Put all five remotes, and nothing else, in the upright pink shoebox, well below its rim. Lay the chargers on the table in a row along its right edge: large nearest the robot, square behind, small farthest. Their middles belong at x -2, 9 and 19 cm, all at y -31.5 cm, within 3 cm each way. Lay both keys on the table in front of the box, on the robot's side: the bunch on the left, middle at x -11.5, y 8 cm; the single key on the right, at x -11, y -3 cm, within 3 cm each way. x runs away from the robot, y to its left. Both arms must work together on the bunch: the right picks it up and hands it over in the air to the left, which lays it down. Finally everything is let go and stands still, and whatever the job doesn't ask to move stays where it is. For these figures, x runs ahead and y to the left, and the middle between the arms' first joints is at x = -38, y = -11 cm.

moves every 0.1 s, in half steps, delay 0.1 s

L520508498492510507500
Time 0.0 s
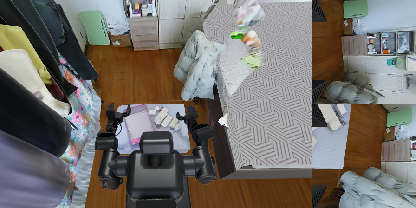C558 R548799419486560579599501516108e569791300 L430764419510525596600500490108e422795293

L539518495488518514500
L562526495481530523500
L582544493472542531500
L583546495469546535500e393448606
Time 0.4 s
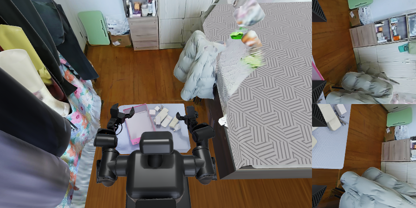C558 R548799419486560579599501516108e569791300 L442772417524542588594512469108e410790302

L581548496469546535500
L571546497470544536495
L561548501470540539495
L568552497465546542495e431342646
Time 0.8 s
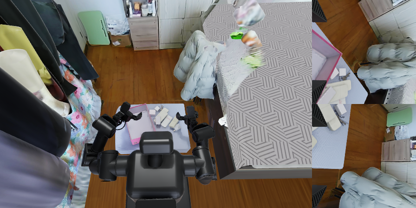C558 R548799419486560579599501516108e569791300 L459782415537565566575521437105e392773324

L563554500466548544500e476346643
L562550503468546540500
L571552497469546537500
L572552496470546539500
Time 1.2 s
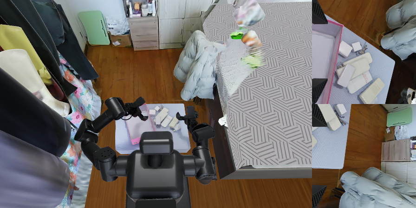C558 R548799419486560579599501516108e569791300 L472792413535586537547519413103e390749347

L570552496470544539500
L566552498471542538500
L564554502473540537500e642404562
L546540503480530528500e620436538
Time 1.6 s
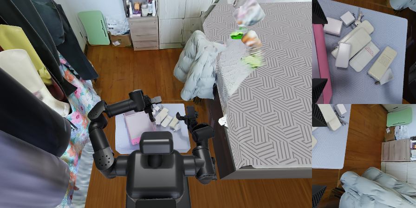C558 R548799419486560579599501516108e569791300 L489802410520598506512504401103e410729365

L525524511489520521500
L510512508494508510500
L502504503
L496500505
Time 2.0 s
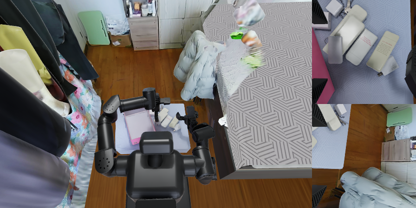C558 R548799419486560579599501516108e569791300 L495807411508600496499496400103e426721370

hold
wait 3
L500518500
L502538499
L502564496
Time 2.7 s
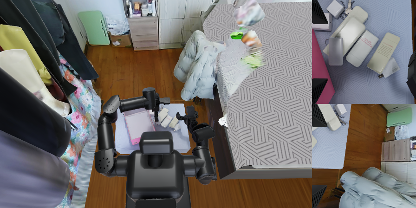C558 R548799419486560579599501516108e569791300 L495809412508600497499497400103e427722370

L502576496
L501570497
L501558495
L502540496
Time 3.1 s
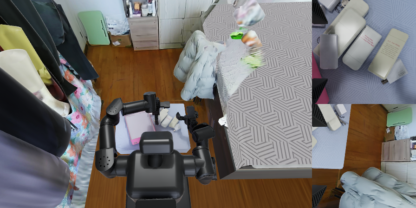C558 R548799419486560579599501516108e569791300 L495823411508600497499497400103e428730370

L501530497
L500514500500500500460e501520497
L500506500501500502460e499516498
L504502495500498500460
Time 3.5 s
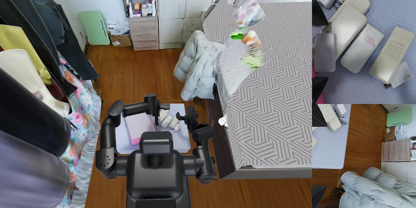C558 R548799419486560579599501516108e569791300 L495827412508600497499497400090e429733369

L504500495499500498460
L502500496499500498460
L501500497500500500460
L502500499500500500460
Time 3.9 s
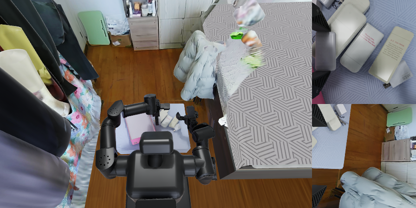C558 R548799419486560579599501516108e569791300 L495827411508600497500497400079e429734369

L502484499
L502468499
L501444502
L499432503
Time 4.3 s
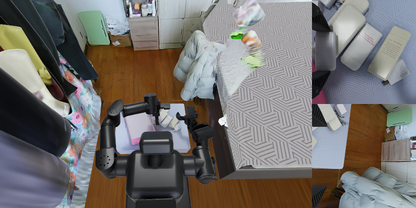C558 R548799419486560579599501516108e569791300 L496821410508600496500496400079e428731369

L500440504
L500456504
L498480501
L498492501
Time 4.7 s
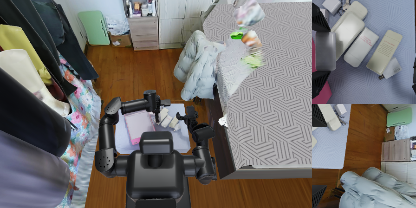C558 R548799419486560579599501516108e569791300 L496812411508600497499497400079e427727370

hold
hold
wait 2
L495480503501512502490
L493462504501524502490
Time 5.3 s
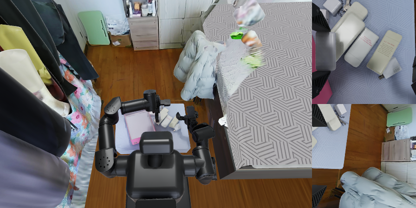C558 R548799419486560579599501516108e569791300 L495812411508600496498496400079e427725370

L476450514507542503490
L459448517507554503490
L439456522506560506490
L429468526506562506490
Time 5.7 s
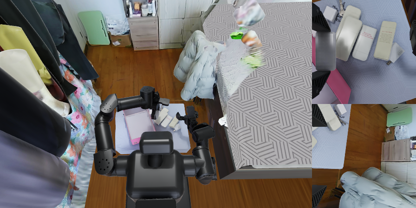C558 R548799419486560579599501516108e569791300 L491802413506600497465499406079e421717369

L417484529506560506490
L408492534506558506490
L402504535506560506490e458518488
L400510539506560506490e467528492
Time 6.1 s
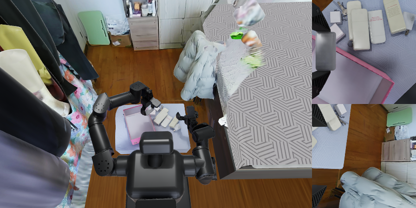C558 R548799419486560579599501516108e569791300 L474798419501600500427501432079e413714367

L400544536502554503490
L403570537504548502490
L421606524502530503490
L447624513499514503490
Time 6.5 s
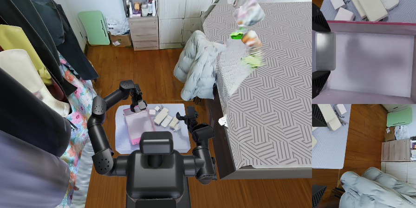C558 R548799419486560579599501516108e569791300 L455808426500600504406501465079e410721366

L470622504497506502490
L473608502
L482576501
L486552499
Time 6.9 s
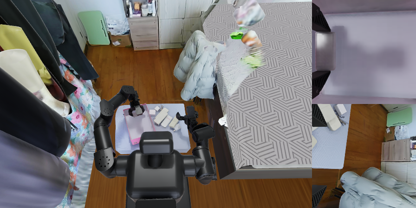C558 R548799419486560579599501516108e569791300 L449832428499600503405500469079e417732367

L494522501500500500514
L496506498500500500509
L497500499500500500508
hold
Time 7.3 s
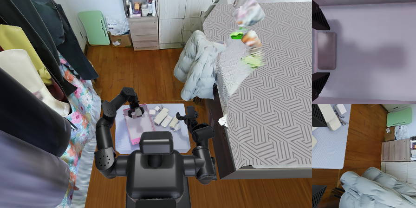C558 R548799419486560579599501516108e569791300 L448834428500600504405501469087e419735367

hold
hold
hold
L500474500
L499446498
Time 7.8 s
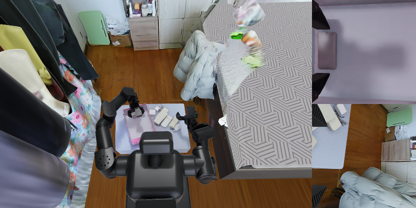C558 R548799419486560579599501516108e569791300 L448833427499600503405500469087e417733367

L504400502
L507374500500498500500
L531368500501480495500
L551376495502464492500
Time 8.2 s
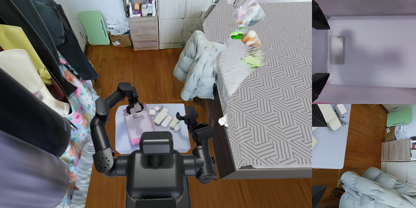C558 R548799419486560579599501516108e569791300 L449814427499600502406500465087e411725366

L567414488500452488496
L579446488499444487500e475494489
L574476484497440488494e485512495
L579488483498440485500
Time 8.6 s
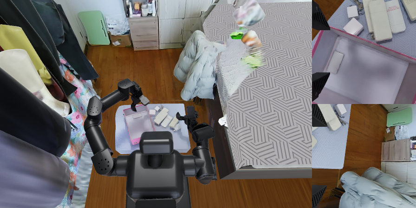C558 R548799419486560579599501516108e569791300 L464798426507600504431507428083e405719364

L570500484498440485500
L565506484496440486500
L561512485496440486500
L560514487499440487500
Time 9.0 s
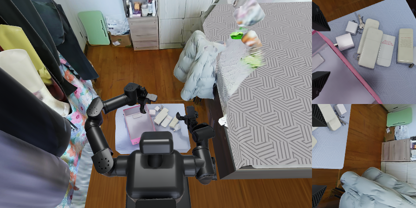C558 R548799419486560579599501516108e569791300 L477799424515599507472511405081e407723365

L557520487497438488495
L556524485496440486495
L552532485495440484500e543588502
L552536485495438484500e554608493
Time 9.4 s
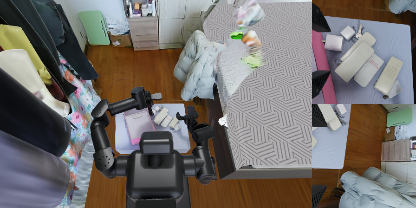C558 R548799419486560579599501516108e569791300 L486803423518597514512512401077e412730366

L555546483494438482500
L554550484494438482500
L542554496498430485500
L548566490495422484500e556604464
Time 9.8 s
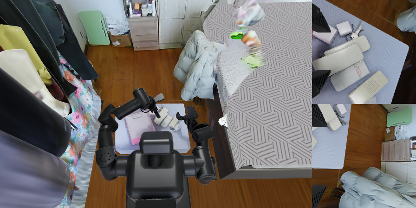C558 R548799419486560579599501516108e569791300 L495811422521595521549508413077e421746364

L545566485492426484500e550606459
L538562482491432485500e538596459
L520548483489450490500e527570467
L505532485491468496500e515542479
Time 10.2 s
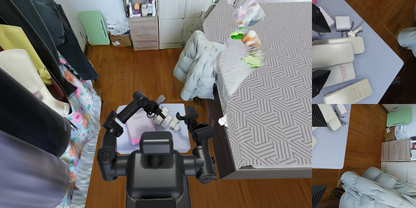C558 R548799419486560579599501516108e569791300 L501818422521594527571504430077e426755362

L500514493495490499500
hold
hold
hold
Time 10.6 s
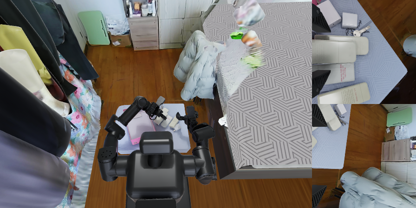C558 R548799419486560579599501516108e569791300 L501821420519595526578501437077e428760359

hold
L504518502
L506538506
L504542502
L503534501e491484508
L502518499498500501460e489482509
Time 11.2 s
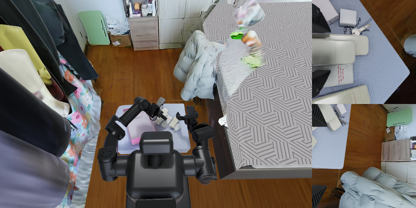C558 R548799419486560579599501516108e569791300 L503827421520595525578500437077e428760359

L490508503500500504460
L497502502501500502460
L497502499500500500460
L497502499500500500460
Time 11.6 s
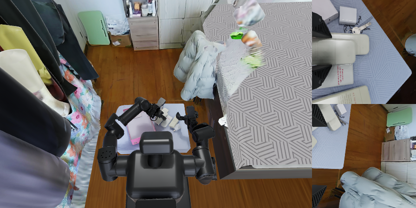C558 R548799419486560579599501516108e569791300 L503828421520595525578501437055e427758360

L497502499500500500460
L500484500
L500468500
L502444503
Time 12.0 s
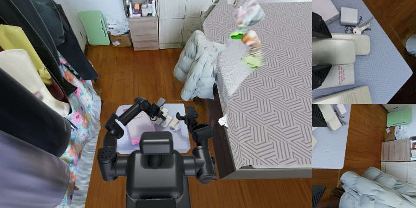C558 R548799419486560579599501516108e569791300 L502826421519595525578501437055e426756361

L502430503e488458519
L503438505e485454521
L494458510
L498482504
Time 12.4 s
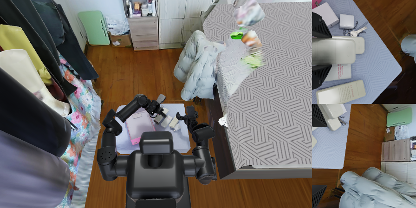C558 R548799419486560579599501516108e569791300 L503815421520595525578500437055e425751363

L499492503
hold
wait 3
L499474498500506500490
L498448497500512500490
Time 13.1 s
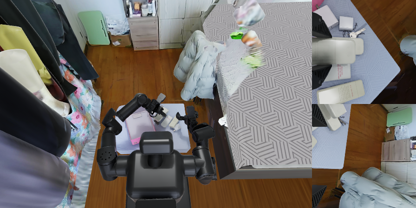C558 R548799419486560579599501516108e569791300 L502813421520595525577501436055e424749364

L488410496503520498490
L478386487502526496490e459418517
L450398467504532495490e425428503
L419424446506538499490
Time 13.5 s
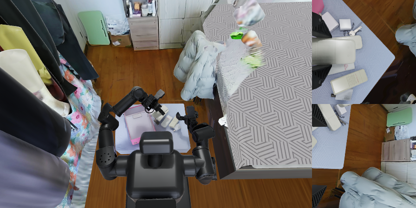C558 R548799419486560579599501516108e569791300 L499796417526594521566498425055e418740366

L400472427504536500490
L402492421505530497490
L400522415503528498490
L405534415503528498490
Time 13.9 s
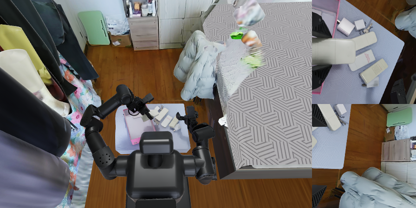C558 R548799419486560579599501516108e569791300 L479791404532593516547500412055e396734357

L426568423501524497490e396490408
L440598435500520500490e420494417
L463626454497512502490
L485636471497506499490
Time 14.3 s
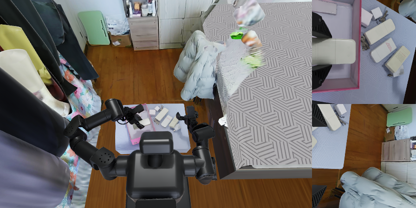C558 R548799419486560579599501516108e569791300 L464805392535593514533502406055e377736341

L498626480
L495610484
L500574493
L500552493
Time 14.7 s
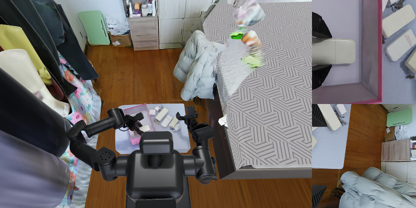C558 R548799419486560579599501516108e569791300 L463828390536593512532501405055e377743338

L501522497498500501514
L501506497498500501508
L502498499500500500507
Le500508496
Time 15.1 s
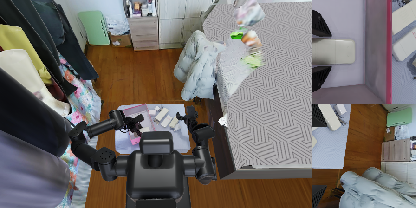C558 R548799419486560579599501516108e569791300 L463832389535593512532500405062e377745338

hold
hold
hold
hold
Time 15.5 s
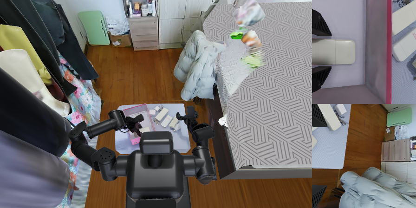C558 R548799419486560579599501516108e569791300 L463832389535593512532500405063e377746337

hold
hold
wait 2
L502476503500496500500
L507450508500492500500
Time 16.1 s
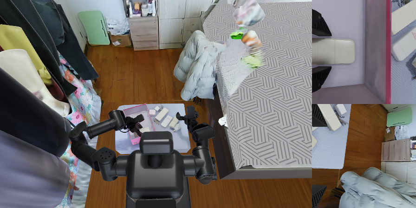C558 R548799419486560579599501516108e569791300 L463831389535593511533499406063e378745338

L514406520503486501500
L517380525504482500500
L535370547506478499500
L545378559504474500500
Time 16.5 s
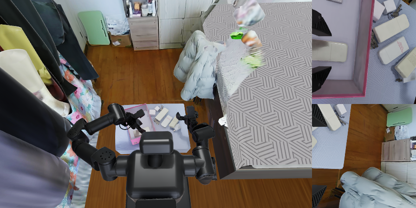C558 R548799419486560579599501516108e569791300 L466814391533593515543499410063e381743342

L569410580504474500500
L580442599504474500500
L588490597500474500500e588466569
L586520598500472500500e588470557
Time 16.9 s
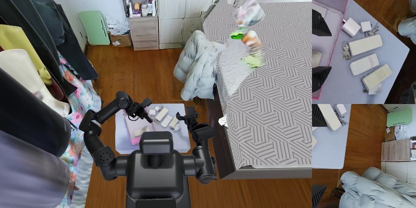C558 R548799419486560579599501516108e569791300 L485798409530592523560501420063e399742357

L572560585500474504505
L567582574499474503505
L554602559498476501500
L545608548498478501500
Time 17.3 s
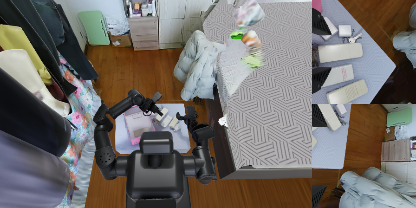C558 R548799419486560579599501516108e569791300 L500812425525592530573502432067e416743364

L529588529498484501500
L520562518498490501500
L504530511498494501500
L499510503
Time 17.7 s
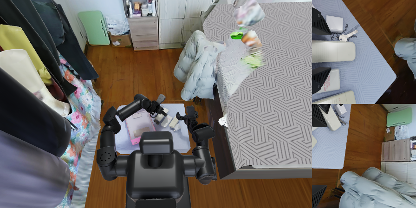C558 R548799419486560579599501516108e569791300 L505825430522593531578502438067e425748365

L497502502
hold
hold
L500520504
L504538507498500501500
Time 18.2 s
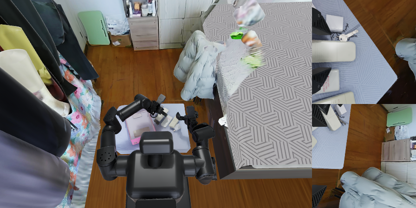C558 R548799419486560579599501516108e569791300 L504826431522593531578502438067e426748365

L503542505
L502534503
L499518503499498503460
L500508500498500501460
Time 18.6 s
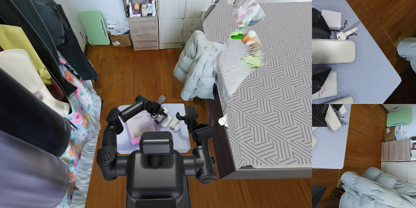C558 R548799419486560579599501516108e569791300 L505832431521593530578502438063e429749365

L500502500500500500460
L497500502501500502460
L498500501500500500460
L498500501500500500460
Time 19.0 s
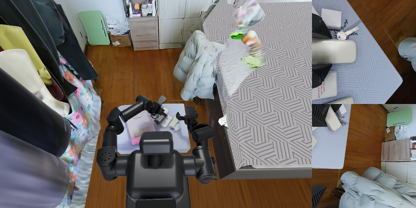C558 R548799419486560579599501516108e569791300 L505832431521593530578502438052e429749365

L498484501
L498468501
L502442503
L502430503
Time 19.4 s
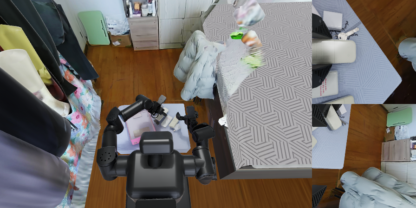C558 R548799419486560579599501516108e569791300 L505829431520593529579502438052e429748365

L501438506
L503454505
L501478502
L501490502
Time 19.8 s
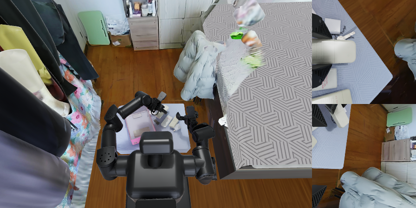C558 R548799419486560579599501516108e569791300 L505819431521593529579502438052e428744366

hold
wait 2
L497474499502506499490
L496450498501512497490
L478416490502522496490
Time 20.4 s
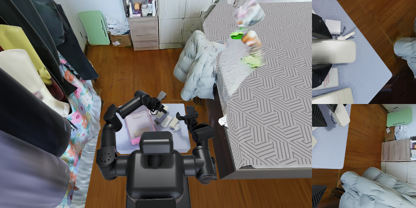C558 R548799419486560579599501516108e569791300 L505815431522593529577502436052e425742366

L458396481502530496490
L426410470503534498490
L408432455505534497490
L392464443503532498490e372456453
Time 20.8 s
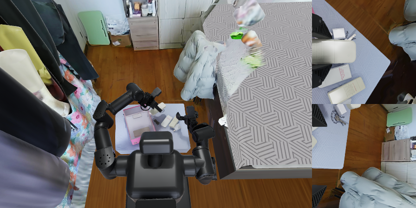C558 R548799419486560579599501516108e569791300 L491797424531592523559500419052e408732363

L390482437502532496490e373460439
L387500435502530499490
L388512434502528499490
L410550442502524499490
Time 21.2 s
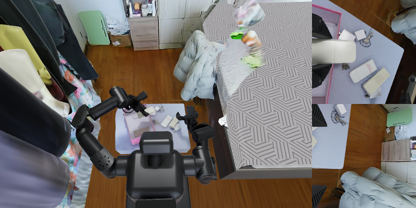C558 R548799419486560579599501516108e569791300 L468795412538591517540500408052e386727351

L426586451500520500490
L460620461496512500490
L483634480
L497622488e510562497
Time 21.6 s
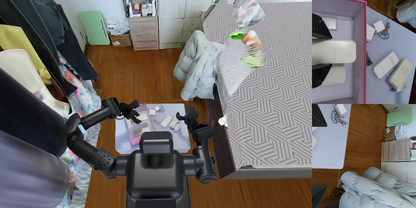C558 R548799419486560579599501516108e569791300 L458812407540591515532501405052e376731342

L497604490e512558497
L502570496
L501546497
L500520500500502500514
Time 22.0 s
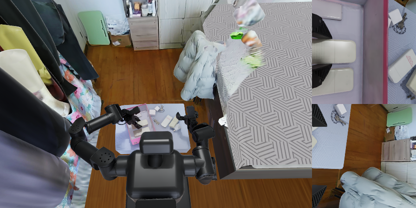C558 R548799419486560579599501516108e569791300 L458830405539591514532500405052e378740341

L499508498500502500508
L500500500499500498507
hold
hold
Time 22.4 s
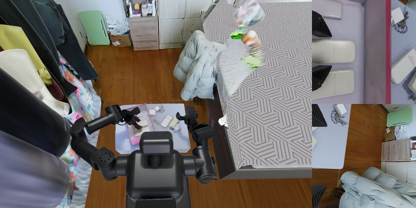C558 R548799419486560579599501516108e571790300 L458832405540591513532500405059e379740341

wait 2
R513498495499490498493 L504478500499496498500
R525496487496480498493 L509456499497492499500
R557494478494466494478 L518416503496486498500
R571494471491456493480e675410473 L525390506494480494500
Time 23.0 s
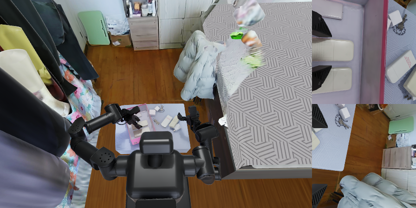C558 R550798417476561576596502529102e580786299 L459826404540591512536497407059e379739342

R593496468491452489468e682374461 L541378510496476493500
R593500465490448487476 L556382508496474493500
R586508465490452487470 L587406506493474492500e548514546
R580510466490456487480 L604432510493472492500e565526554
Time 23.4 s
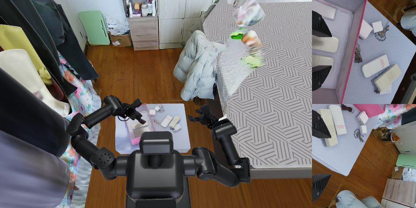C558 R564796411453566559578500562070e610765293 L469804404541590515553490416059e382735346

R561512473490468492481 L622466502490474492500
R546508484494478494488 L620490503491474493500
R523506491496490498493 L621516500490474494505
R511504498 L617534498490474494505
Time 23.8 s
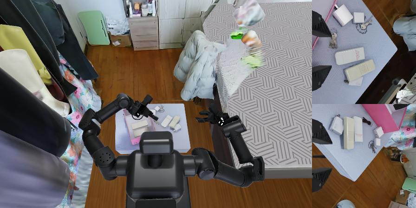C558 R574797406445570545563500578049e619752291 L493797405543588518568482429060e396741356

L614556495490476494506
L605572493490476494500
L590582491488476496500
L578586491490478494500e567570488
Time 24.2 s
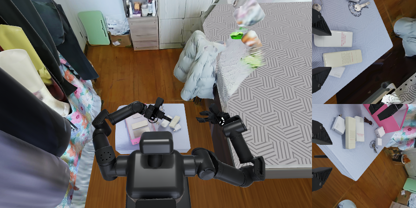C558 R574797406445571544563500578048e619751291 L518810405543588521580473446065e411751359

L554568493493486497500e550554486
L537548492493490497500
L517520501497494499500
L505508497
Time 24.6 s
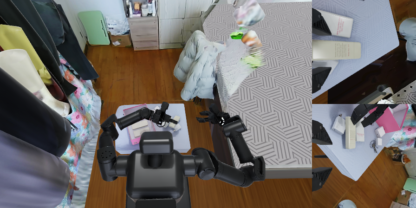C558 R574797406445571544563500578048e619751291 L526820405543588521583470454065e419759358

hold
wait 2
L505520504501500497500
L510540506501498495500
L507544500
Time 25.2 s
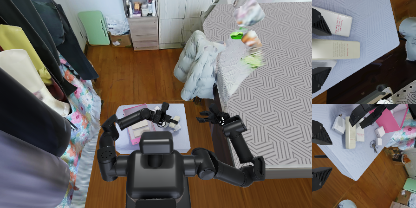C558 R574797406445571544563500578048e619751292 L527823406545587522583469454065e420761357

L508534498
L505516501500500500460
L502508499498500501460
L502502499500500500460
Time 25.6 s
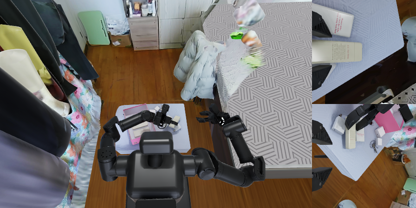C558 R574797406445571544563500578048e619751292 L528827406545587522583468454048e421762356

L501502497500500500460
L501502497500500500460
L501502497500500500460
L498484497
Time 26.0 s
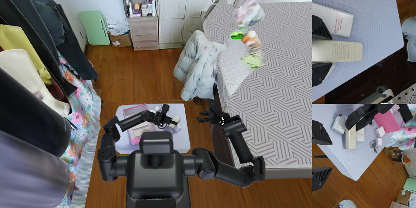C558 R574797406445571544563500578048e619751292 L528828406545587522583469454048e421762357

L495468496
L495444499
L494428501
L495438503
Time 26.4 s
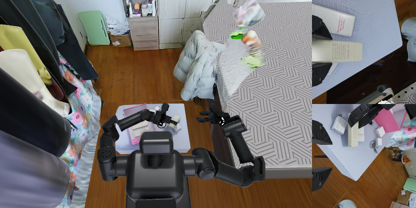C558 R574797406445571544563500578048e619751292 L527821404544587521583469455048e420761357

L498454504
L498476501
L499488503
L499496503
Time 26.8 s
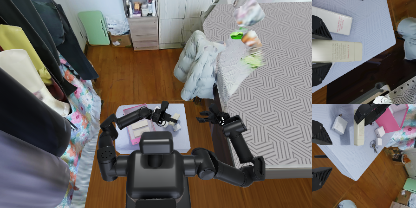C558 R574797406445571544563500578048e619751292 L526814404545587522583469454048e418759358

L502496503
L502496503
L502496503
L501496502
hold
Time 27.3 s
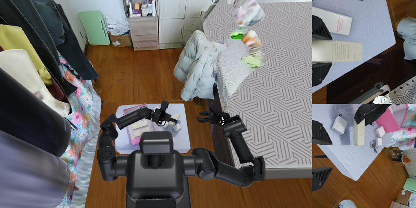C558 R574797406445571544563500578048e619751292 L526814405545587522583469454048e416758358

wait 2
L481484495503508501490
L462468490505514501490
L428446489513522502490
L410432477517530501490
L389434478521534504490
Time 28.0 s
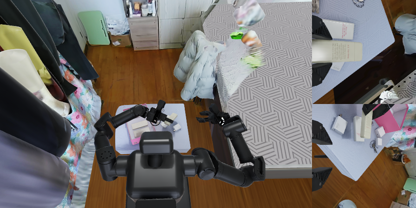C558 R574797406445571544563500578048e619751292 L516806402547586521577472442048e408754357

L384442474521536504490
L378460471519536505490e409472449
L376470472519534505490e410478435
L374482468518534503490
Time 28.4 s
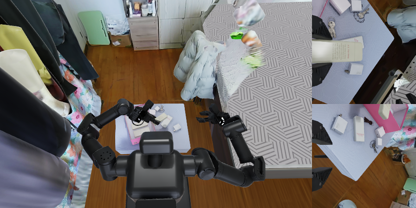C558 R574797406445571544563500578048e619751292 L491796396550584520559484421048e388745348

L372488465518534503490
L379522461516534504490
L388552460515532505490
L424600459505520504490
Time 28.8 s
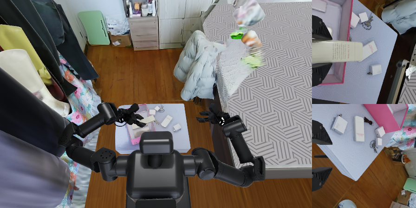C558 R574797406445571544563500578048e619751292 L466796392553583520538498408048e371739330

L459628471501510502490
L485628479496504500490
L494612485494500501490
L500576493
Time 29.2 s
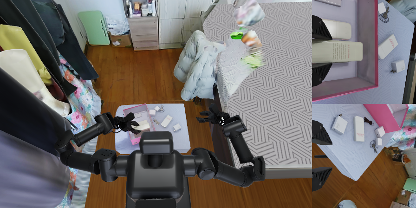C558 R574797406445571544563500578048e619751292 L458818389553583519531501405048e367741320

L498552492
L498524497499500498514e503518493
L500510496499500498509e501512495
L500500500500500500508
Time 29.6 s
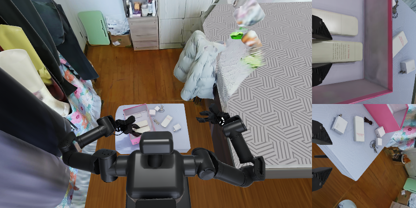C558 R574797406445571544563500578047e619751292 L458827388553583518531500405051e368745320

hold
hold
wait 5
R486508497500488496500 L492480495
R472514496500478488500 L484458493
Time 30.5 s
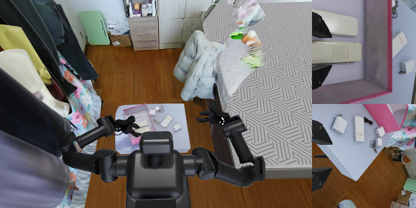C558 R574797406445571543562500579047e620750293 L458826387553583517531500405056e368744320

R454530493499462482504 L470422497
R440538489498450478500 L463398492
R439546487498444473506 L447390485501496502500
R442544488498446473505 L436394475502492503500
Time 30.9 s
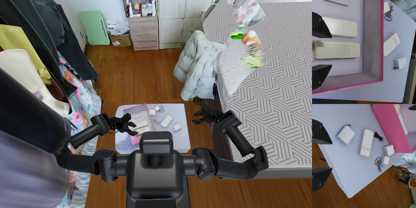C558 R562805403445580524531493595051e623742303 L450808383553583516532498405056e363734313

R469526495499466482500 L458438488502494503500
R458522500500464484505 L449452477500494504500
R442534497500450477500 L427444455499490505500
R424540497500442477506 L402440449501484509493
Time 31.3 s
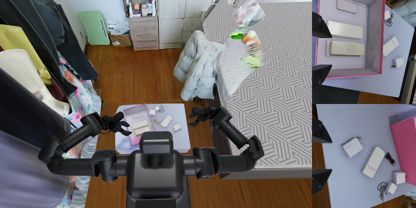C558 R556812401453588508504493600055e621742315 L440798378550585518537498407056e360722302

R425536498501442478500 L403454439498484508493
R429538498498446478506 L405466438496484509492e530398394
R431538497498448478500 L410470442496484509495e542408403
R445528498500460484500 L432480457497488507500
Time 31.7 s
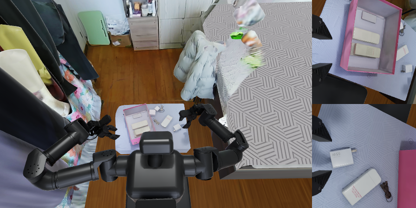C558 R543821399469595491464497593061e610754328 L421788366542588522547500412049e363703280

R461518500500474488500 L455488471498490504500
R482508501500488493500e487494524 L480494486
R491500501e500488512 L493498497
R502498503
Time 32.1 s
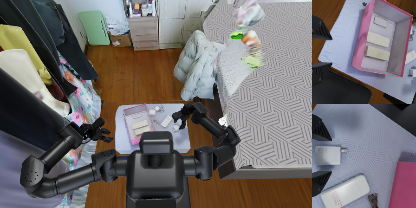C558 R536824398478597486449501586062e603756336 L413786361539589523552499414047e368695271

hold
hold
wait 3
R499520498
R500540496
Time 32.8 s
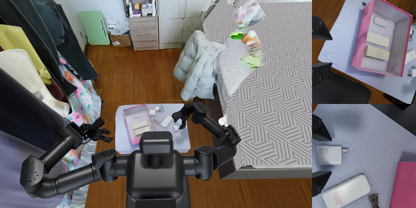C558 R536825399478597487449500586062e604756336 L413786361539589523552499414047e368695271

R499546491
R497538490
R497520495498500501460
R500508496498500501460e504494502
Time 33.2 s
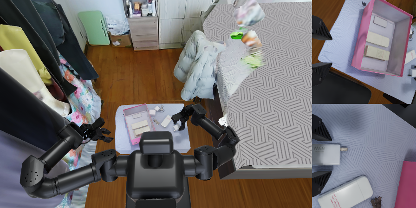C558 R535832398478597487450500586056e603758336 L413786361539589523552499414047e368695271

R501502497500500500460e505492501
R503502498500500500460
R503502498500500500460
R503502498500500500460
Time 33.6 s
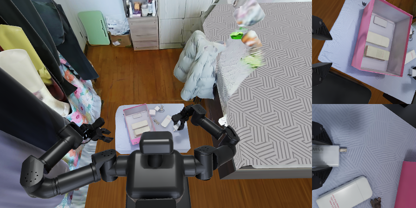C558 R535832398477597487450500586044e603757336 L413786361539589523552499414047e368695271

R504476500
R504452500
R501438506
R501440509
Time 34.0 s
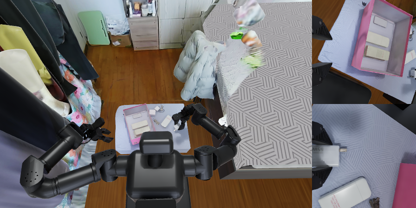C558 R536827397478596486450501586044e604755336 L413786361539589523552499414047e368695271

R501464509
R500484507e504486507
R499496503e503488505
R499496503
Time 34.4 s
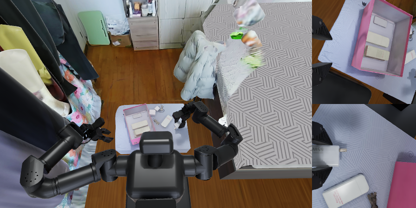C558 R536821398478597487450500586044e605753337 L413786361539589523552499414047e368695271

hold
R498496501
hold
hold
hold
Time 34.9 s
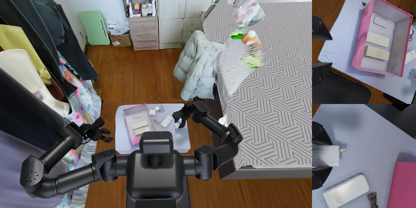C558 R536821398478597487450500586044e606752336 L413786361539589523552499414047e368695271

hold
R506496494500512500490
R511492487500524500490
R523512468499540498490
R532534453499552498490
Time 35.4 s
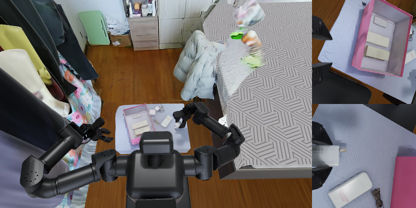C558 R538820397476597492466499594044e609752332 L413786361539589523552499414047e368695271

R532548448497550499490
R526550454498544501490
R516542467498528501490
R511536475496512500490
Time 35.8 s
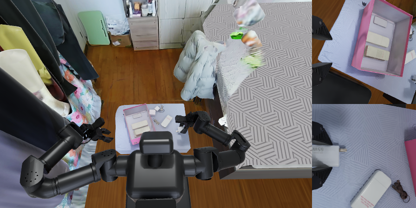C558 R544829389474597500497499600044e613752324 L413786361539589523552499414047e368695271

R504518488497504499516
R504506495500500500516
R499500498500498500515
R501502497500500500507
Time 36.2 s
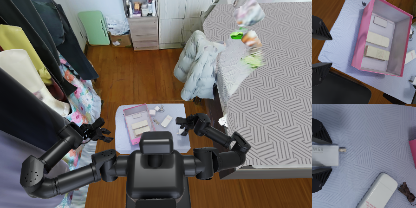C558 R545831388474597499498500600057e614753322 L413786361539589523552499414047e368695271

hold
R501502497
R501502497
hold
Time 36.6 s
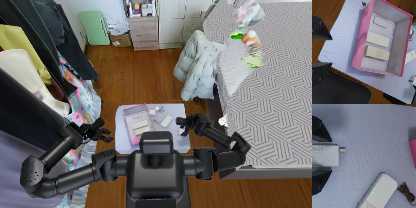C558 R544831388474597500498500600058e614752323 L413786361539589523552499414047e368695271

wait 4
R495486503498490501500
R491472508498480501500
R476466530499466503505
R463466543500454504505
R445476561500448504507
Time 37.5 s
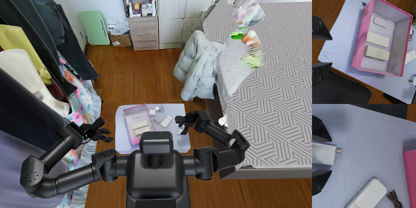C558 R541826390473596492479502598060e611752327 L413786361539589523552499414047e368695271

R437488570500446504505
R428496575499446505506
R431500576499446505505
R434504572500450504506
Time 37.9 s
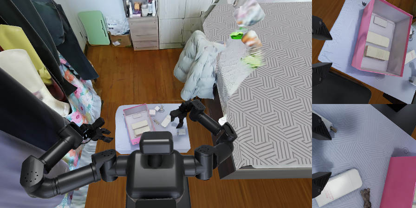C558 R526825404475595479438502578067e594755345 L413786361539589523552499414047e368695271

R438508567499454503500e384470595
R454506551499466503500e402462575
R472502542502478499500
R490502522502490499500
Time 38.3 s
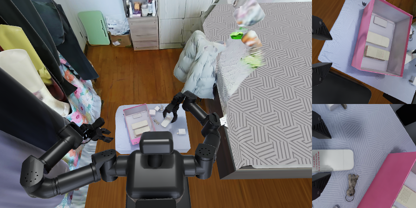C558 R517826413479594473421500561071e577752359 L413786361539589523552499414047e368695271

R495500508
hold
hold
hold
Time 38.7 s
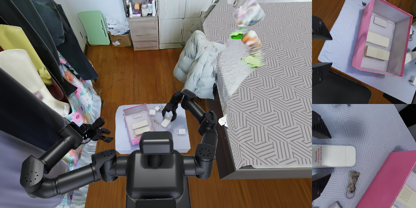C558 R516827414480594472419500559071e572751361 L413786361539589523552499414047e368695271

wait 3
R498520497
R494540494
R496542489
R497536488
R499520494497500499460
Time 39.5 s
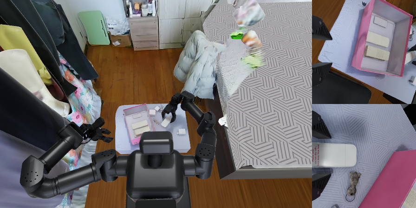C558 R515832414480594473419500559071e571752361 L413786361539589523552499414047e368695271

R499508494497500499460e498494504
R498502497500500500460e504492502
R504500502502500499460
R503500501500500500460
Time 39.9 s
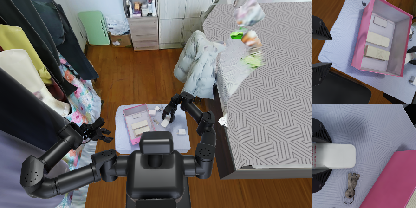C558 R514834413480594472419500559053e570752362 L413786361539589523552499414047e368695271

R503500501500500500460
R502482499
R500466500
R498444504
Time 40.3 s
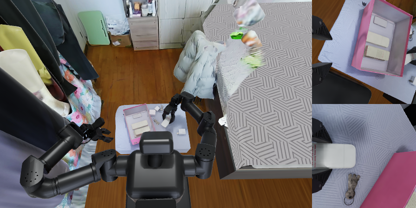C558 R515831413481594472419501559053e572751361 L413786361539589523552499414047e368695271

R498432504
R498440504
R498456504e521468508
R498478501e513474506
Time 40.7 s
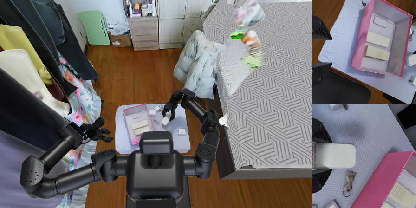C558 R514821413479594472419500559053e576748362 L413786361539589523552499414047e368695271

R504492502
hold
hold
hold
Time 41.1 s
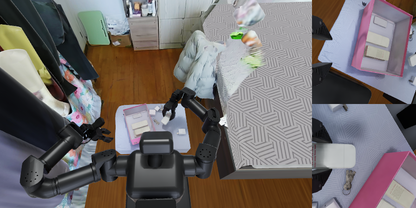C558 R515820413480594472419500558053e577745362 L413786361539589523552499414047e368695271

R486480499500508500490
R473462498500514500490
R448432494501520502490
R429412491501528502490
R409408489501530502490e499458517
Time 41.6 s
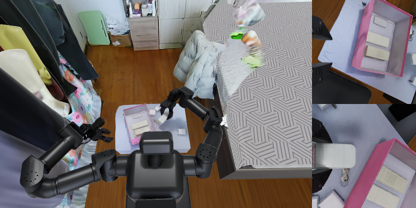C558 R508811412478594474428502569053e579743362 L413786361539589523552499414047e368695271

R400414488501532502490e481454523
R391430486503532498490
R382442482503532501490
R373466478501530502490
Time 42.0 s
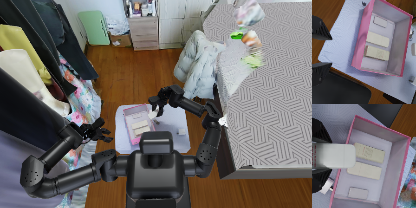C558 R485795410471594482451501587053e572737367 L413786361539589523552499414047e368695271

R372486481501530502490
R398540482501522502490
R425586487500516500490
R467624487497510499490
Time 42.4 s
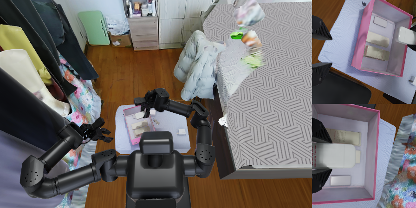C558 R464800408468594490467499594053e558741368 L413786361539589523552499414047e368695271

R487632487
R502620492
R502602492
R499568494e490518492
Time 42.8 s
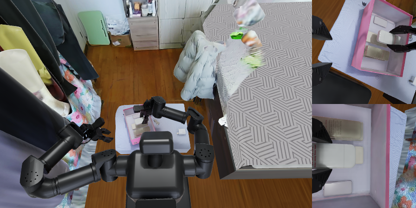C558 R463821407467594490468499595053e554750365 L413786361539589523552499414047e368695271

R501548495e492508495
R501520497499500498514
R499504498499500498509
R498500497498500501508
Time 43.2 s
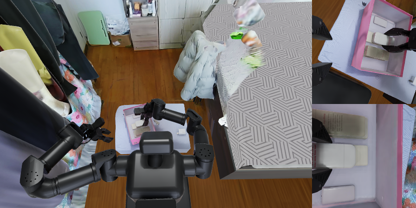C558 R463828407468594489468500595058e553752364 L413786361539589523552499414047e368695271

hold
hold
hold
hold
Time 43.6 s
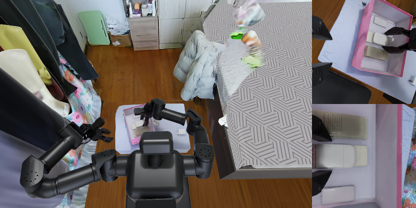C558 R463828407468594489469500595060e554752364 L413786361539589523552499414047e368695271

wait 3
R504476500502508503500
R510450501502518508500
R520408502504534514500
R529384501504546519500
R550384498507552524500
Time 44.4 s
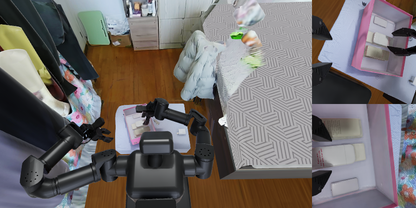C558 R466816407460592498487497599060e561754362 L413786361539589523552499414047e368695271

R570400496508556525500
R601446493505556525493
R614480492504556526493
R604540494504558526491
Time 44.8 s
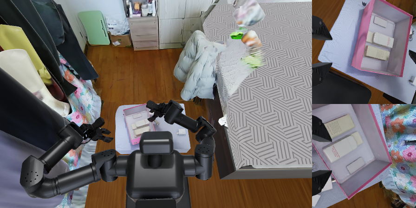C558 R482799408448583521527492596058e572765350 L413786361539589523552499414047e368695271

R584574496504562523494e526600349
R544614481499554522500e497594339
R524626486499550522500
R505608481496536516500
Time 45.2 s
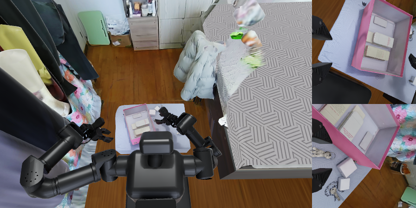C558 R496816410450571550568495573051e577784321 L413786361539589523552499414047e368695271

R502584480494522510500
R500538493499510505500
R501516495
hold
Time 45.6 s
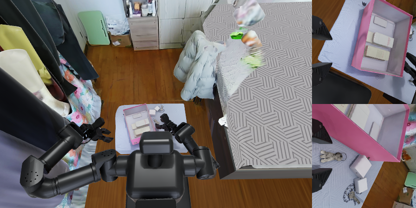C558 R497827407452570553575501566051e574789308 L413786361539589523552499414047e368695271

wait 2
R492516510502502499495
R485534518502502499495
R485536509
R491528505
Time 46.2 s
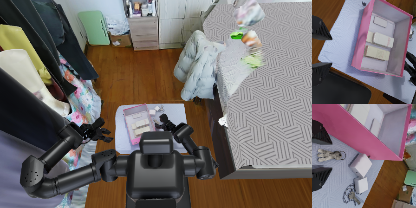C558 R495831410453570554576500565047e573789308 L413786361539589523552499414047e368695271

R494514501500500500460
R496506498498500501460
R498504497498498501462
R500506496497498499472
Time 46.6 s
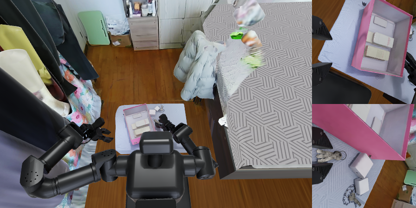C558 R495832410453569555576500565030e572789308 L413786361539589523552499414047e368695271

R500506496499500498472
R500506496499500498472
R500480496
R500456496
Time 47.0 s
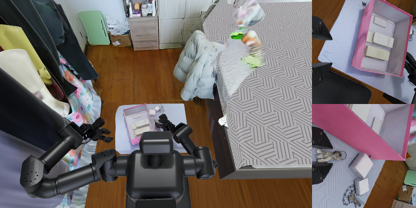C558 R495832409453570554575500566030e572789309 L413786361539589523552499414047e368695271

R499438505
R498432513
R499456510e502496520
R498476508e508496514
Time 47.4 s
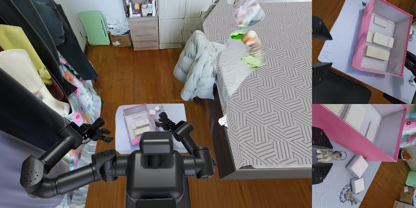C558 R494823409453570553575501566030e571789311 L413786361539589523552499414047e368695271

R502490508
R499492505
R499492505
R499492505
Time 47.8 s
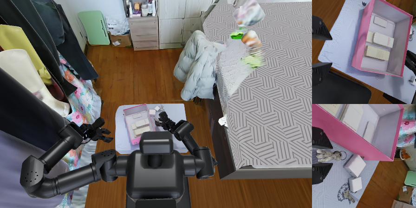C558 R495823409453570554575500566030e572789312 L413786361539589523552499414047e368695271

R499494505
R499496503
hold
hold
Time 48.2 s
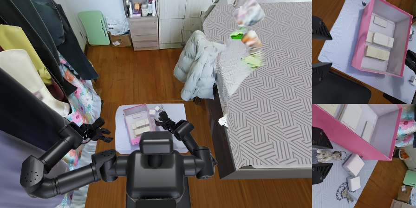C558 R495822410453570554576500566030e572789313 L413786361539589523552499414047e367696272

hold
R507478491 L523500503500504500500
R513458483 L547500505500506500500
R522426471501496502490 L587502506500512500500
R527406459500492500490 L610506509500516500500
R515402447503474501490 L626506509502518499500
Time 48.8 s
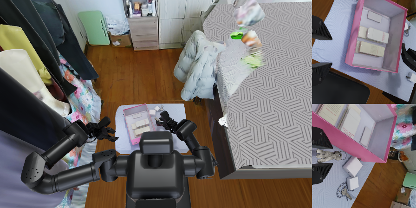C558 R498810402451571551573501569030e576786315 L427787363540589520547499411047e364703283

R501406443503458501490 L629504509502518499500
R495442449503450498490e627412569 L632504510502520499500
R486466464505446497490 L629502514502518499500
R479492452501442495490 L625500514502516499500
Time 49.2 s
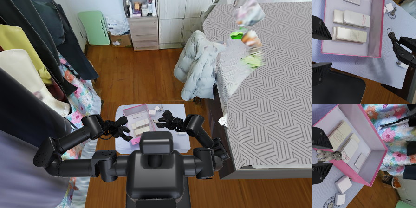C558 R493796390434568531543502590030e592774325 L453789364542590515536499407047e363724310

R477496453502444496490 L617498516502516499500
R479500452502442496490 L586500512502512499500
R481504449501442497490 L558502507500508500500
R485504451501446497490 L526502505
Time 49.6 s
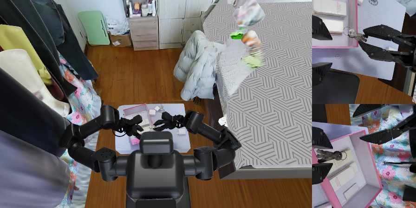C558 R488794379427569501502500600030e603759333 L472789367543589513528500404047e373740333

R487504452501450497490 L508502502e492472502
R493502465501464497490 Le483464491
R495502475501474497490 L496502498
R496502489500488500490
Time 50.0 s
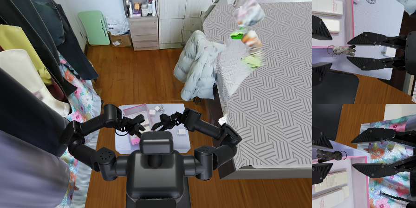C558 R486795371430570482475500597030e604755337 L472790367543589513528500404047e374738336

hold
hold
hold
hold
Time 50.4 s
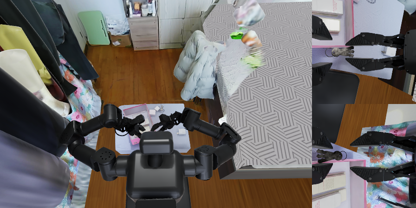C558 R485795370431569480472500596030e603754338 L473790367543589512528500404047e374738336

hold
L508518502
L516534504
L521542497
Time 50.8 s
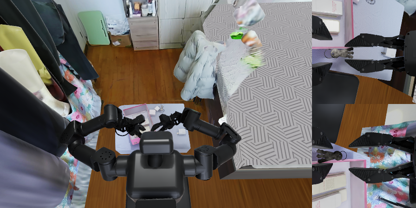C558 R485795370431569480472500596030e603754338 L474792368543589513528501404047e374738336

L521542499e505504504
L511526498499500498460e498494501
L499510498498500501460
L500500500500500500462
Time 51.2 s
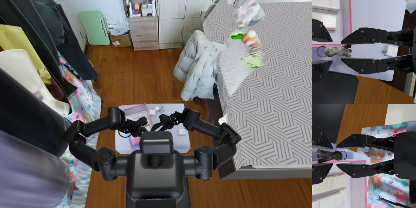C558 R485795370431569480472500596030e603754338 L476798367543589513528500404030e375740337

L500500500500500500471
L500500500500500500471
L500500500500500500471
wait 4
R500498500500500500520
R500496500500500500520
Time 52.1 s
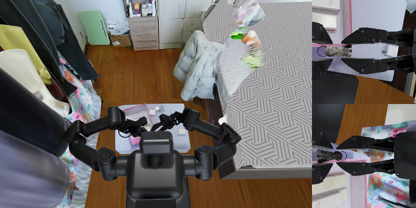C558 R485795370431569480472500596030e604754338 L477798367543589513528500404030e375740337

R523492512500500500518
R548490525500500500508 Le496482500
R585488549 L476500491499508503490e480470482
R608484557 L450500483499516505490
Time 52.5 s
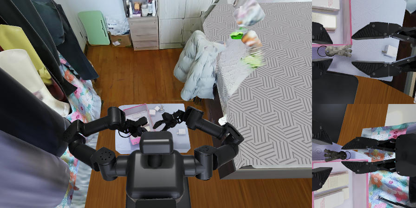C558 R492793373431569479471501596047e607751336 L476798367543589512526500404030e374738335

R618484565 L416498473500524507490
R615484564 L394496459501534509490
R588488550 L375504451500540512490
R561492536 L368512443498542513490e457448358
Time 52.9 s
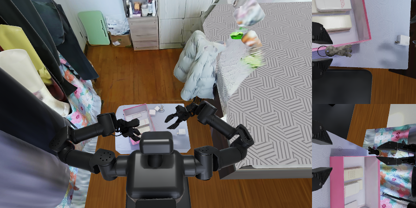C558 R514789384431569479471501596047e615743330 L459797363540591505508502400030e365730320

R528496516 L379548449496538512490e475464384
R511500507 L400578462496530509490
L439612480494518506490
L471630494495510503490
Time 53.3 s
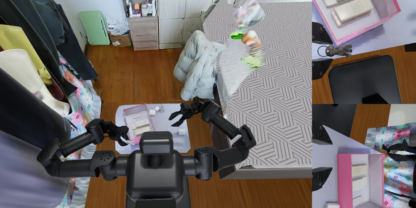C558 R519788387431569480472500596047e616742328 L435811357532595496481502402030e360725302

L497618499496506500490
L503598501
L504566502
L502544499
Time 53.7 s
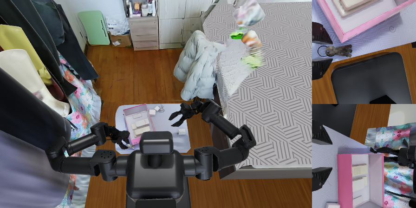C558 R519789387431569480472501596047e616742328 L435829358532595494479501402030e361731308

L502520499498500501514
L501506497498500501510
L499500498500500500508
hold
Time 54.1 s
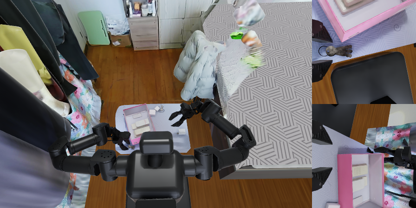C558 R519789387431569480472501596047e616741328 L436833358531595493479500402038e362733310

hold
hold
hold
hold
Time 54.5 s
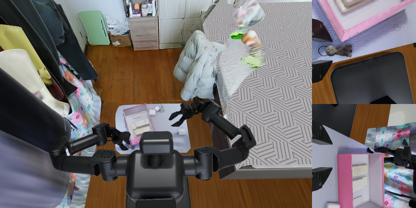C558 R519789387431569480472501596047e616742329 L436833358531595493479500402038e362733309

R485512521502502496500 L486480499499498498500
R471524541502504492500 L472462500499496498500
R446544565503504489509 L450432506501492497500
R431560583502506485509 L440408508502492496500
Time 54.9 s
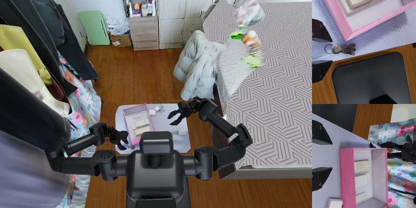C558 R516793393433573483475500597048e611745334 L432828357533594493481499402038e361729305

R421568587502506485513 L431394513503490498500
R422570591504506484509 L436388510501490497500
R423572593503508482512 L439392511502490496506
R423572593501508483509 L440398513503490498506
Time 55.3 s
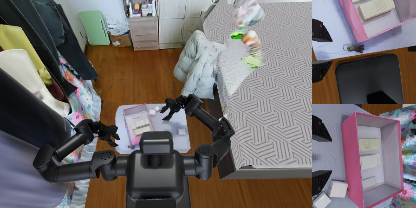C558 R502807412442580488480500598061e592753349 L419806357536593494488499401039e360719291

R426570591501508483511 L451424511502492499506
R429568589503508482508 L464448510502494499500e506476478
R442548567503504486507 L482476506e504482491
R460530547502502492500 L490494503
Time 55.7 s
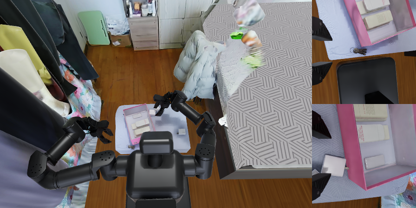C558 R486823431452587492486501599073e568753361 L410792359537593497493500400045e360714284

R483512526
R493502509
hold
hold
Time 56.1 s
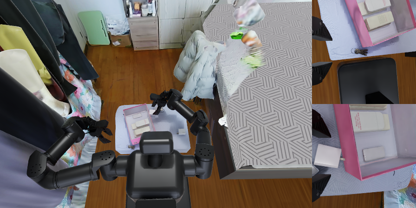C558 R484824434453588493487501599075e560752363 L410792359537593497493500400045e361714283

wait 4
R495520499
R489540497
R489544493
R491536493
R495520496500502500460
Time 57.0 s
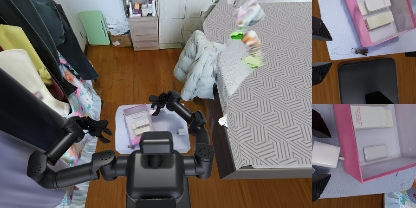C558 R482830434453588494487500599075e557753363 L410792359537593497493500400045e361714284

R500510496499502498460
R500504496499500498460
R501502497500500500460
R502504496498500501460
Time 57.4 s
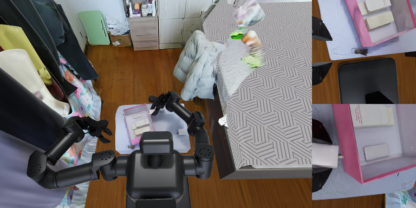C558 R482831434454588495488500599050e556754363 L410792359537593497493500400045e361714284

R502504496498500501460
R502504496499500498460
R505478497
R509454499
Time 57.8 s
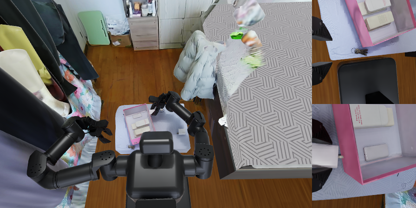C558 R483831433454589493488501599050e557753363 L410792359537593497493500400045e361714284

R506440506
R502436508
R501458506
R500480507
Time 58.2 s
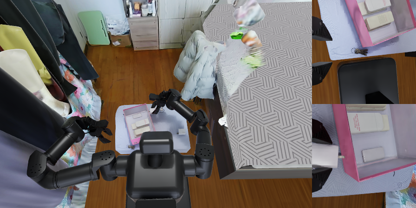C558 R484823433455589493488501599050e560751364 L410792359537593497493500400045e361714284

R498492504
R497492502
R497492502
R497492502
R498494504
R499496503
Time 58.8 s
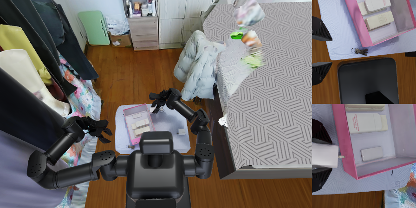C558 R484821434454589494488500599050e561751364 L410792359537593497493500400045e361714284

hold
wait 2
R525494492501502502490
R551490484
R595504471500506500490
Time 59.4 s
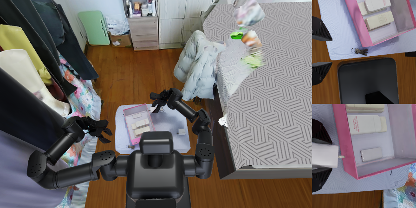C558 R487819433453588495488500599050e566751363 L410792359537593497493500400045e361714284

R618514460497506499490
R637524456497508499490
R636526454499508498490
R636534454499508498490
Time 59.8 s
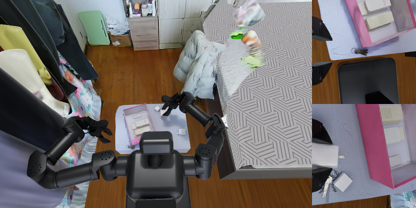C558 R514822425453588497493500600050e588753352 L410792359537593497493500400045e361714284

R633538453500506500490
R620542459500506500490
R607542462499506498490
R573532470
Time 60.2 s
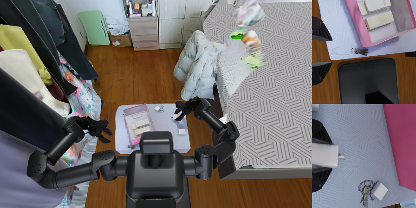C558 R535827418453588499496499600050e603752341 L410792359537593497493500400045e361714284

R549524480
R520512490498502501515
R510506497498502501515
R502502499500500500513
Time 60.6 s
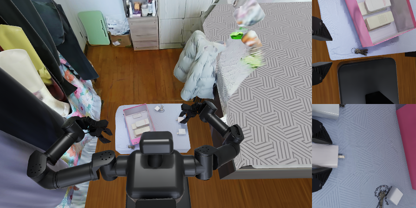C558 R543831415453588499498500600054e607751336 L410792359537593497493500400045e361714284

R501504497499500498507
R501504497
R501504497
hold
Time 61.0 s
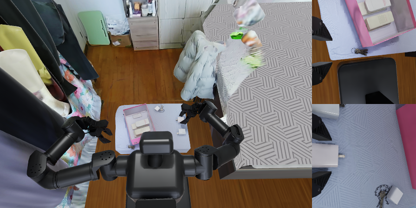C558 R544831415453588499498500600064e607750336 L410792359537593497493500400045e361714284

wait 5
R493476504501510502500
R486452508501518502500
R453438530502532503500
R420438550503544505500
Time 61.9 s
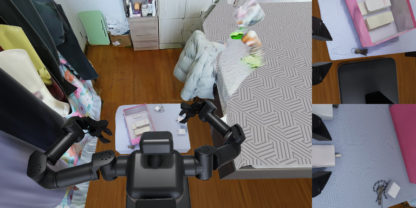C558 R541826416453588503509501600064e607750337 L410792359537593497493500400045e361714284

R389464559504542507500
R380494565506540506500
R377512564503538505500
R379514563500538507500
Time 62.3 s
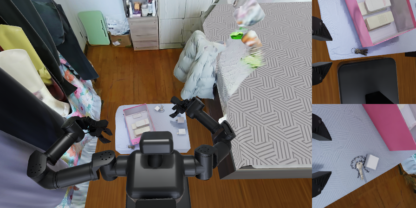C558 R521822429455587520539499592064e594757345 L410792359537593497493500400045e361714284

R383512561500536507500
R386508559501534506500
R416506543500526504500
R440502529499516505500
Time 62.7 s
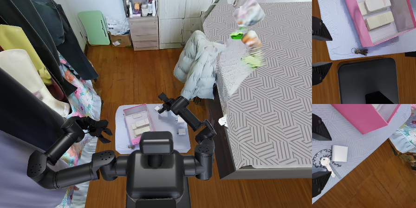C558 R497825441459585533562500579064e569765352 L410792359537593497493500400045e361714284

R476500519499510503500
R493496509
R505498504
R505498504
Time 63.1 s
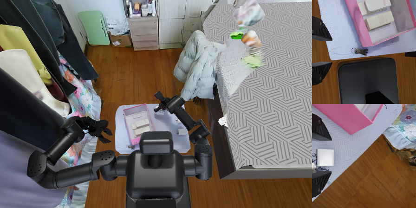C558 R494825443459585534565501576064e562766354 L410792359537593497493500400045e361714284

R504498502
R504500502
R502500503
hold
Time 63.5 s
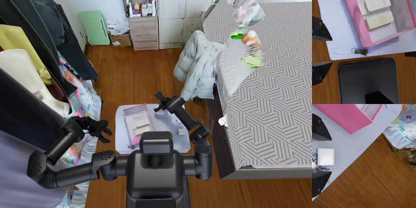C558 R494825443460585534565501576064e562766354 L410792359537593497493500400045e361714284

hold
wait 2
R496518505
R492540510
R490544503
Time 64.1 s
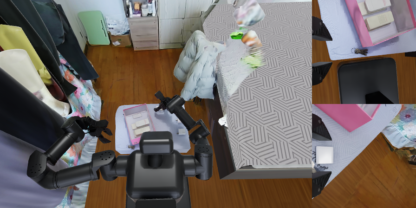C558 R494827445459584535565500576064e561766354 L410792359537593497493500400045e361714284

R490538499
R495522499499498498460
R497512495499498498460
R498504497500500500460
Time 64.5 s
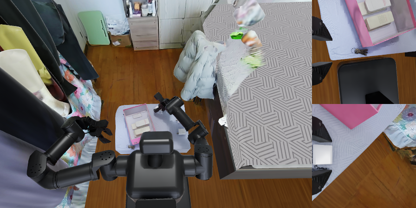C558 R493832446460585534565500576048e559767354 L410792359537593497493500400045e361714284

R499502498500500500462
R498502497500500500462
R496502498500500500462
R499478498
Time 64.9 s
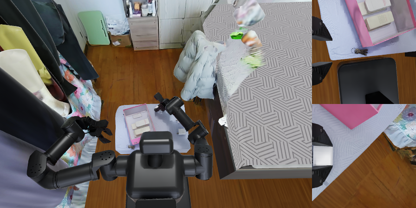C558 R493832445460585534565500576039e560766354 L410792359537593497493500400045e361714284

R499452498e514480515
R499436505e516474519
R502440508
R502466503
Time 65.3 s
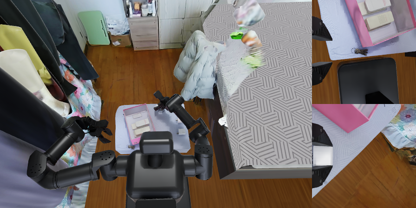C558 R492823445460585534565500576039e561764356 L410792359537593497493500400045e361714284

R500484504
hold
hold
hold
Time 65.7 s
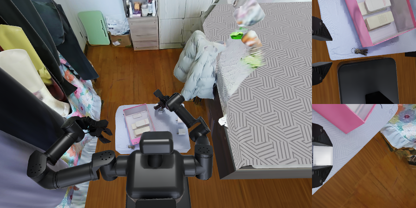C558 R492822445460585534565500576039e562763356 L410792359537593497493500400045e361714284

R521492499
R541488499
R579498495500504500490
R601510489
R618524488499504498490
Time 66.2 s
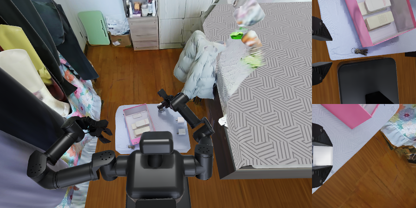C558 R503820445460585535566500575039e570763354 L410792359537593497493500400045e361714284

R619526489500504500490
R620534487498504501490
R620540487499504498490
R601540489499504498490
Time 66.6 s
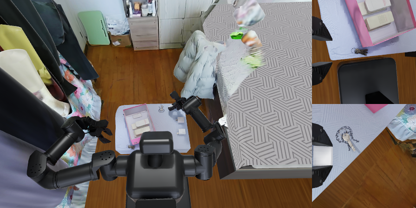C558 R529826443461585536568500573039e586763346 L410792359537593497493500400045e361714284

R580538490
R553530492
R540524493
R517512497500502500517
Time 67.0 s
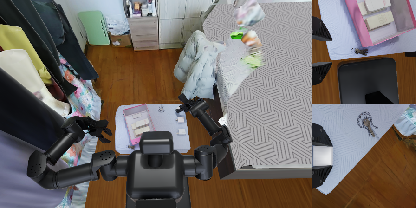C558 R540831442461585536569500573039e593763341 L410792359537593497493500400045e361714284

R508506498499502498517
R501502497500500500516
R499500498500500500508
hold
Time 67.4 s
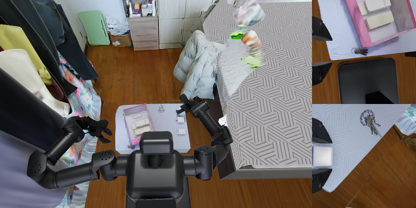C558 R542832442462585537569500572055e594763340 L410792359537593497493500400045e361714284

hold
hold
hold
R496478500496510498500
R493456500492520495500
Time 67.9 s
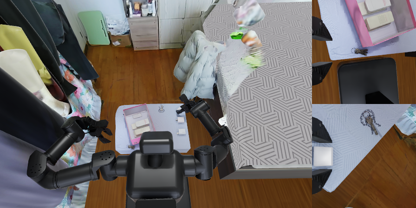C558 R543832441463586536571500571055e592763341 L410792359537593497493500400045e361714284

R463426513490532494500
R447414517486544492500
R401432526485548495491
R390458535483554491491e349454590
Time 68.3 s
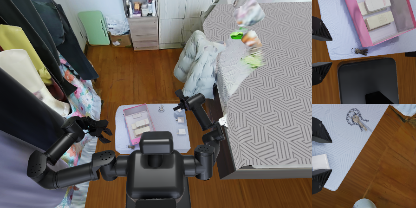C558 R535820443479591537587501549054e577763351 L410792359537593497493500400045e361714284

R372488535484564493487e318474566
R349500532486574497491e302482546
R346522519488578500488e323488524
R356544504488576503492e369482515
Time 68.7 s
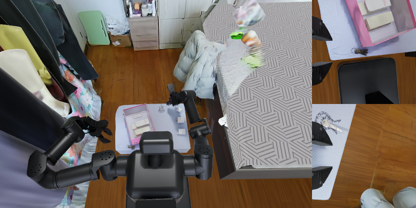C558 R518819451496592539599499513041e557760359 L410792359537593497493500400045e361714284

R401550489490554503492e428484508
R459540494496530498495
R494518501500512496500
R497504502
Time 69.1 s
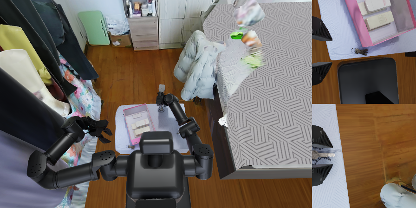C558 R505827450505594535599500486033e544758360 L410792359537593497493500400045e361714284

R500496504
hold
hold
hold
hold
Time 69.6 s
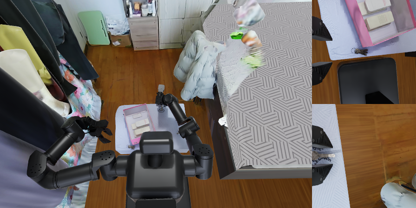C558 R505827450505594535599500486033e543757360 L410792359537593497493500400045e361714284

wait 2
R500520504
R500540507
R505540504
R505528504
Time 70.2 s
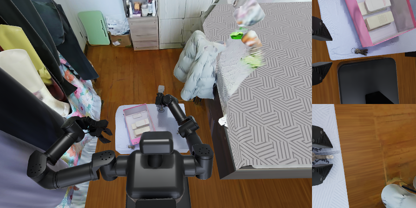C558 R505832451504594535599501486033e543756361 L410792359537593497493500400045e361714284

R502512503502500499468
R503504501500500500468
R502506496500500500476
R501506495500500500492
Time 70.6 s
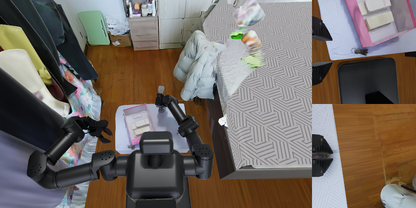C558 R505833452505593536599500486009e543755362 L410792359537593497493500400045e361714284

R501506495498500501492
R502508496497500499492
R502482496
R502456496
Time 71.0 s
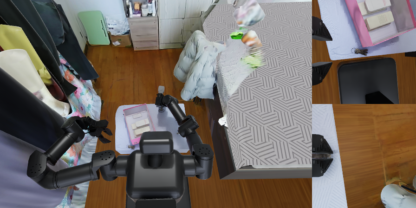C558 R505833452505593535599500486009e543755362 L410792359537593497493500400045e361714284

R499442503
R499444503
R500466504e520492507
R500486504e516492507
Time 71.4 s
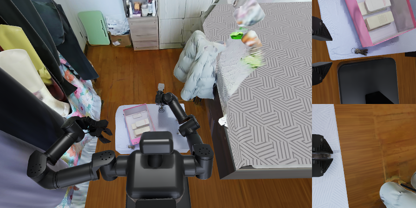C558 R504823451504594534599501486009e544755362 L410792359537593497493500400045e361714284

R508496505
R501498502
R499496503
R499496503
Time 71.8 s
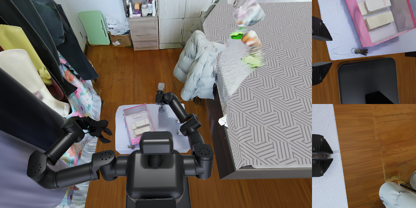C558 R505823451505594535599500486009e546754363 L410792359537593497493500400045e361714284

hold
hold
hold
R493482481502494499492
R486464462502488499492
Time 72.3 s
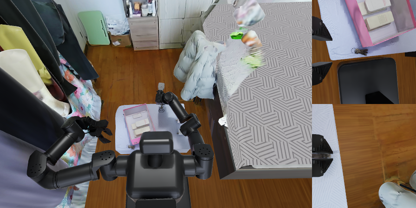C558 R505822451505593535599499486009e547755362 L410792359537593497493500400045e361714284

R474444434503478501492
R470426415503470501492e550534479
R461424400503466501492e578506493
R469430393504464495492
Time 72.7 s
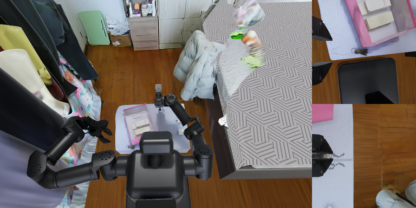C558 R498807434497593537600501506009e557759359 L410792359537593497493500400045e361714284

R471446385508462493492
R475458380508464493492
R472480370506464494492e561458505
R473492369506464494492
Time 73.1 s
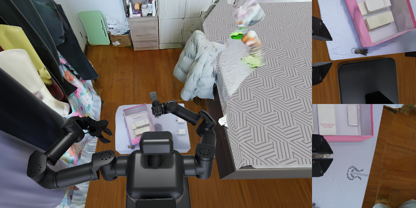C558 R492798412491592538596498527009e571753361 L410792359537593497493500400045e361714284

R472502363504462495492
R470504364503464498492
R470504364503464498492
R470504364505464497492e494468517
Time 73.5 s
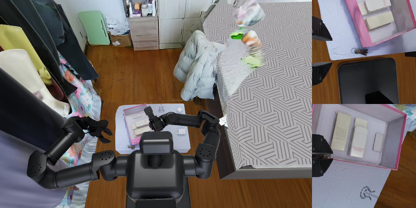C558 R485798385483591538586495551009e576749361 L410792359537593497493500400045e361714284

R466528373505458497492e480482517
R461554384504452495492
R464594428503456493492
R464624463502458496492
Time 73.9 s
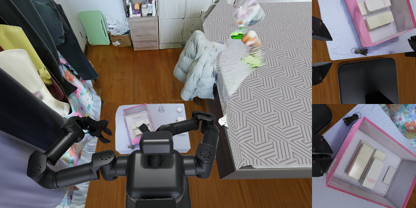C558 R477806362474590535567491573009e573748363 L410792359537593497493500400045e361714284

R480626498501468495492e489522493
R488612507501474495492e487518494
R492576514502486496492
R497552507
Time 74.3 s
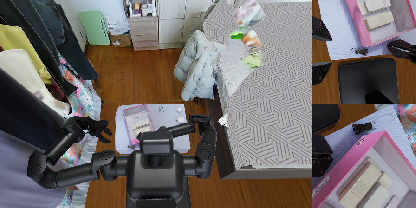C558 R472829362468590531549488586009e570753361 L410792359537593497493500400045e361714284

R497524499499498498516
R501508497499498498516
R501502497498500501514
R501502497498500501506
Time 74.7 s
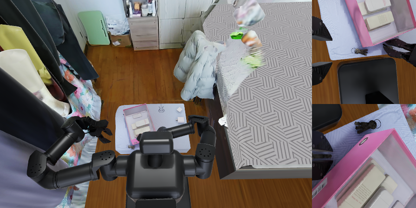C558 R472832362468590530548488587020e569754361 L410792359537593497493500400045e361714284

R500500500
hold
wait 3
R504478495
R510456489
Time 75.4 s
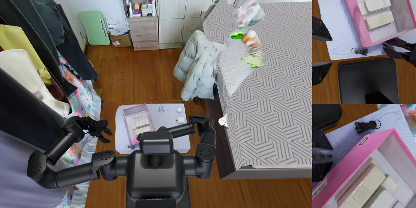C558 R472831361468590529548489587024e570753361 L410792359537593497493500400045e361714284

R514422492
R517404490
R513416495
R508440498
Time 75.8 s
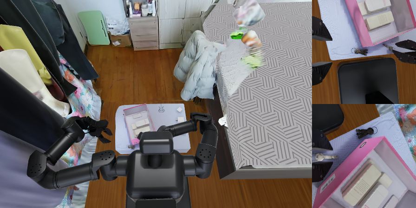C558 R475815358468590529548489587024e572748363 L410792359537593497493500400045e361714284

R505470501
R500488504
R500498504
R499498503
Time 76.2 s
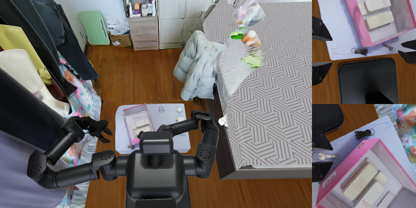C558 R476812357468590529548489587024e573746364 L410792359537593497493500400045e361714284

R499498503
hold
hold
hold
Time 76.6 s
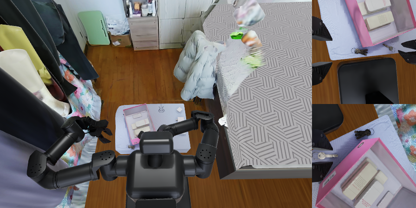C558 R476812358468590529548489587024e573746364 L410792359537593497493500400045e361714284

hold
hold
hold
hold
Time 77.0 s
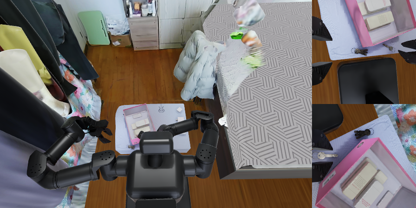C558 R476812358468590530548488587024e573746364 L410792359537593497493500400045e361714284

hold
hold
hold
hold
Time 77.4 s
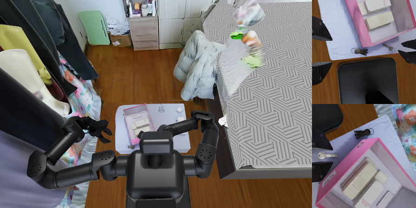C558 R476812358468590530548488587024e573746364 L410792359537593497493500400045e361714284

done
